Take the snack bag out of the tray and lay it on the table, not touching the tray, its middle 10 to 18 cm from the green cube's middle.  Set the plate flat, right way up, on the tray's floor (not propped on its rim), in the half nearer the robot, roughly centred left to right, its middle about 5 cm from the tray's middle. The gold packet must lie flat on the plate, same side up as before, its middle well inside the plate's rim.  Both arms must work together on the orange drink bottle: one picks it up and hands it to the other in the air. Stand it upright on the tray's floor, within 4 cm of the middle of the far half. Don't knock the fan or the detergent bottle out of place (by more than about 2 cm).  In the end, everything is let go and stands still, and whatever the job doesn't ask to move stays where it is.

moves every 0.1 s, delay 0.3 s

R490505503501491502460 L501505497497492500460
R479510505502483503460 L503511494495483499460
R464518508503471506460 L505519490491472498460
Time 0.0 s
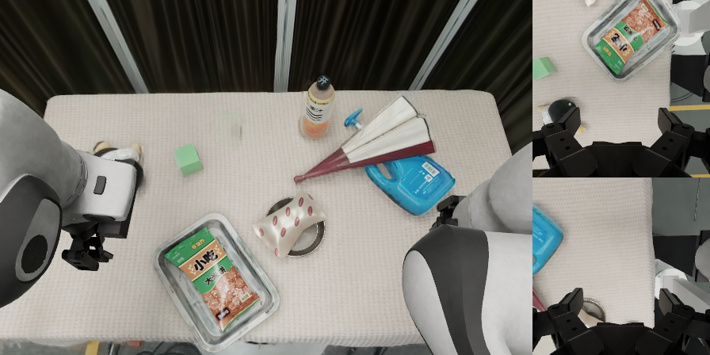C567 R561653280502600495491495401085e550565165 L436650293499600501492501400085e426565175

R453525509503464508460 L507526487488465497460
R447530510502460509460 L508531486486461497460
R446532511501459510460 L508533487485460497460
R447533512501458510473 L509533487484459497472
R448534513501458510489 L509533486484459497486
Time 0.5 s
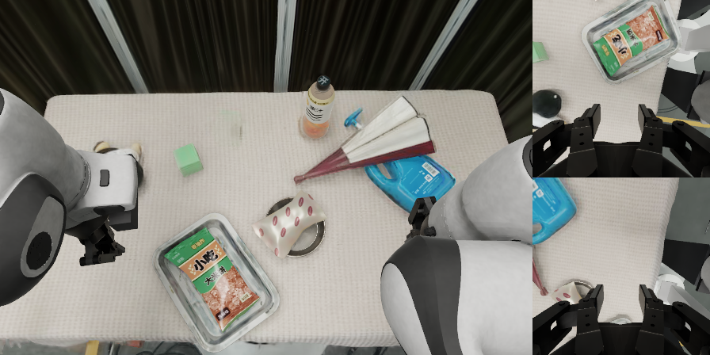C567 R552655282499600500519500402034e553564166 L437653291502600495518495402035e427564177

R449534513501458510500 L509532486484458497500
R449534513501459509500 L509532486484458497500
R448533513501459509500 L509531485485458497500
R448532513501458509499 L510531485485458497500
R448531515501458508499 L510530486485458497499
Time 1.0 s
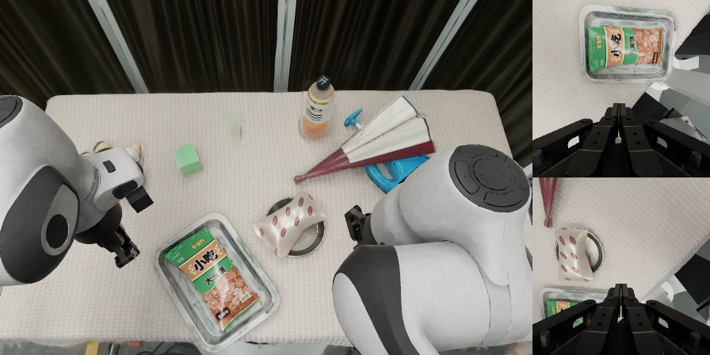C567 R531666287487599501571510430001e560561177 L440664286513597480566477429001e431561185

R448530517501458508499 L510531487486458497499
R448531518501458508499 L509531489486458497499
R448532519501458508499 L509532489486458497499
R449533519502459507499 L509531490486458497499
R450533520502459507499 L508531490486458498499
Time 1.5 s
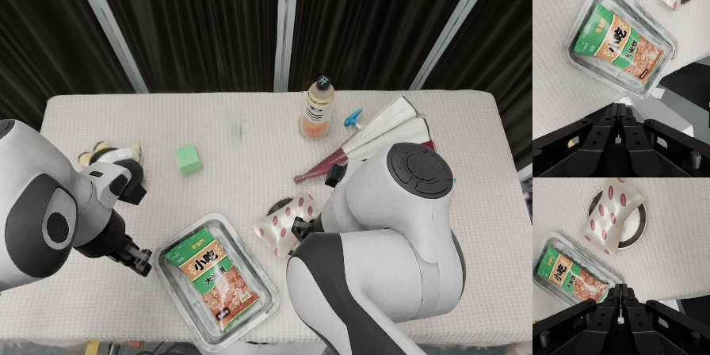C567 R514674289478597497594520473001e560558191 L443673281527593474589466471001e433559190

R452534518502459507499 L508530491486458498499
R454534517502458507499 L508529492486458498499
R457537515502462506499 L509533493487463498499
R459539512501466506499 L510537493489469498499
R462548506500478504499 L512548496492480499499
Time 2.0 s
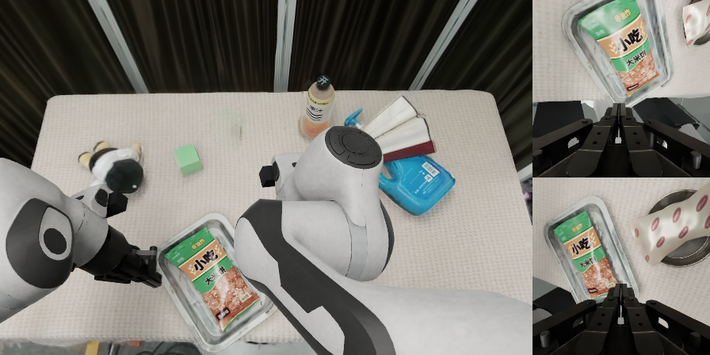C567 R496683294473595487592530526001e551558210 L446682277543588478589463524001e434559194

R464555501499488502499 L515558498494488500499
R471558497499495501499 L516559502495494500499
R477557495499497500499 L517558504496498500499
R484546496 L514546505496500499499
R488534499 L511535506497500499499
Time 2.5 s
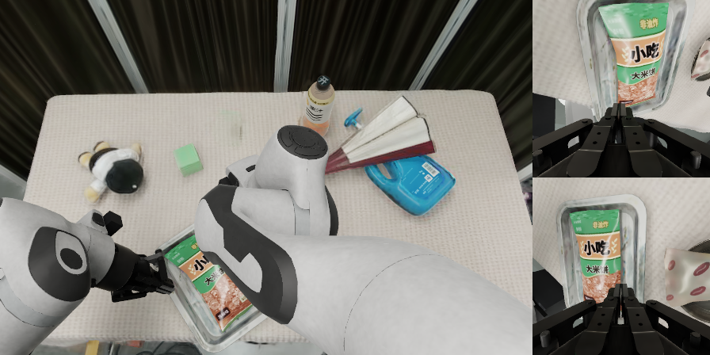C567 R483696296472594481577534555001e538562224 L449695276550585486576464554001e433558202

R492520502 L508521507
R493511503 L506512507
R494506503 L505506505
R495505502 L505504504
R495505502 L504504503
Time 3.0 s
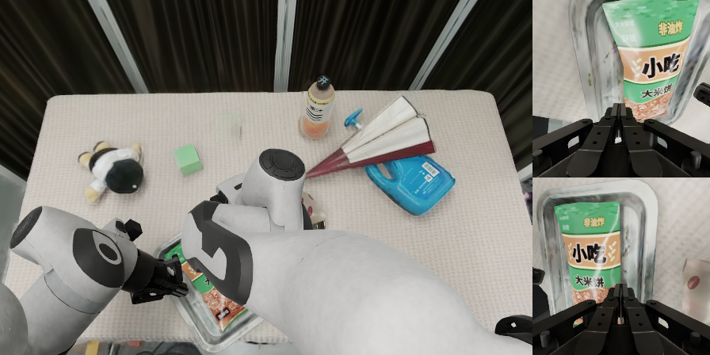C567 R479709294474594480576533556001e531567232 L452709277550585483576467556001e431558221

R497506501 L504504502
R497506501 L504504502
R497506500 L504504502
R497506501 L504504502
R497506501 L504504502
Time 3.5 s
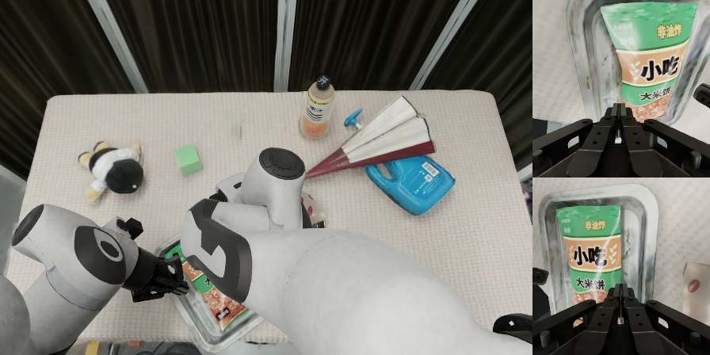C567 R479709294473594480576534556001e531567232 L452709277550585483576466556001e431558223

R497506500 L504504501
R497507500 L503504500
R497507500 L502503500
R497507500 L501502501
R497507500 L500502501
R498507501 L500502501
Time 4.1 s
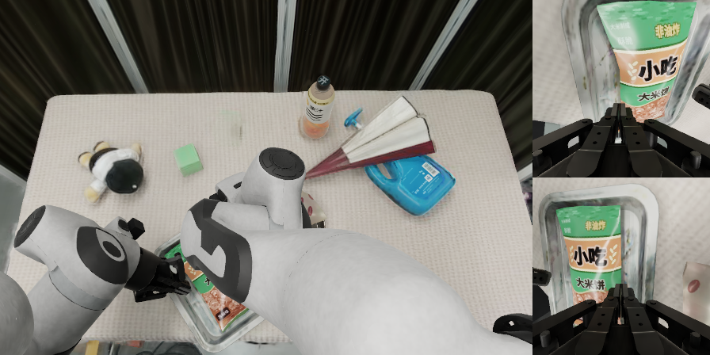C567 R479709294473594480576534556001e530567232 L453709278550585484576466556001e431558223

R498506501
R498504501
R498503501
R498501501
hold
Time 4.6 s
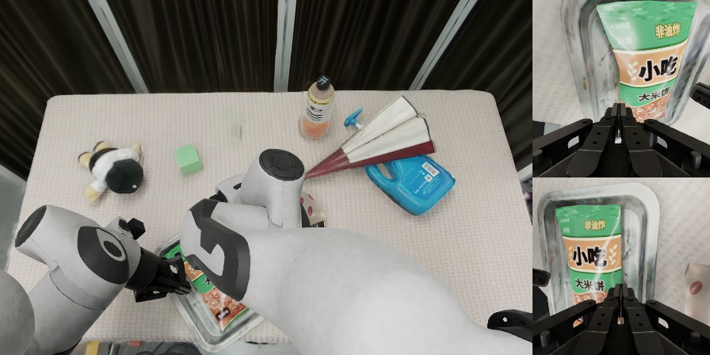C567 R478710294473594480576534556001e530568233 L453709278550585484576466556001e431558224

hold
hold
hold
hold
hold
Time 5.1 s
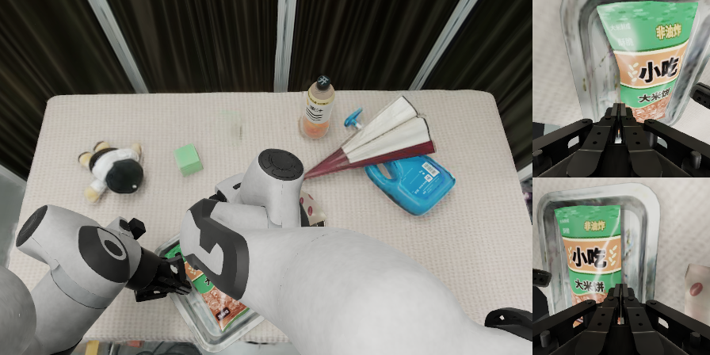C567 R478710294473594480576534556001e530568233 L453710278551585483576466556001e431558225

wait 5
R501508500 L500506500
R501515500 L500512500
R502518500500501500499 L500517500
R501519499 L501520499
R500515499 L502518500
R499511500 L502515501
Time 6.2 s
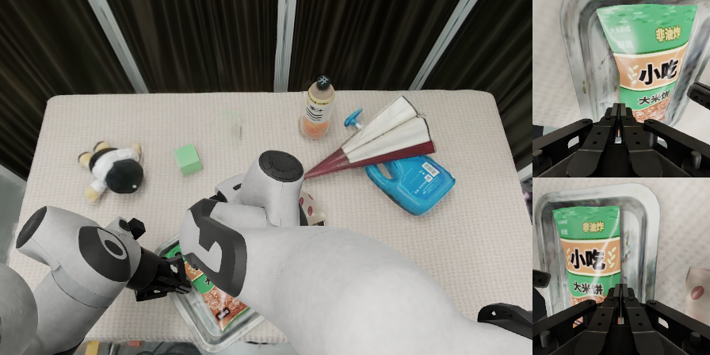C567 R478712295472594480576534556001e529569234 L453711278551585485575465556001e431559226

R499508501 L502511502
R499506501 L502509502
R500504501 L501508502
R500502501 L501507502
L501506501
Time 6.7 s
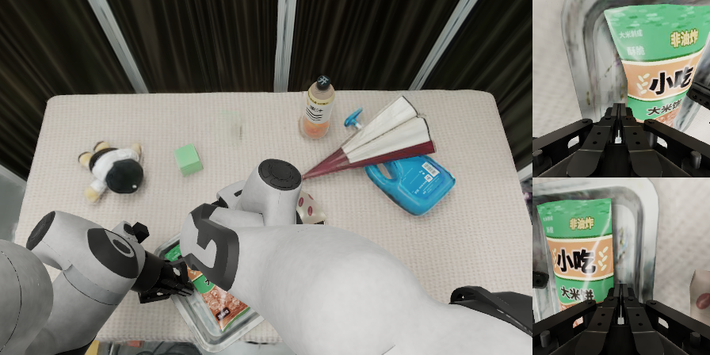C567 R478718294473594480576534555001e526571237 L453716278551585484575466556001e430560233

R500499502 L501504501
R501499502 L501502501
R501499501 L501501501
L501501501
L501501501
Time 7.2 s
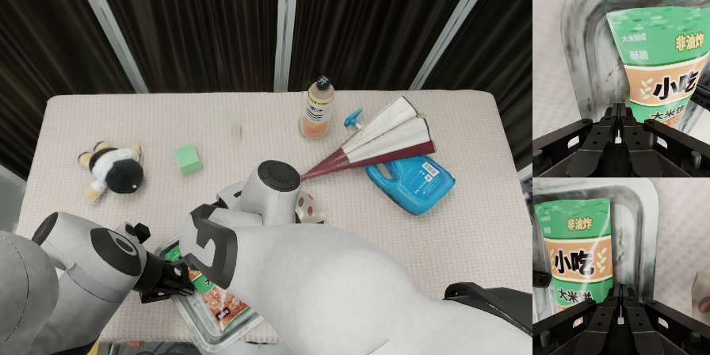C567 R478719294473594480576534555001e526572238 L453718278551585484575466556001e430561236

L501501501
L501501501
L501501501
hold
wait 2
R494499495 L505501503
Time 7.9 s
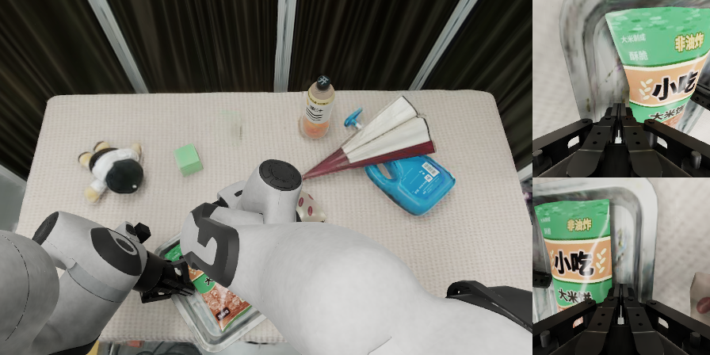C567 R478719294472594480576534555001e526572238 L453718278551585484575466556001e430561236

R488499491 L509500506
R485499489 L510500508
R484499488 L510500508
R487499489 L508499506
R488500488 L508499506
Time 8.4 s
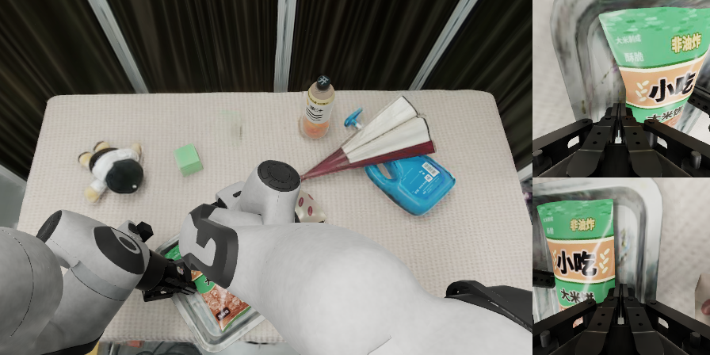C567 R476719293472594480575534556001e526572238 L455719279550585484576466555001e430562237

R489500488 L508499506
R489500488 L508499506
R489487488 L508487506
R489475488 L508474506
R489460488 L508459506
R490446487 L508445505
R490441484 L508439503
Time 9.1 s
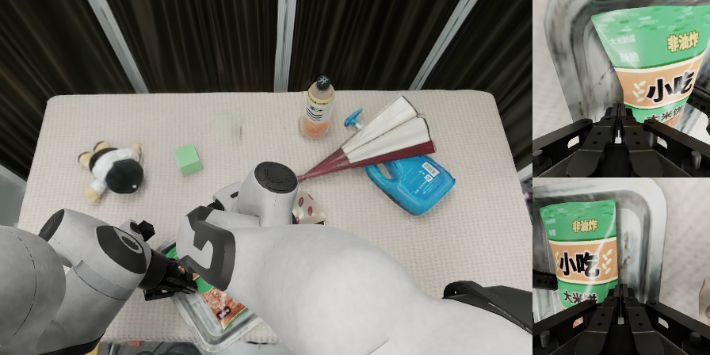C567 R476719294472594481575534556001e526571237 L455719279550585484576466555001e430561236

R490441481 L507438499
R490453477497500499499 L506449496
R490466474497500499499 L506459494
R490479474496500498499 L506472493
R490488474496500498499 L506480494
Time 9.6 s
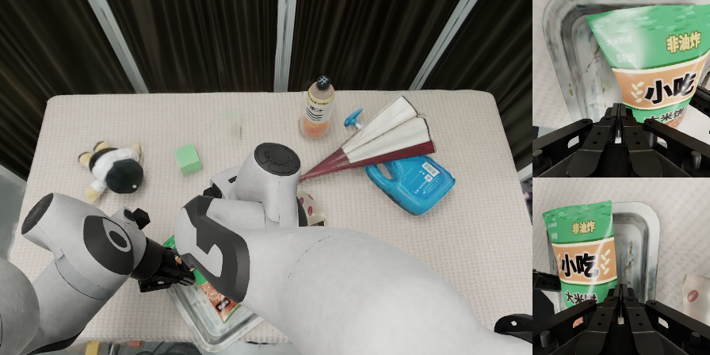C567 R476703297471594483576533556001e532567231 L455705282550585484576466556001e431558223

R490492475496500498499 L506484495
R490493476496500498499 L506486497
R490493477497500498499 L506486497
R490493477497500498499 L506486497
R490493477497500498499 L506486497
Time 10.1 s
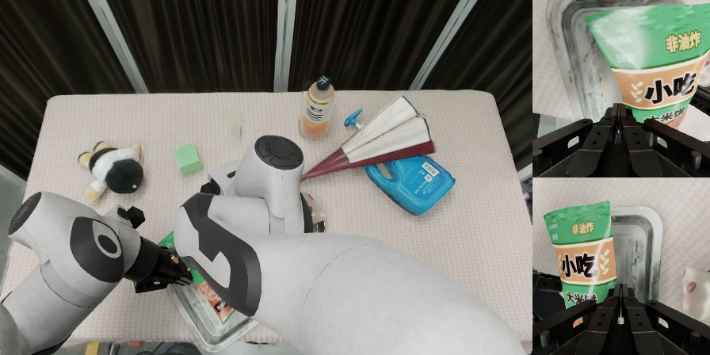C567 R476700297471594483576534556001e534565228 L455701281550585485576465555001e432557216

R490493477497500498499 L506486497
R490493492498501499499 L505486513499502500499
R490493506498502499499 L505486528499503501499
R490493526499504500499 L504486549500504501499
R490495543500506501499 L504489565500504501499
R489499552500507501499 L504493574499504501499
R487503556499507501499 L503497577498505501499
R485505557499507501499 L502499577498505501499
R484506557499507501499 L501500576498504501499
R483504557499507502499 L500499575498504501499
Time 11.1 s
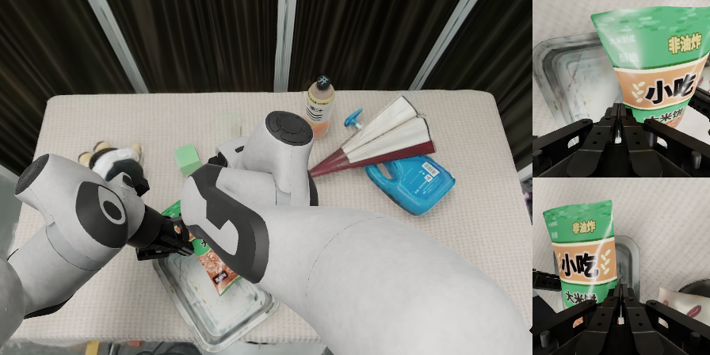C567 R477697312468594489579533552001e534567232 L456698298548587487579464550001e431559224

R482503557499507502499 L500497574498504502499
R481501558499508503499 L500495574499504502499
R481500559499508503499 L500494575499504502499
R481500560500508503499 L501494575499504502499
R481500560500508503499 L501494575499504503499
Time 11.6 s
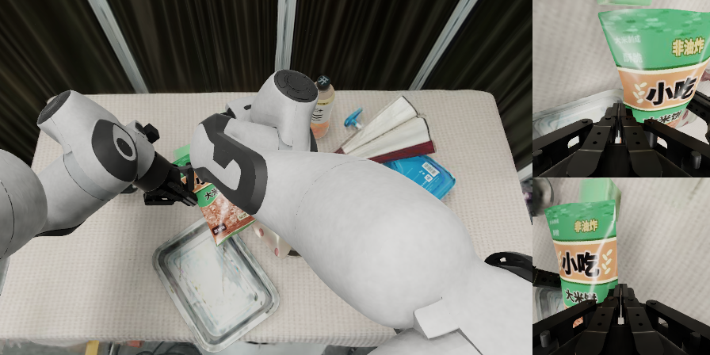C567 R478698336466594496582532547001e530575245 L455700325546588486582464544001e428565245

R481501561500508503499 L501495575500504503499
R481501562500508503499 L501495575500504503499
R480501562500508503499 L501495575500504504499
R480501562500508503499 L501495575500504504499
R480511552500507502499 L501505564499503504499
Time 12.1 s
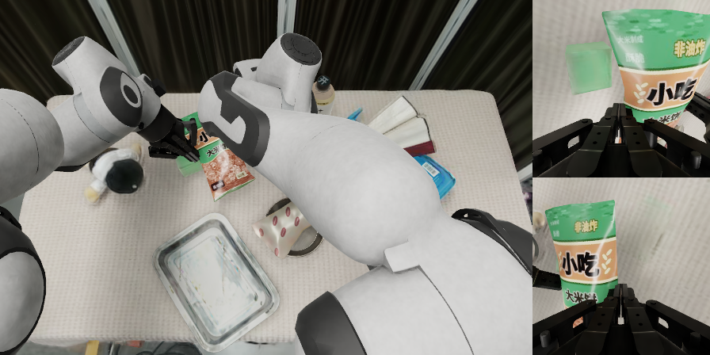C567 R479699360463593504586532541001e529586257 L455700351545589487585463537001e427576262

R480521542500505501499 L502515552499502504499
R479532524499503500499 L502527533498501503499
R479539511 L502533519498500503499
R479534503 L502527510498499503499
R478525500 L501518508499500503499
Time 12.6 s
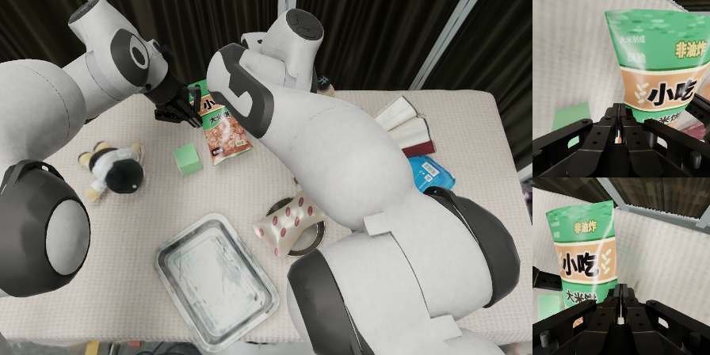C567 R479703381461592511588533534001e528601267 L455705374543589487587463532001e427591276

R478514500 L501507508500500503499
R479506500 L502499508501501503499
R479503499 L502496508501501503499
R480505498 L502498507501501503499
R480507497 L502501507501501503499
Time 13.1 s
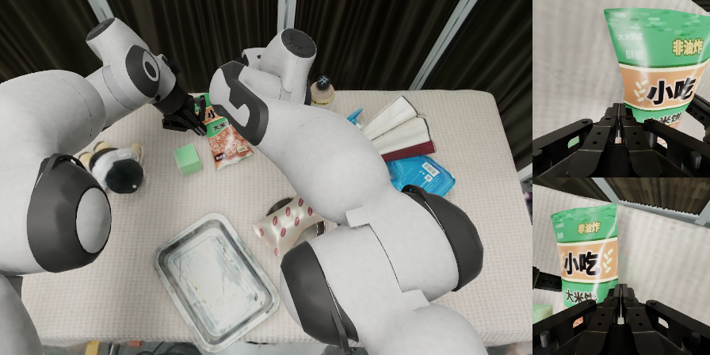C567 R479717383463592510589532533001e527611272 L455719375543589485587464534001e427601282

R480509497 L502504507501501503499
R479506496 L502502507501501503499
R479504496 L501501506501501503499
R478501496 L501501506501501503499
R478501496 L501501506501501503499
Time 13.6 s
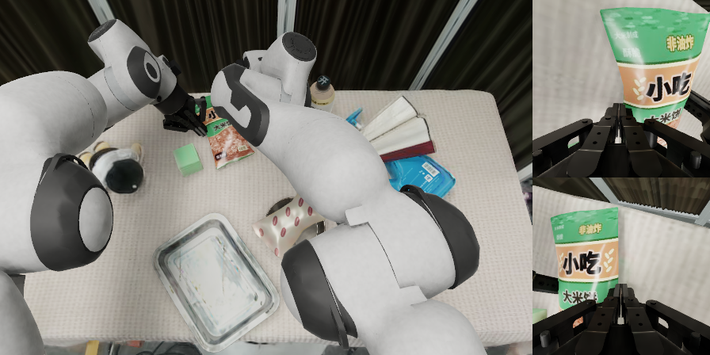C567 R479719384462592511589533533001e527613272 L455720376543589485587464534001e427602282

R478502496 L501501506501501503499
R478501496 L501501506501501503499
R478502496 L501501506501501503499
R478502496 L501501506501501503499
R486500497 L495499502501501503499
R493499499 L488497498501501503499
R500497501 L484491496501501503499
R508496502 L480486494501501503499
R512491503 L479478494501501503499
R514486504499500500499 L478471493500501503499
R511479502 L478458492500500503499
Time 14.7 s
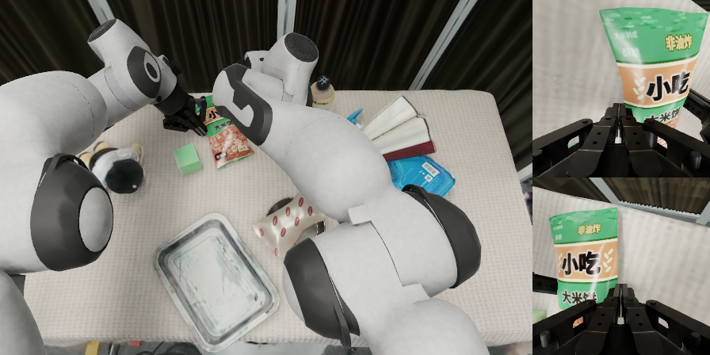C567 R479719384461592510588534532001e528613273 L455720376543589485587463533001e427602282

R506471500 L479447490499500503499
R501459495 L475433481502502502499
R498450491 L470423473504503502499
R499445478498493498499 L462430457514510499540
R503445466496488497499 L456441442522515496540
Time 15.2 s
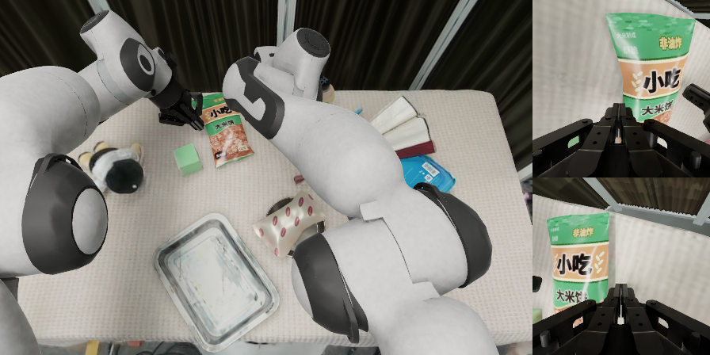C567 R484717386460591511588535531001e530612273 L453713377543589486587463531001e426598280

R508458458493477495519 L452454429529519493540
R512471455492468495519 L450464419531520493540
R515484456491463495518 L451469415533520493540
R517493459491460495505 L453469415533520494540
R517497463491460494500 L456469418534520494535
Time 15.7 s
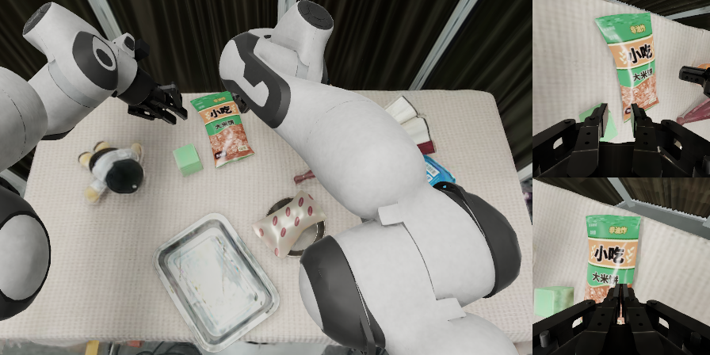C567 R482700378459591499581537546015e532603270 L442693367551586504586449500038e422578263

R515498466492459494500 L458468420534521494523
R513500469492459494500 L460467422534521493511
R512502470492459494500 L462466424534522492500
R513502471492459494500 L463465427535521492500
R514502472493459494500 L464466428535521491500
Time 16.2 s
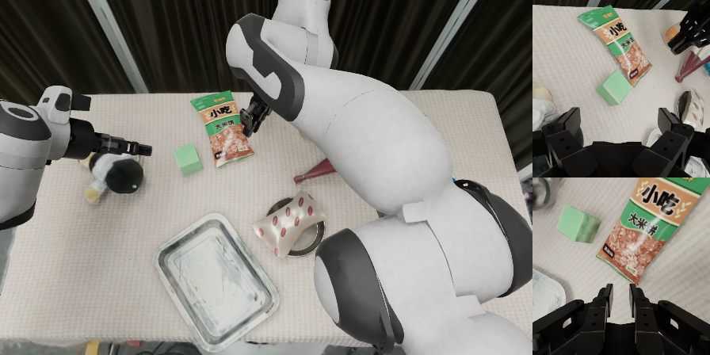C567 R486698363468590471552543574020e535604271 L427686344563574523575449459085e418565243

R515501473493459494500 L465466430535521490500
R515500472493459493500 L467467431535521490500
R515499472493459493500 L469470434532521491500
R515498471494459492500 L472474436529521492500
R515498473494459492500 L478480447522518494500
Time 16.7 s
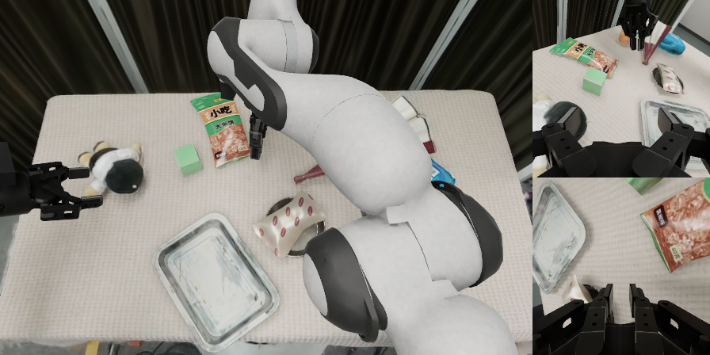C567 R490700349490586449508552585020e532611273 L412677321579552533552470420085e414561231

R516498473494459492500 L482485458517515495500
R517503473494463493500 L489491471509511497500
R518508472494467493500 L494494479504509498500
R519517477497478493500 L498495483500507499500
R519524483500487493500 L499495484499506499500
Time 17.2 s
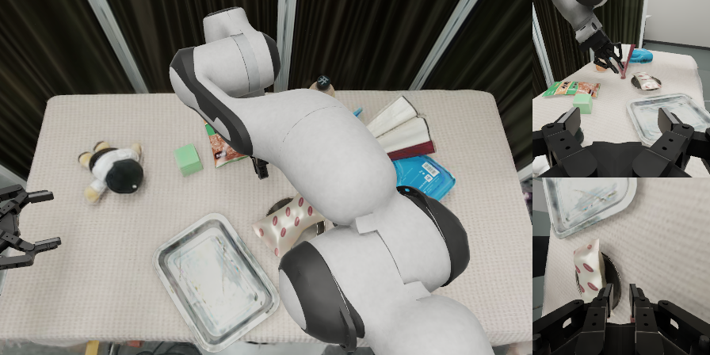C567 R493702338524580445462560571020e525614272 L402669303589532532534500406085e408562229

R518519491502493494500 L499495484498505499500
R518512495502496495500 L499495484498505499500
R515501500503497495500 L499495484498505499500
R513495503503498495500 L499495484498504499500
R512491504504498495500 L499495484498504500500
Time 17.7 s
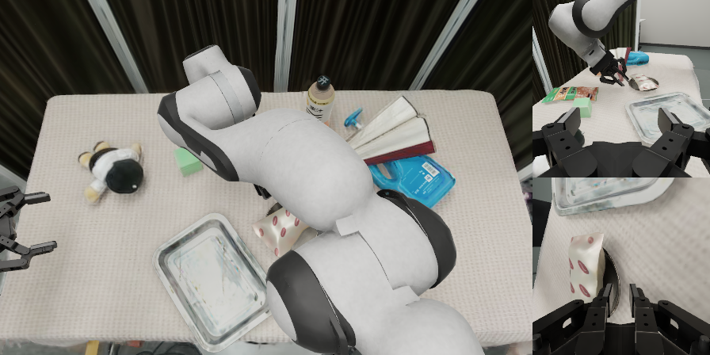C567 R494713331534577446452564560020e523613271 L401669303590531531532502405085e406563230

R511491504504498495500 L499495484498504500500
R511491504504498495500 L499495484498504500500
R511490503503498495500 L499495484498504500500
R511490503503498495500 L499495484498504500500
R511490503503498495500 L498495486498503499500
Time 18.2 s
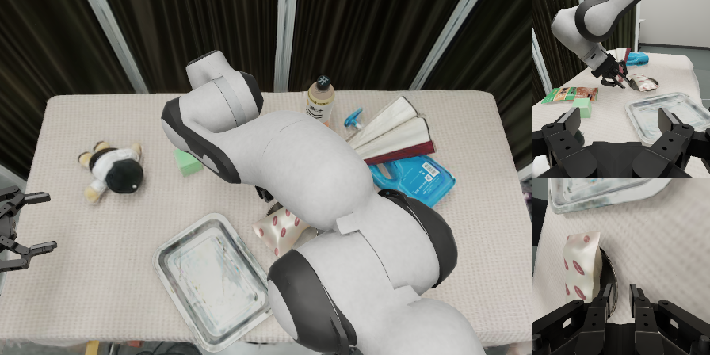C567 R495715330534577446451564560020e523613271 L401669303590531531532502405085e406563230

R511490503503498495500 L498495490
R511490503503498495500 L499496495
R511490503503498495500 L500497497
R509491501503498495500 L501497498
R507492499502499496500 L501497498
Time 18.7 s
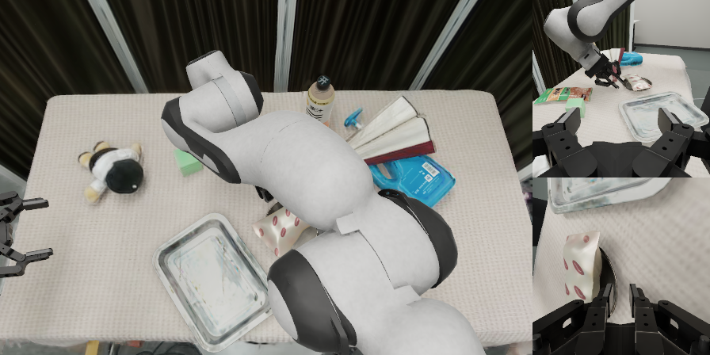C567 R495715330535577446451564560020e523613271 L401668300591530527529501404085e406563230

R504494498 L501497498
R502497498 L501498498
R502499498 L500498498
R501499499 L500498499
R501499499 L500498499
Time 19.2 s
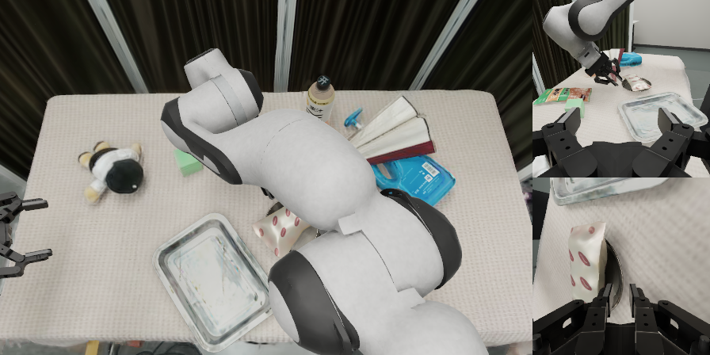C567 R497713331538577448452564560020e523612270 L401668300591530527528500404085e406563229

L500498499
L500498499
L500498499
hold
hold
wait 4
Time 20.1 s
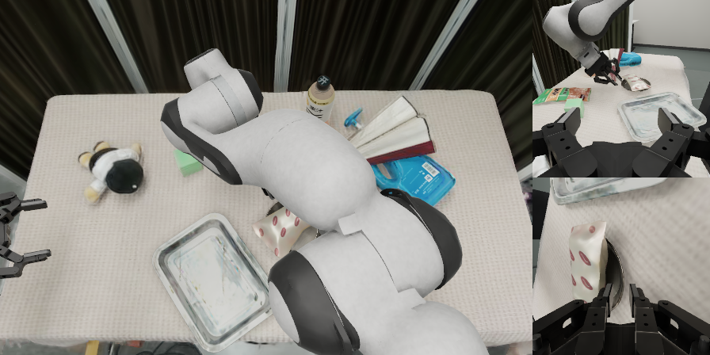C567 R498713331539577449453564560020e523611270 L401668299591531527528500404085e406563229

hold
hold
hold
hold
hold
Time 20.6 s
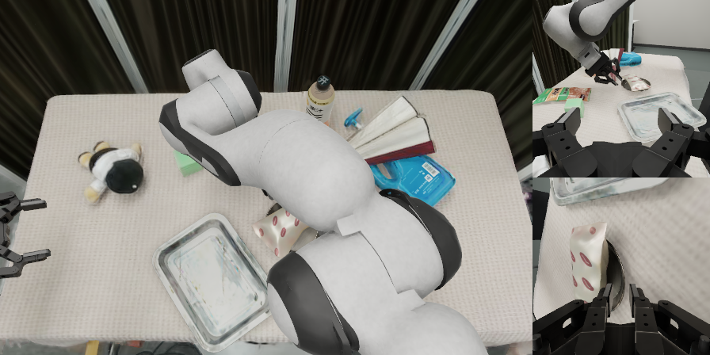C567 R498712331539576449453564561020e523611270 L401667299591531527528500404085e406563229

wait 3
R502506497
R505512494
R507514493
R507515493
R507512493
R506509494
R505506494
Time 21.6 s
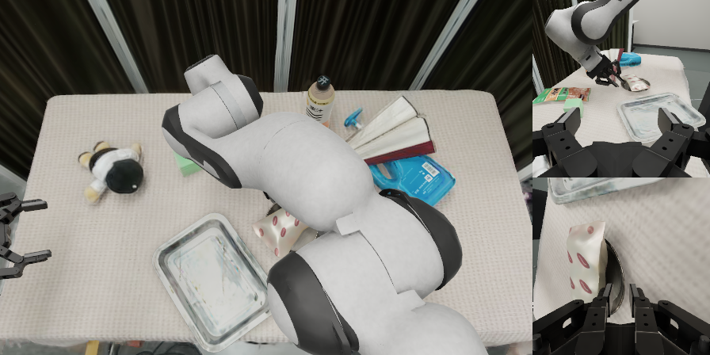C567 R499715329540576448454565560020e523611270 L401668299591530527528499404085e406563229

R505505495
R505504496
R505504496
R504503498
R503503498
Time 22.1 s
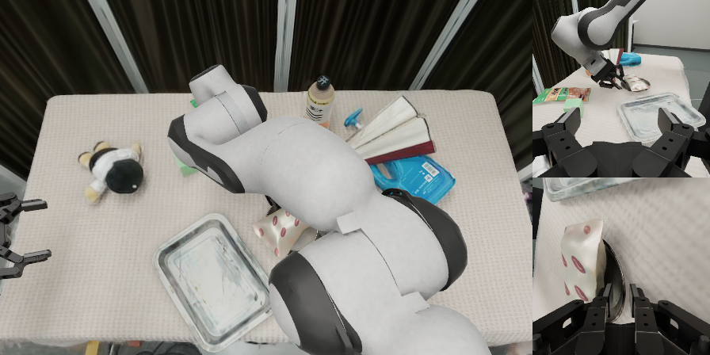C567 R501718327540576448453565560020e523609269 L401668299591530527528499404085e406563229

R502503499
R502503500
R501503500
R501503501
R501503501
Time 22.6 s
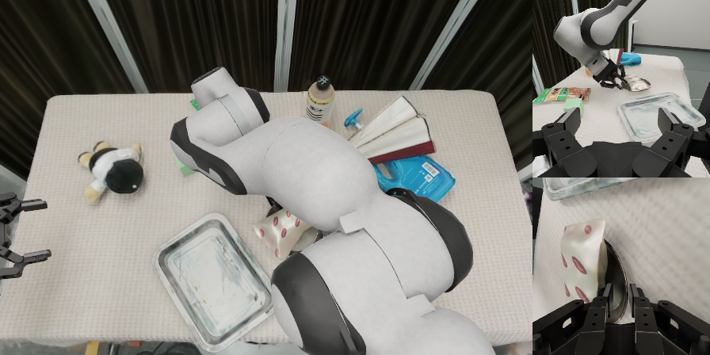C567 R501719326540576449453565560020e524608269 L401668299591530527528499404085e406563229

R501503501
R501503501
R501503501
R501503501
R501503501
R501503501
R501502501
R501502500
R501502500
R502501500
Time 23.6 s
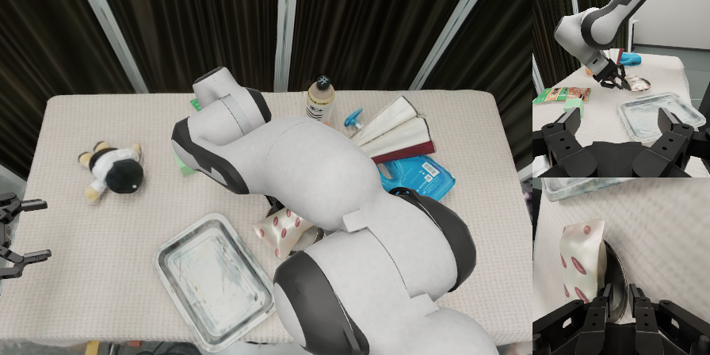C567 R501719326539576449453564561020e525607269 L401668299591531527528500404085e406563229

R502501500
R501500501
R500499502
R500499502500500500480
R500499502500500500480
R500499502500500500482
R499499501500500500494
R497499500500499500494
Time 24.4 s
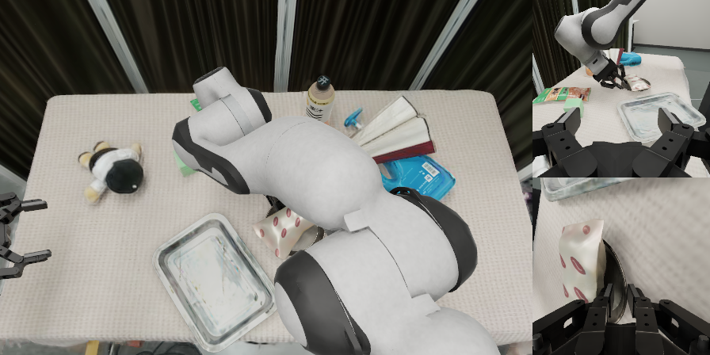C567 R502719326539577449453564561007e525607269 L401668299591531527528499404085e406563229

R497499500500499500494
R497499500
R497499500
R497499500
R497499500
R498487500
R498476501
R498465501
R500457500
R501459498
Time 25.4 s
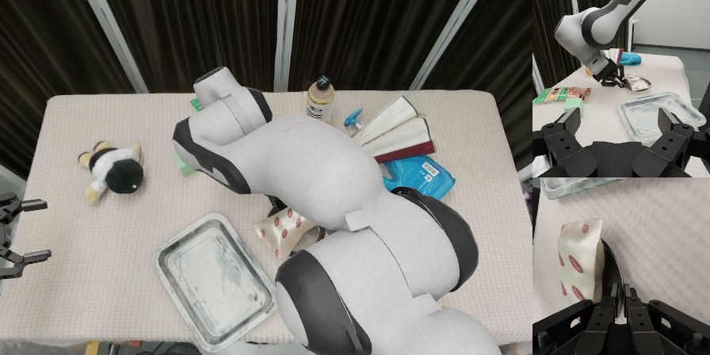C567 R502718326539577449453564561006e525607269 L401668299591531527528500404085e406563229

R501466497
R502478496
R503489495
R503495495497500500494
R503497495497500500494
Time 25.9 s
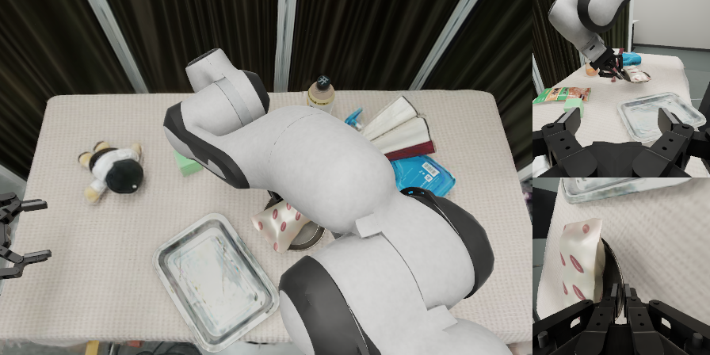C567 R501707328539578451453563562006e526602267 L401668299591531527528500404085e406563229

R503497495497500500494
R503496496
R502496496
R502496497
R502495497
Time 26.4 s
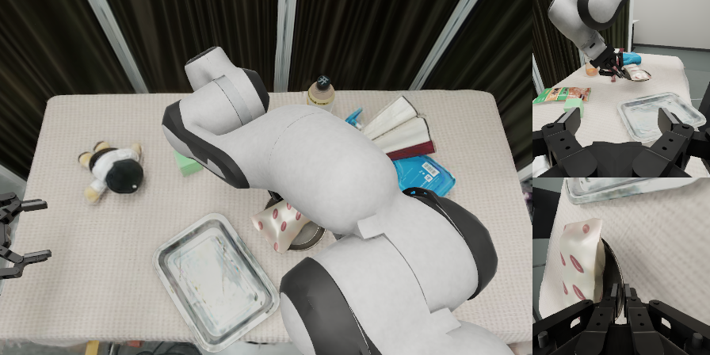C567 R501706327539578451453563562006e526601266 L401668299591531527528500404085e406563229

R502495497
R502495497
R502495497
R502495497
R502496498
R501497499
R500497500
R499497500
R499498500
R499498500
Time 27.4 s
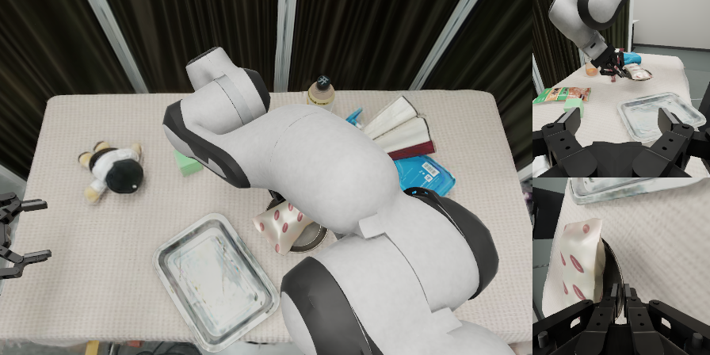C567 R502705326540577449454564561006e526601266 L401668299591531527528500404085e406563229

R499498501
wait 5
R488500490499501500494
R477500478498502500494
R465501465498503499494
R457502456498505498494
R454503450498505497494
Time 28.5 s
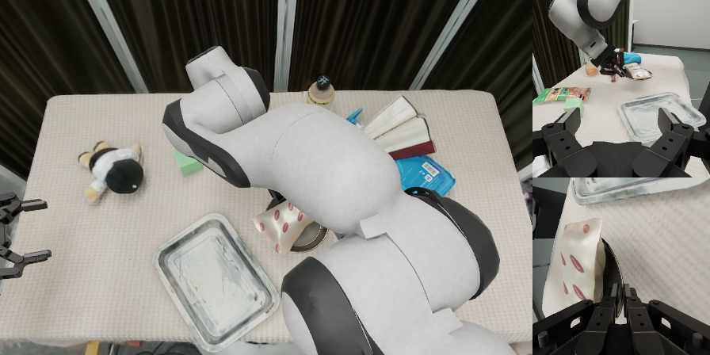C567 R500704325540576449452565559006e525600266 L401668299591531527528500404085e406563229

R455503447498505497494
R457502447499505496494
R459501448499506496494
R459501449499506497494
R460501450499506497494
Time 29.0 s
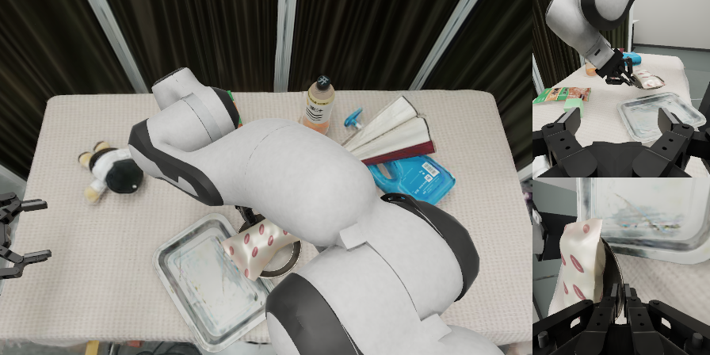C567 R484705312539574445454567558006e521600264 L401668299591531527528500404085e406563229

R465505456499506497494
R470509462499506497494
R480517473500505498494
R487525482500505498494
R492531490500504499494
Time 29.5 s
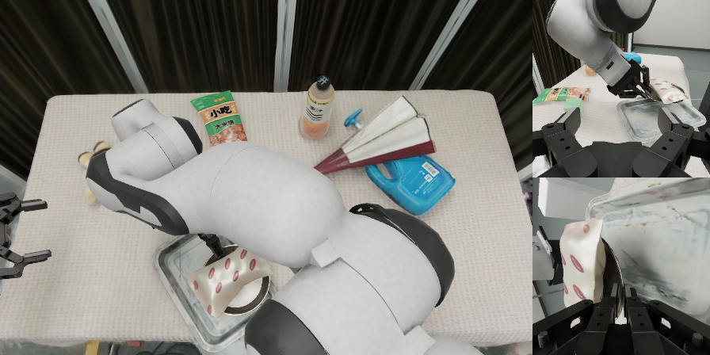C567 R468705293539571442459570558006e516599260 L401668299591531527528500404085e406563229

R495535494500505499494
R495533496500504499494
R496528497501504499494
R496523499501504499494
R496520500501504499494
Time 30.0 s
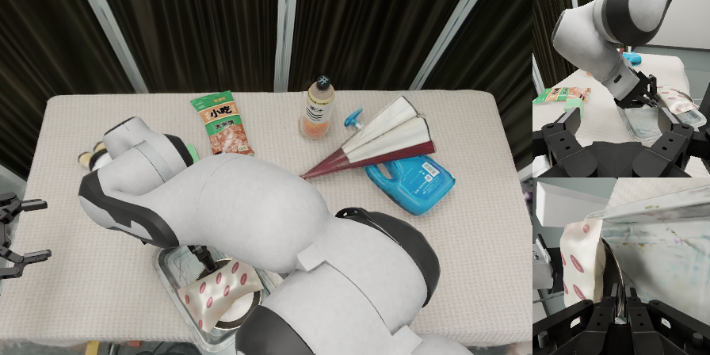C567 R465710289539570441459571557006e514600260 L401668299591531527528500404085e406563229

R496518501502504499494
R496518501502504499494
R496516501502503499494
R497515501501503499494
R497513501501503499494
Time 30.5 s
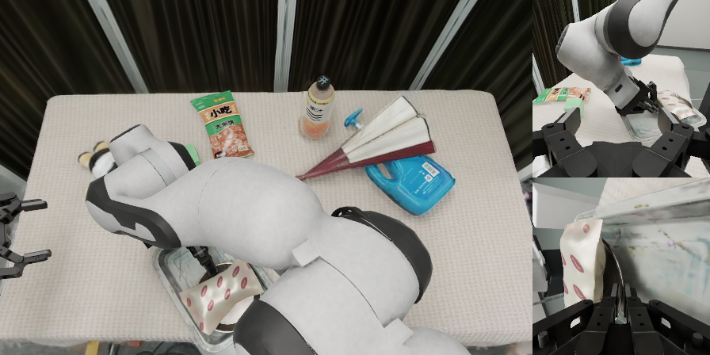C567 R465716288539570440460571558006e513603261 L401668299591531527528500404085e406563229

R497512501501503499494
R497512501501503499494
R497511501502503499494
R497511501502503499494
R497510501501503499494
R497508500
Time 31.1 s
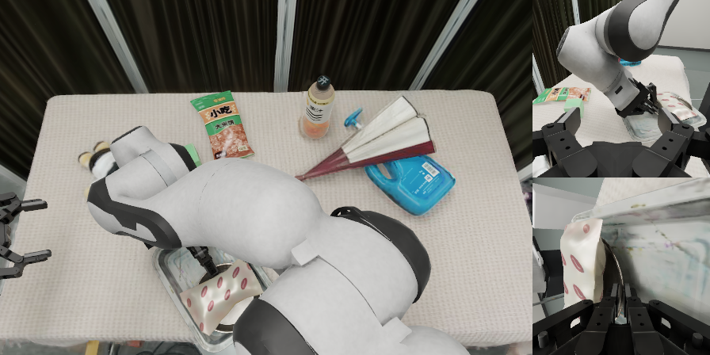C567 R465717288539570440460571558006e513604261 L401668299591531527528500404085e406563229

R497508500
R497507501
R497507501
R497507501
R497507501
R497507501
R497506501
R497504500
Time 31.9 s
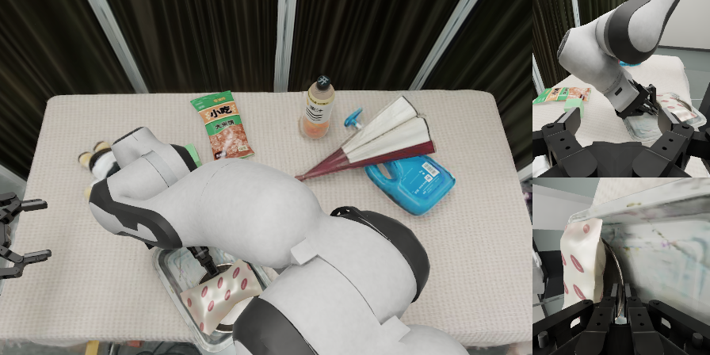C567 R465718288538570440460571558006e513604262 L401668299591531527528500404085e406563229

R496503500
R496502500
R496502500
R496502500
R497501499
R497501499
R498502499
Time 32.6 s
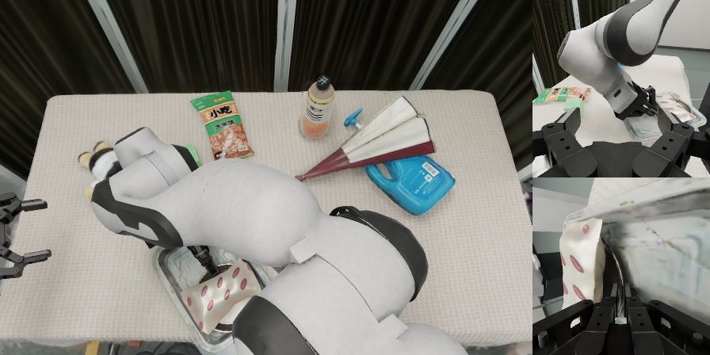C567 R465719289538570440462571559006e513605262 L401668299591531527528500404085e406563229

R498502499
R498500499500500500514
R498498499500500500511
R498496500500500500511
R497496501
R497494502
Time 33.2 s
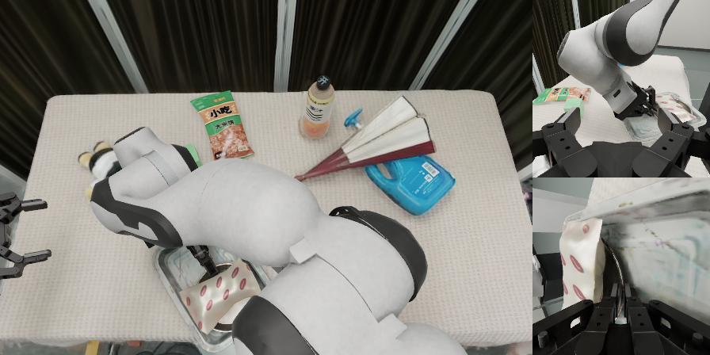C567 R465719289538570440462571559011e513605262 L401668299591531527528500404085e406563229

R496492503
R494487506
R493482509
R492479511
R491478512
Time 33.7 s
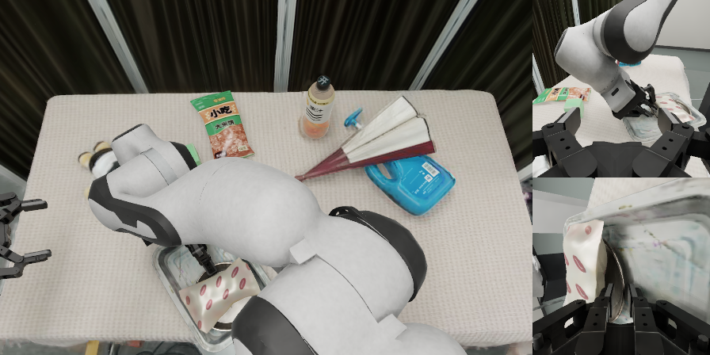C567 R464717290537571440462570560017e513605262 L401668299591531527528500404085e406563229

R490469514
R489459515
R494448521501502500500
R500440527503505502500
R514446534509515505540
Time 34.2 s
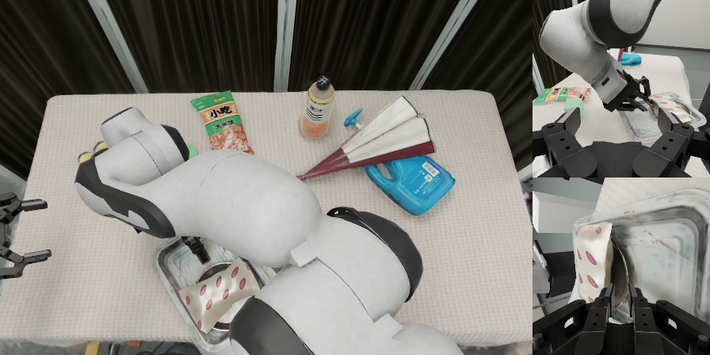C567 R461708295537571440462570560017e513605262 L401668299591531527528500404085e406563229

R528451537514524508540
R544458541518530510540
R557462539519533511536
R563465534520533510524
R564467529520533510511
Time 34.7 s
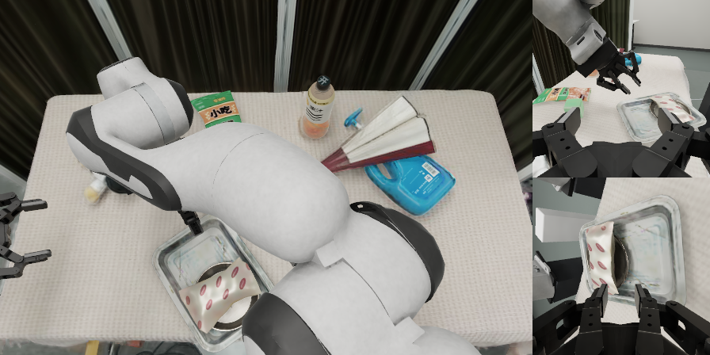C567 R461691311520581444471559575044e520598260 L401668299591531527528500404085e406563229

R561469525521533509500
R558471524521534509500
R557471524521534509500 L514500505
R556472524521534509500 L528500509
R556472525521533509500 L551500515
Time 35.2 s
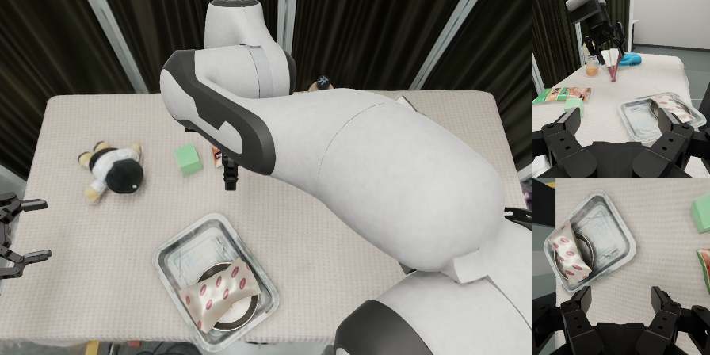C567 R481679333485593467502533594068e538578252 L401668299591531527528500404085e407562229

R556473525520533509500 L568499519
R555474525520533509500 L579498520
R554476525520534509500 L581497519
R554479526517529508500 L573496516
R555481527514523506500 L564495514
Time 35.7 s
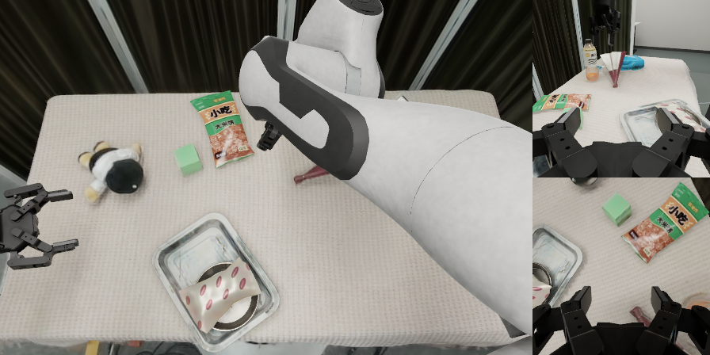C567 R498670349465594502538512592068e546568240 L415669305592529528529501404085e411561229

R555485529508514503500 L549495511
R556487534504506500500 L539496509
R548490533 L525496506
R540494533 L515497504
R527501526501497499500 L507496503
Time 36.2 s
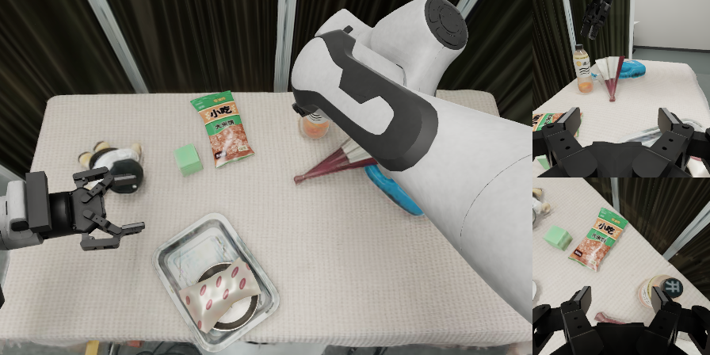C567 R521661365463587533568501574068e551566236 L443669312592530527528501404085e420559226

R518505518500496498500 L503496502
R509506509500496498500 L502496502
R504505502500495498500 L502496501
R502503498500496498500 L502496501
R502502496500496498500 L502496501
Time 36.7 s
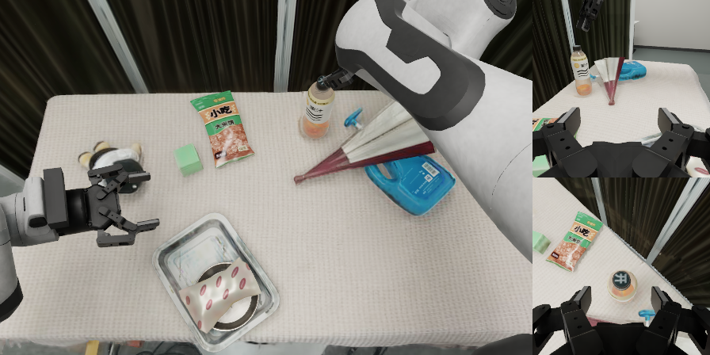C567 R532659375462586534569502572068e554568241 L446669313591530527528501404085e422559225

R503502495500496498500 L502496501
R503502495500496498500 L502496501
R503502495500496497500 L502496501
R503502495500496497500 L501497501
R503502495500496497500
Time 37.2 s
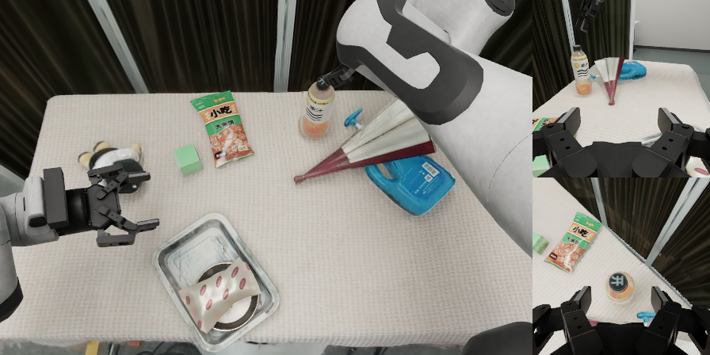C567 R532659376462586534569502573068e554569243 L446668313591530527528500404085e422559225

R503502495500496497500
R503502495500496497500
R503502495500497498500
R503501496
R502501497
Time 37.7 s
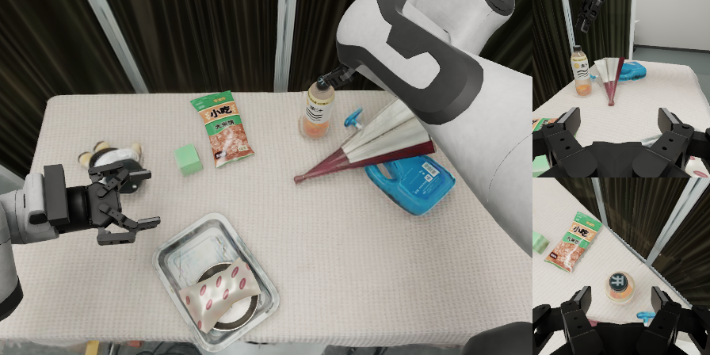C567 R532659376462586534568501574068e554569243 L447667313591531527528500404085e423558224

R502501497
R502501497
R501501497
R501501497
R501500497
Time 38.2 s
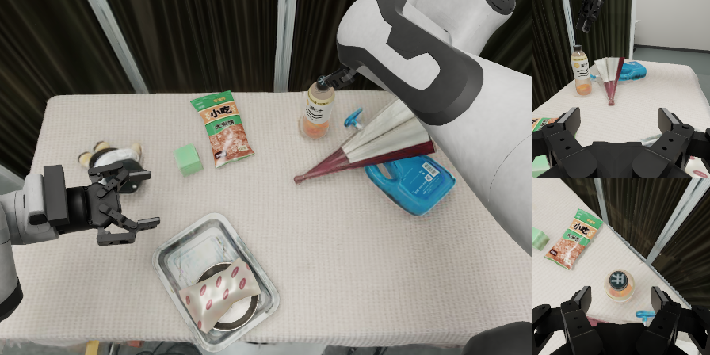C567 R532660376462586533567500574068e554569243 L447668313591531527528500404085e423558224

R501500497
R501500497
R501500497
R501500497
R500500497
R500500497
R499500497
R500500497
R500500497
R500500497
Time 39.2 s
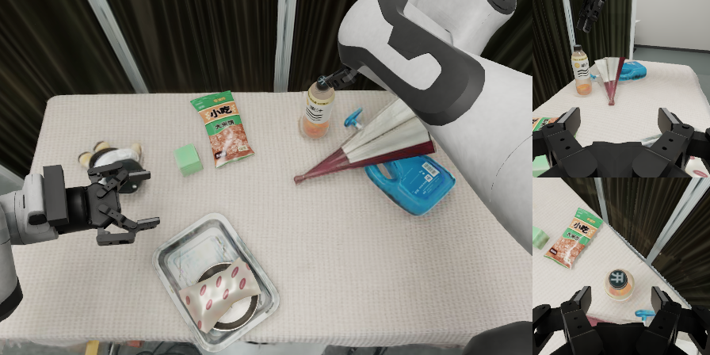C567 R532660375462586533566500575068e554569243 L446668313591531527529500404085e423558224

R500500497
R497509500
R493517503
R489526506
R487532511
R487534514
R487534516
R490526515
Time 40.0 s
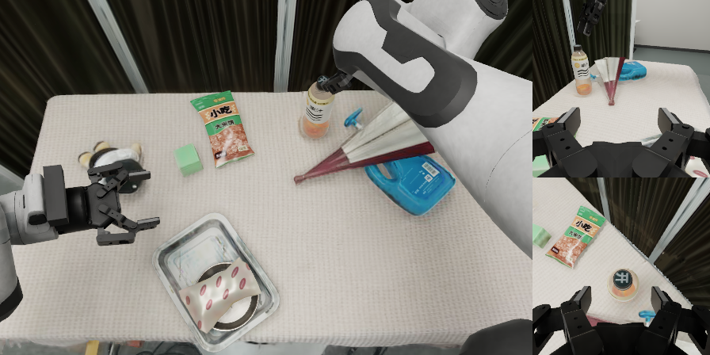C567 R530663375462587532566501575068e554570244 L446668313591531527529500404085e423558224

R492518515
R494508514
R496502513
R496500513
R497500512
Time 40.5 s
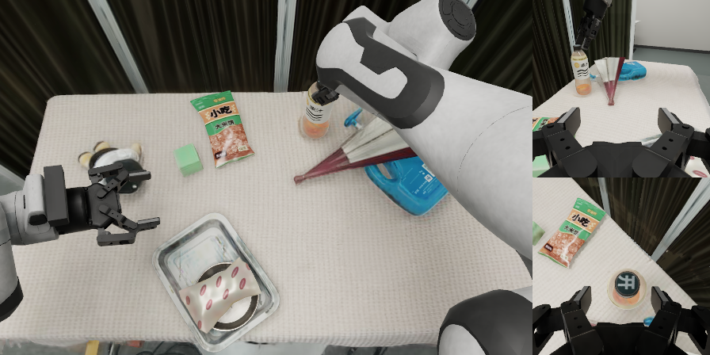C567 R527674376463587531566501575068e553573249 L447668313591531527528499404085e423559224

R497501511
R497501511
R497501511
R497501511
R497501511
R497502510
R497502509
R497503507
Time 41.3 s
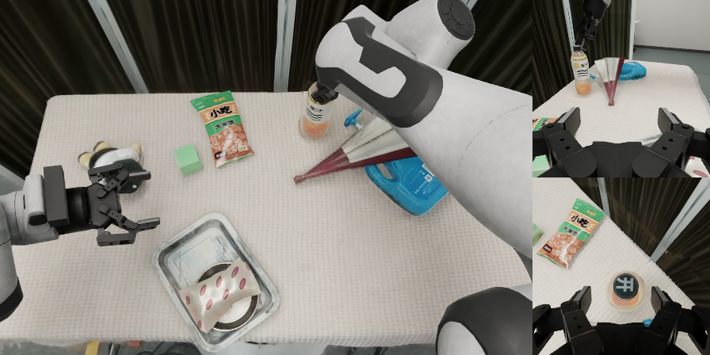C567 R527673377463587532566501575068e553574249 L446668313591531527528500404085e423559224

R498502506
R499501505
R499500505
R499500504
R499501504
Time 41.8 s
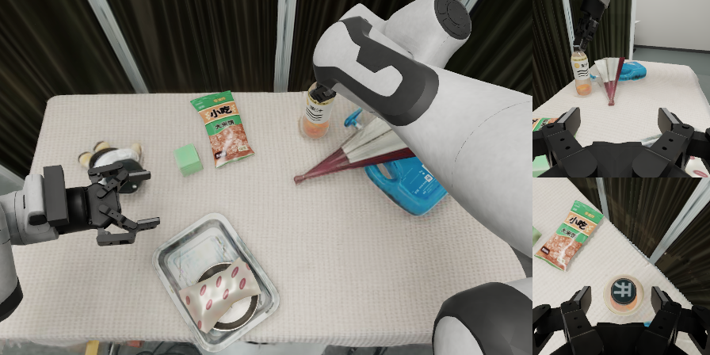C567 R526674378463587532566500575068e553575250 L446668313591531527528500404085e423559224

R499501504
R499501503
R499501504
R499501504
R499501504
R499501504
R499501503
R500501503
R500501502
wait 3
R500499502500500500460
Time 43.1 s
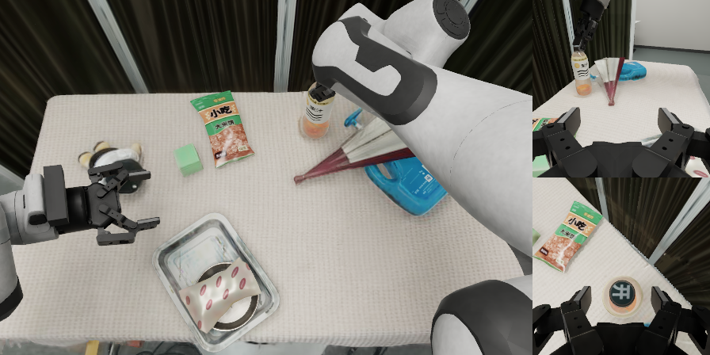C567 R526674379463587533566500575068e553575251 L446668313591531527528500404085e423559224

R500499501500500500460
R499500501500500500460
R499500500500500501460
R500500500500500501466
R500501499500500500472
R500501499500500500472
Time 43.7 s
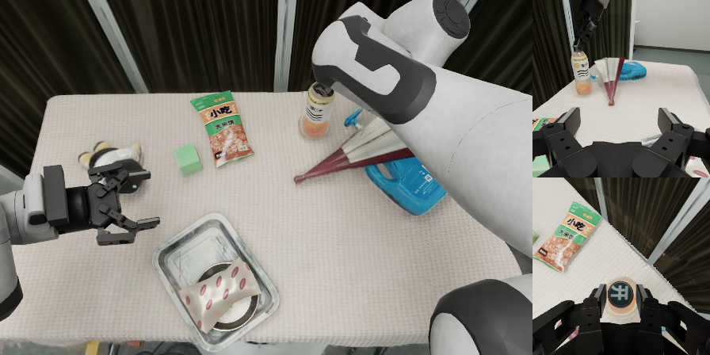C567 R526674379463587533566500575028e553575251 L446668313591531527528500404085e423559224

R500501499500500500472
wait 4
R500484499
R500468499
R496447496
R493429491
R477430471
R463439452
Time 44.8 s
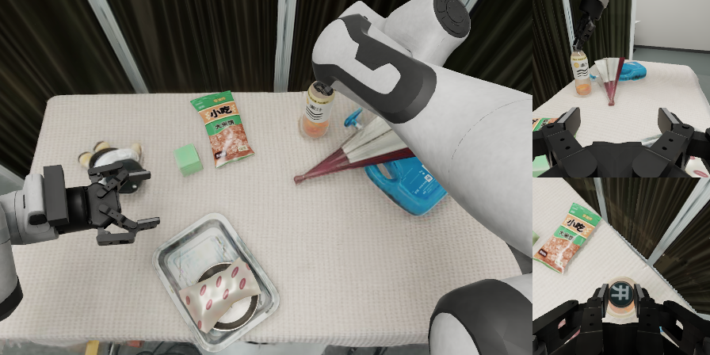C567 R526671380462586533566500575028e552574249 L446668313591531527528500404085e423559224

R450460434
R443478421498501498490
R442489415498501497490
R445493415499501497490
R448492417500502497490
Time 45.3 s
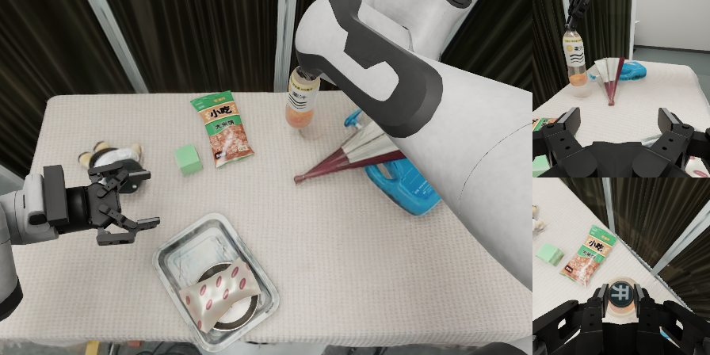C567 R513654373460585534565501576028e550568240 L446668313591531527528500404085e423559224

R450490420501502497490
R451489422501502497490
R452488423501502497490
R458489431502502496490
R464489438502502496490
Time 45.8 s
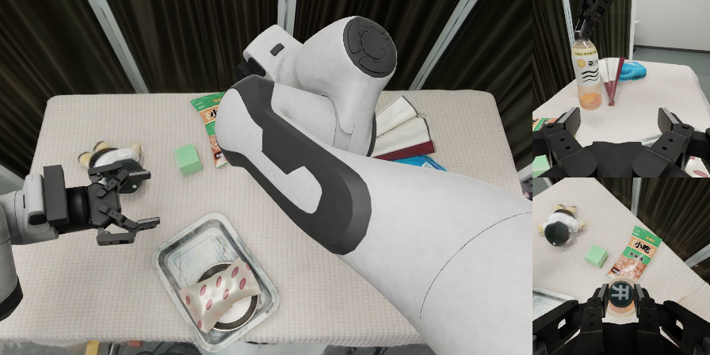C567 R487655346459586531565503576028e545561224 L446668313591531527528500404085e423559224

R476490451503502497490
R485490462503502497490
R496491476503502497490
R503491485502502497490
R508491491502502497490
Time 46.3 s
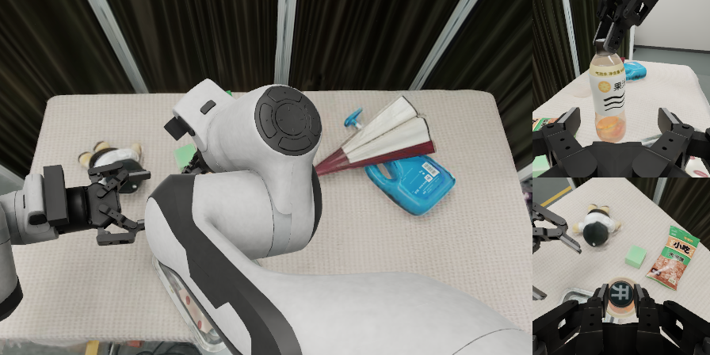C567 R466654323460586531565503576028e543559212 L446668313591531527528500404085e423559224

R509491494503502497490
R509491494503502497490
R509491494502502497490
R509491493502502498490
R509491493502502498490
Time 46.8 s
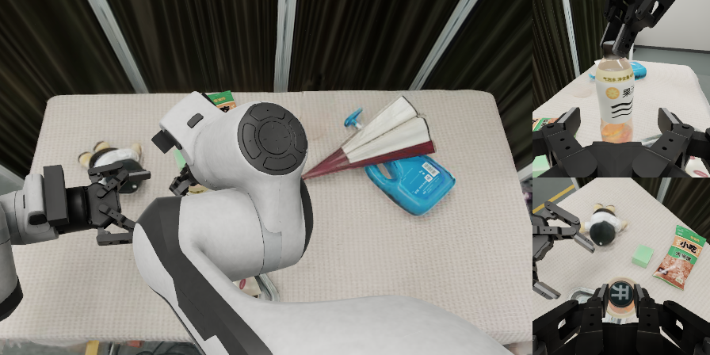C567 R464654321460586531565503576028e543558210 L446668313591531527528500404085e423559224

R509491493502502498490
R509491493502502498490
R509491494502502498490 L510505504
R509491494502502498490 L520510507
R509491494502501497490 L531516512
R508492495502501497490 L539522516
R507493495502501498490 L542526518
R507494495 L542527518
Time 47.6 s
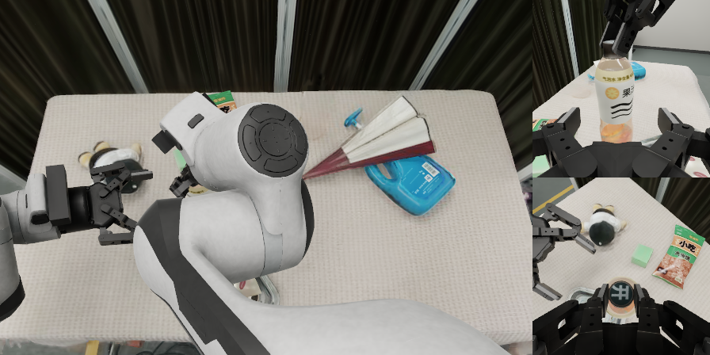C567 R465654320461586531566503575028e543558209 L448668314592530526528499404085e423559225

R507494495 L537525518
R507494495 L533522518
R506494496 L524518515
R506493496 L517514513
R506494496 L510510510
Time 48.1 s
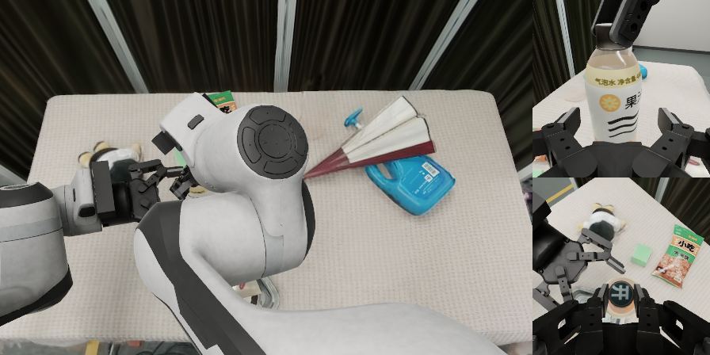C567 R465654320461587531566502575028e544558208 L464676318592530525527499404085e423560232

R505495497 L505507508
R505496497 L503505506501498502460
R504497498 L503504505501498502460
R504497498 L503504505501498502460
R504496498 L504504504501498501460
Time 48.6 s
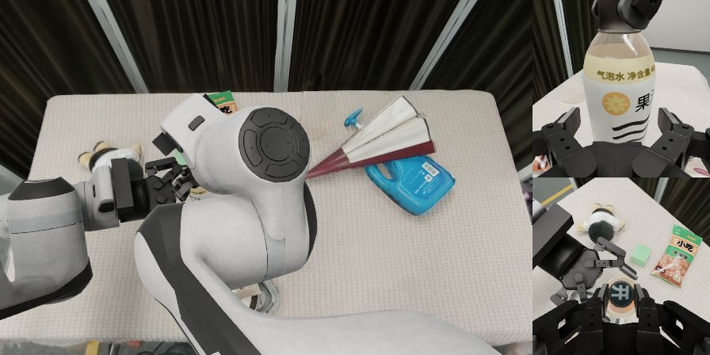C567 R466653320461586532566502575028e544558207 L467678320592530525526499404084e423562236

R504496498 L504504504501498501460
R504496498 L504504504501498501460
R504496498 L504504504501498501460
R504496498 L504504504
R503497497 L503504503
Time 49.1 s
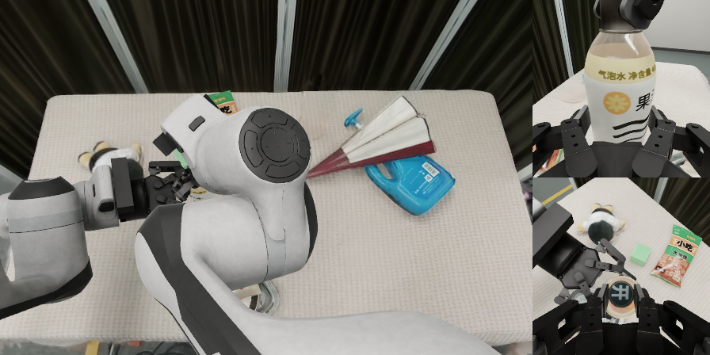C567 R466653320461586532566501575028e544558207 L467678321592530525527499404061e423562236

R502497497 L502505502
R500498497 L499505502
R498498497 L498505502
R498498497 L497505502
R497497497 L497505502
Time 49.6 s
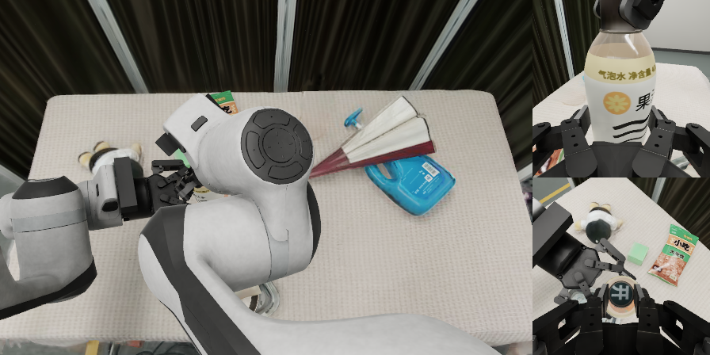C567 R467653320462587533566500575028e544558207 L469678321592529526527500404061e423562237

R497497497 L497505502
R497497497 L497505502
R497497497 L497505501
R497497497 L497505501
R497497497 L497505501
R498497497500501500535 L497505501
R498497497500500500535 L497505501
R498497497500500500535 L497505501
R499499498500499500526 L499502501
R502506499499499499514 L502495499
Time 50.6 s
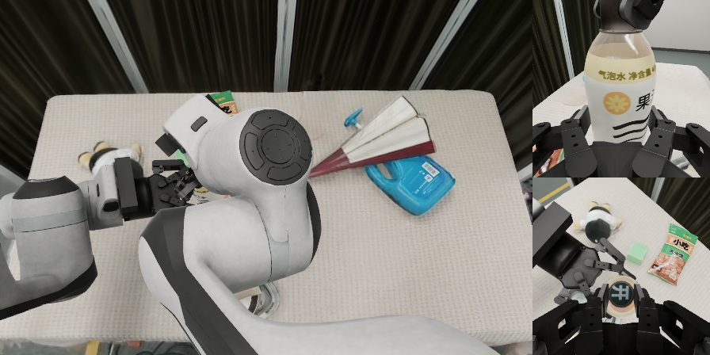C567 R467652320463587533566500575033e544558206 L469678321592530526527500404061e423562237

R504513501498499499500 L502491500
R505517501497498498500 L502490500
R505518501497498498500 L502489501
R505517501497498498500 L502489501
R505517502498498498500 L502489501
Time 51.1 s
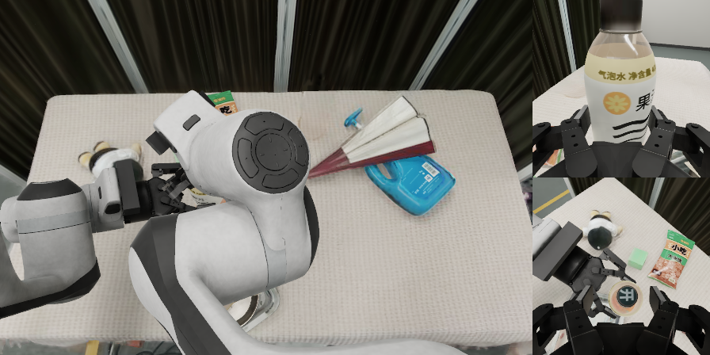C567 R465648319462585536568499574064e545558203 L468682321591532527529499404061e423562238

R505517502498498498500 L502489501
R505517502498498498500 L502489500
R505516502498498498500 L502489500
R512502497498498498500 L502490500
R518487492498498498500 L502490500
R542481487 L502491500
R565480483 L502491500
R583489481 L495492485
R591500479 L488493469
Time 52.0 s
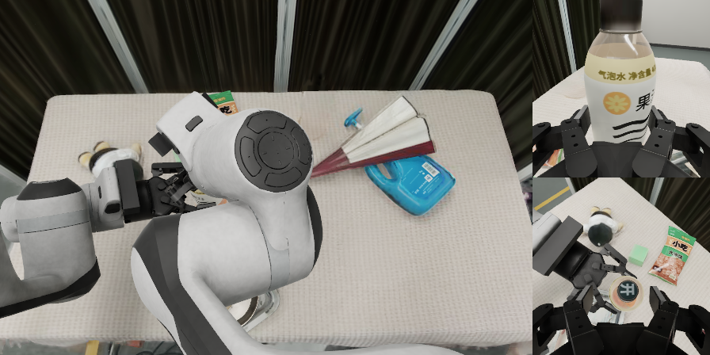C567 R468647318463586534568500574064e546558200 L468681322591532527529499404061e423562238

R591508478499497501500 L479494451
R588512478499497502500 L471494435500501498490
R578512480499497502500 L470498434
R570510482500496502500 L474502440
R555508486500496502500 L484511457
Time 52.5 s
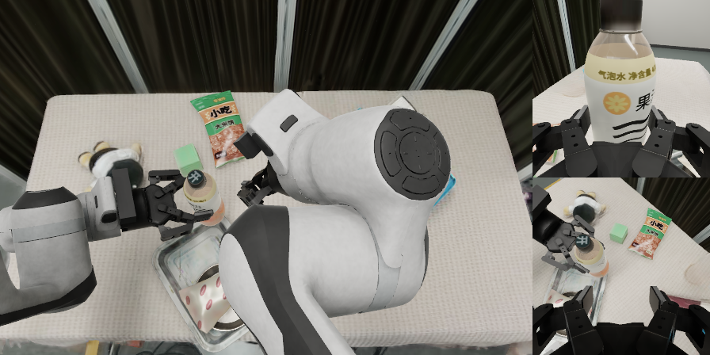C567 R498641313465587535568498573064e553559183 L465683316591531528529499404061e422562237

R544507488500496501500 L492519471
R528506492500496501500 L498519482500503499490
R518506495500496500500 L499520489499503499490
R509506497500496500500 L498515492499503499490
R505507498500496499500 L497509496499503498490
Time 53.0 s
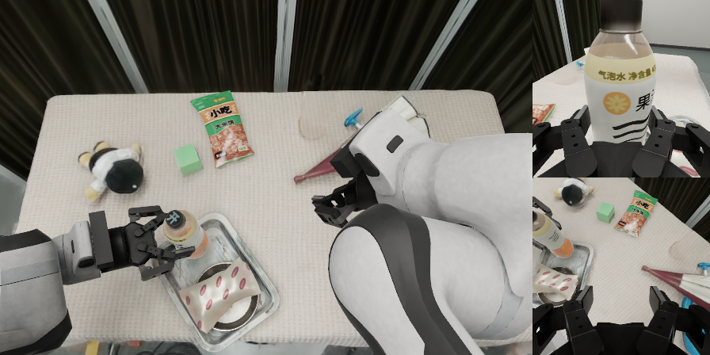C567 R522643308464587534569500572064e559562173 L458687301591531529531500405061e421561233

R504507499500496499500 L496503498
R504506499500496499500 L496500499
R504506499500496499500 L496499498
R504506499500496499500 L496498496
R504506499500496499500 L497498496
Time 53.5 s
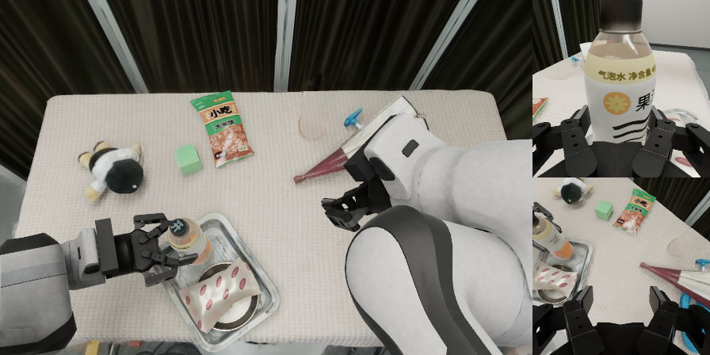C567 R525643307463586535569500572064e559562171 L458692299591531528530499405061e418563237

R504506499500496499500 L497499496
R503505500500496499500 L497499496
R502504500 L497499496
R501502501 L497499496
R500501501 L497499496
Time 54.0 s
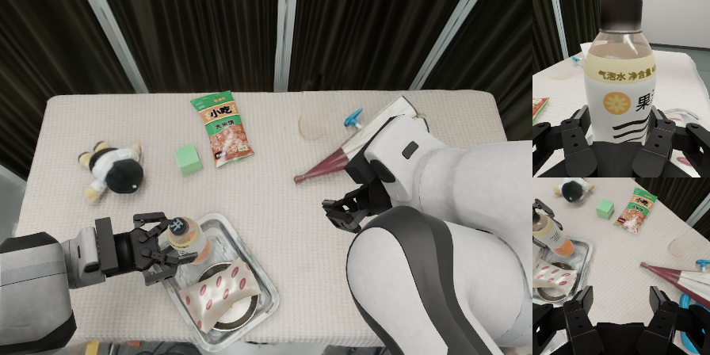C567 R525644306463587534568500574064e559562171 L458692300591531528530499405061e418563238

L497498495
R500501502 L498498496
R500501502 L499498498
R500501502 L500498498
R500501502 L500498498
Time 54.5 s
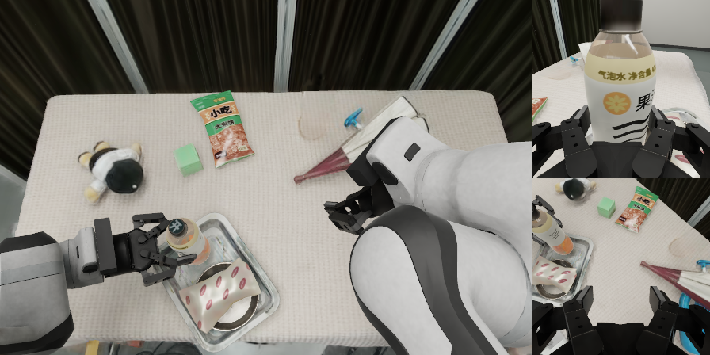C567 R526644306463587534566499575064e559562171 L458692299591530527529499404061e418563238

R500501502 L500498498
R499501502 L500498498
R499501502 L500498498
R499501502 L500498498
R499501502
R499501502
R499501502
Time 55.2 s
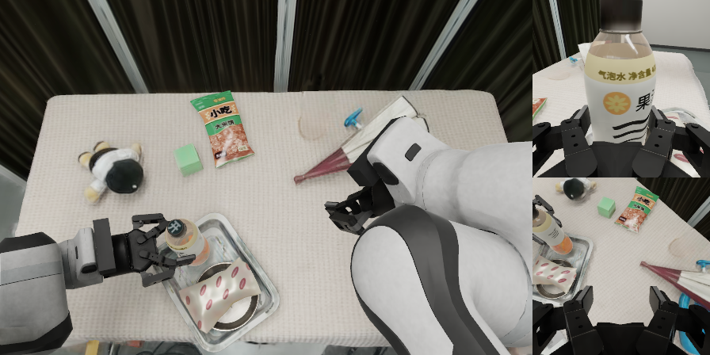C567 R526644306463587534566499575064e560562171 L458692299592530526528499404061e417563238

R499501502
R499501502
R498501502
R498501502 L500507501
R498501502 L499514501
R499500502 L499517501
R499500502 L499518501
R499500502 L499517502
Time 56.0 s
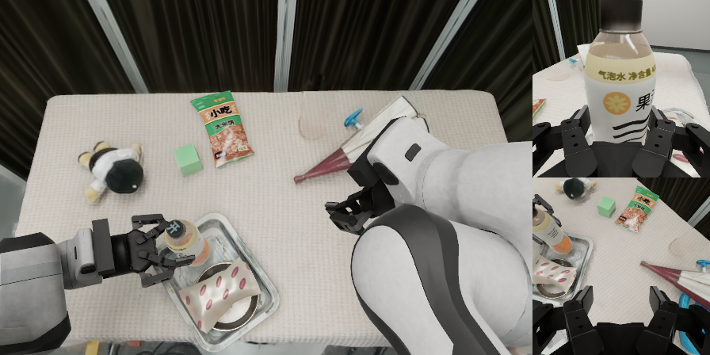C567 R526645306463587533566499575064e560562171 L457692298592529526528498404061e417564239

R499499502 L499515502
R499499502 L499513502
R499499502 L499513502
R499499502 L499510502
R499499502 L499507501
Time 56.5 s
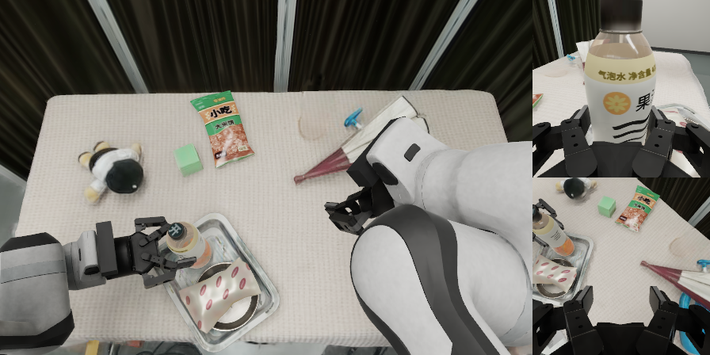C567 R526645306463587533566500575064e560562171 L457697298593528525527497404061e414566244

R499499502 L499505501
R500499502 L499505501501499503490
L499505501501499503490
L499505501501499503490
L499505501
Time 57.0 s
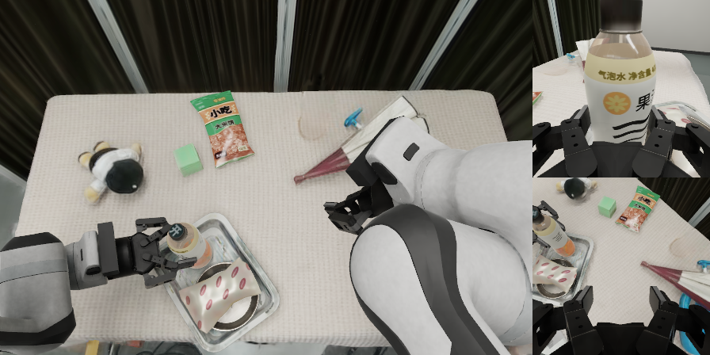C567 R526645306463587533566500575064e560562171 L457698299593528525527497404061e413567246

L499505501
L499505501
L500505501
L500505501
L500505501
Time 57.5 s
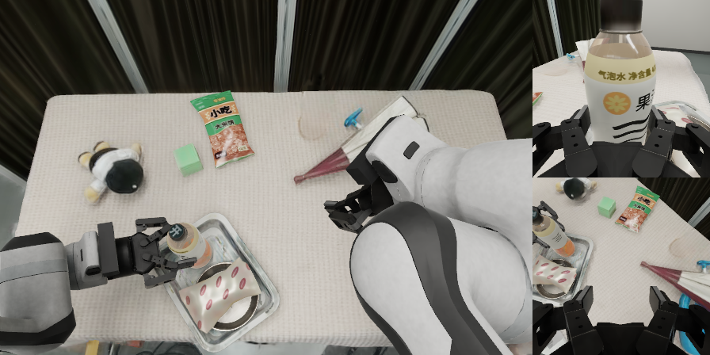C567 R526645306463587533566500575064e560562172 L457698299593528525527498404061e413567246

L500505501
L500505501
L500504501500498502524
L500504501500498502524
L500504501500498502524
L501503500500499501518
L503500499499500500506
L504500498
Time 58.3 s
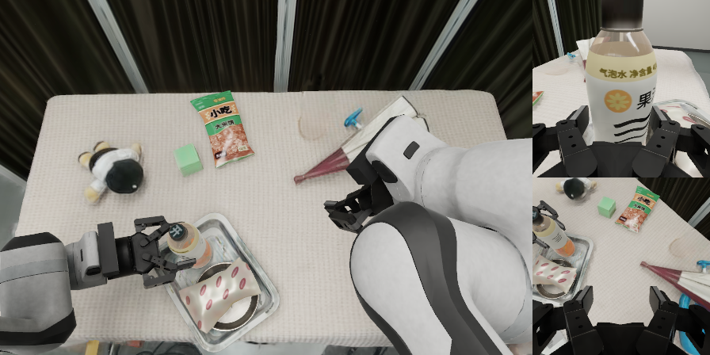C567 R526645306463587533566500575064e560562172 L457699299592529526527499404073e413567246

L504499498
L504499498
L505499498
L505499498
L505499498
L505499498
L492495495
L479491491
L466487487
L455482483
L449475482
L447470482
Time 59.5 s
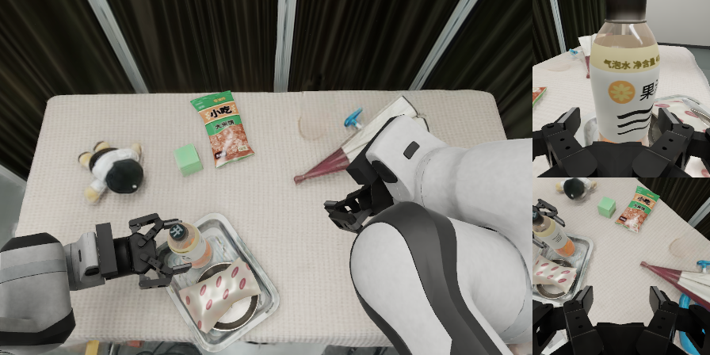C567 R526645306463587533566500575064e560562172 L454700299591531527528499404085e413567245

L450467484
L453465484
L465470486
L474476488
L486484490498502499500
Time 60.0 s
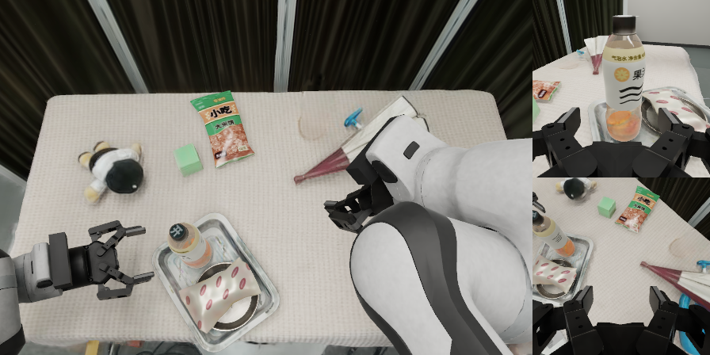C567 R526645306463587533566500575064e560562172 L435693293591530528529501404085e409565238

L494489491497502498500
L497492492497502498500
L498493491497503498500
L498493491497503498500
L498493491497503498500
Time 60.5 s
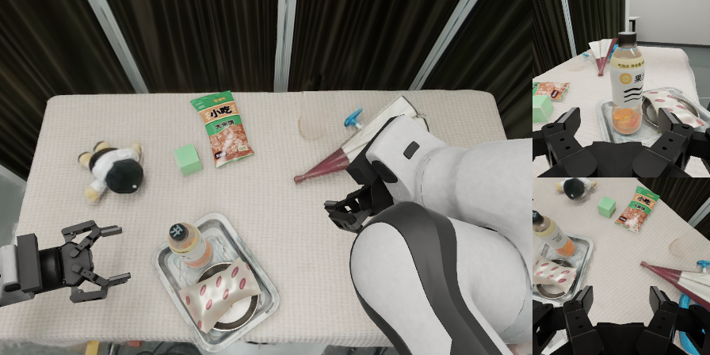C567 R526645306463587533566500575064e560562172 L429688293591530529530502405085e409563233

L497493492497502498500
L497494492497502498500
L497494492497502498500
L497494492497502498500
L497494492497502498500
L497494492497502498500
L496494493497502499500
L496495496
L498496498
L499497499
L500497499
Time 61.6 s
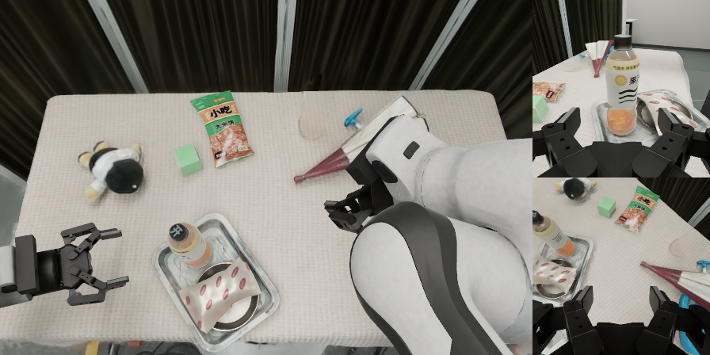C567 R526645306463587533566500575064e560562172 L429688291592529527529499404085e409563233

L500497499
L500497499
L500498499
L500498499
L500498500
L500498500
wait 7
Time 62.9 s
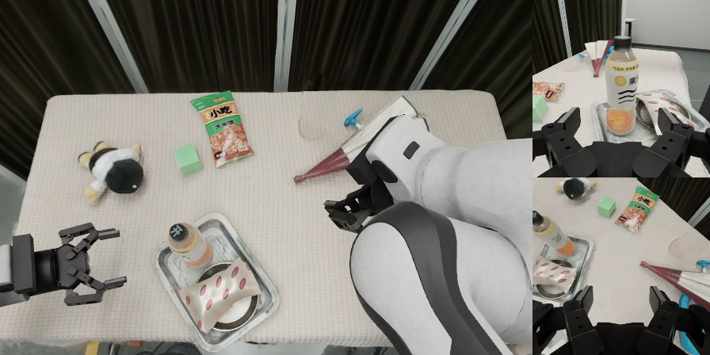C567 R526645306463587533566500575064e560562172 L428687291592530526528498404085e409563232

hold
hold
hold
hold
hold
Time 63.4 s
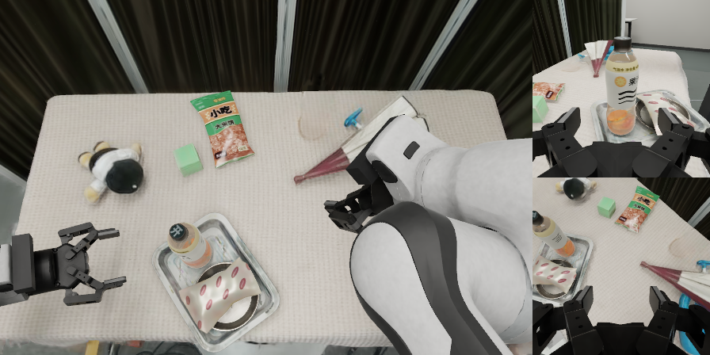C567 R526645306463587533566500575064e560562172 L428687291592530526528498404085e410563232

done
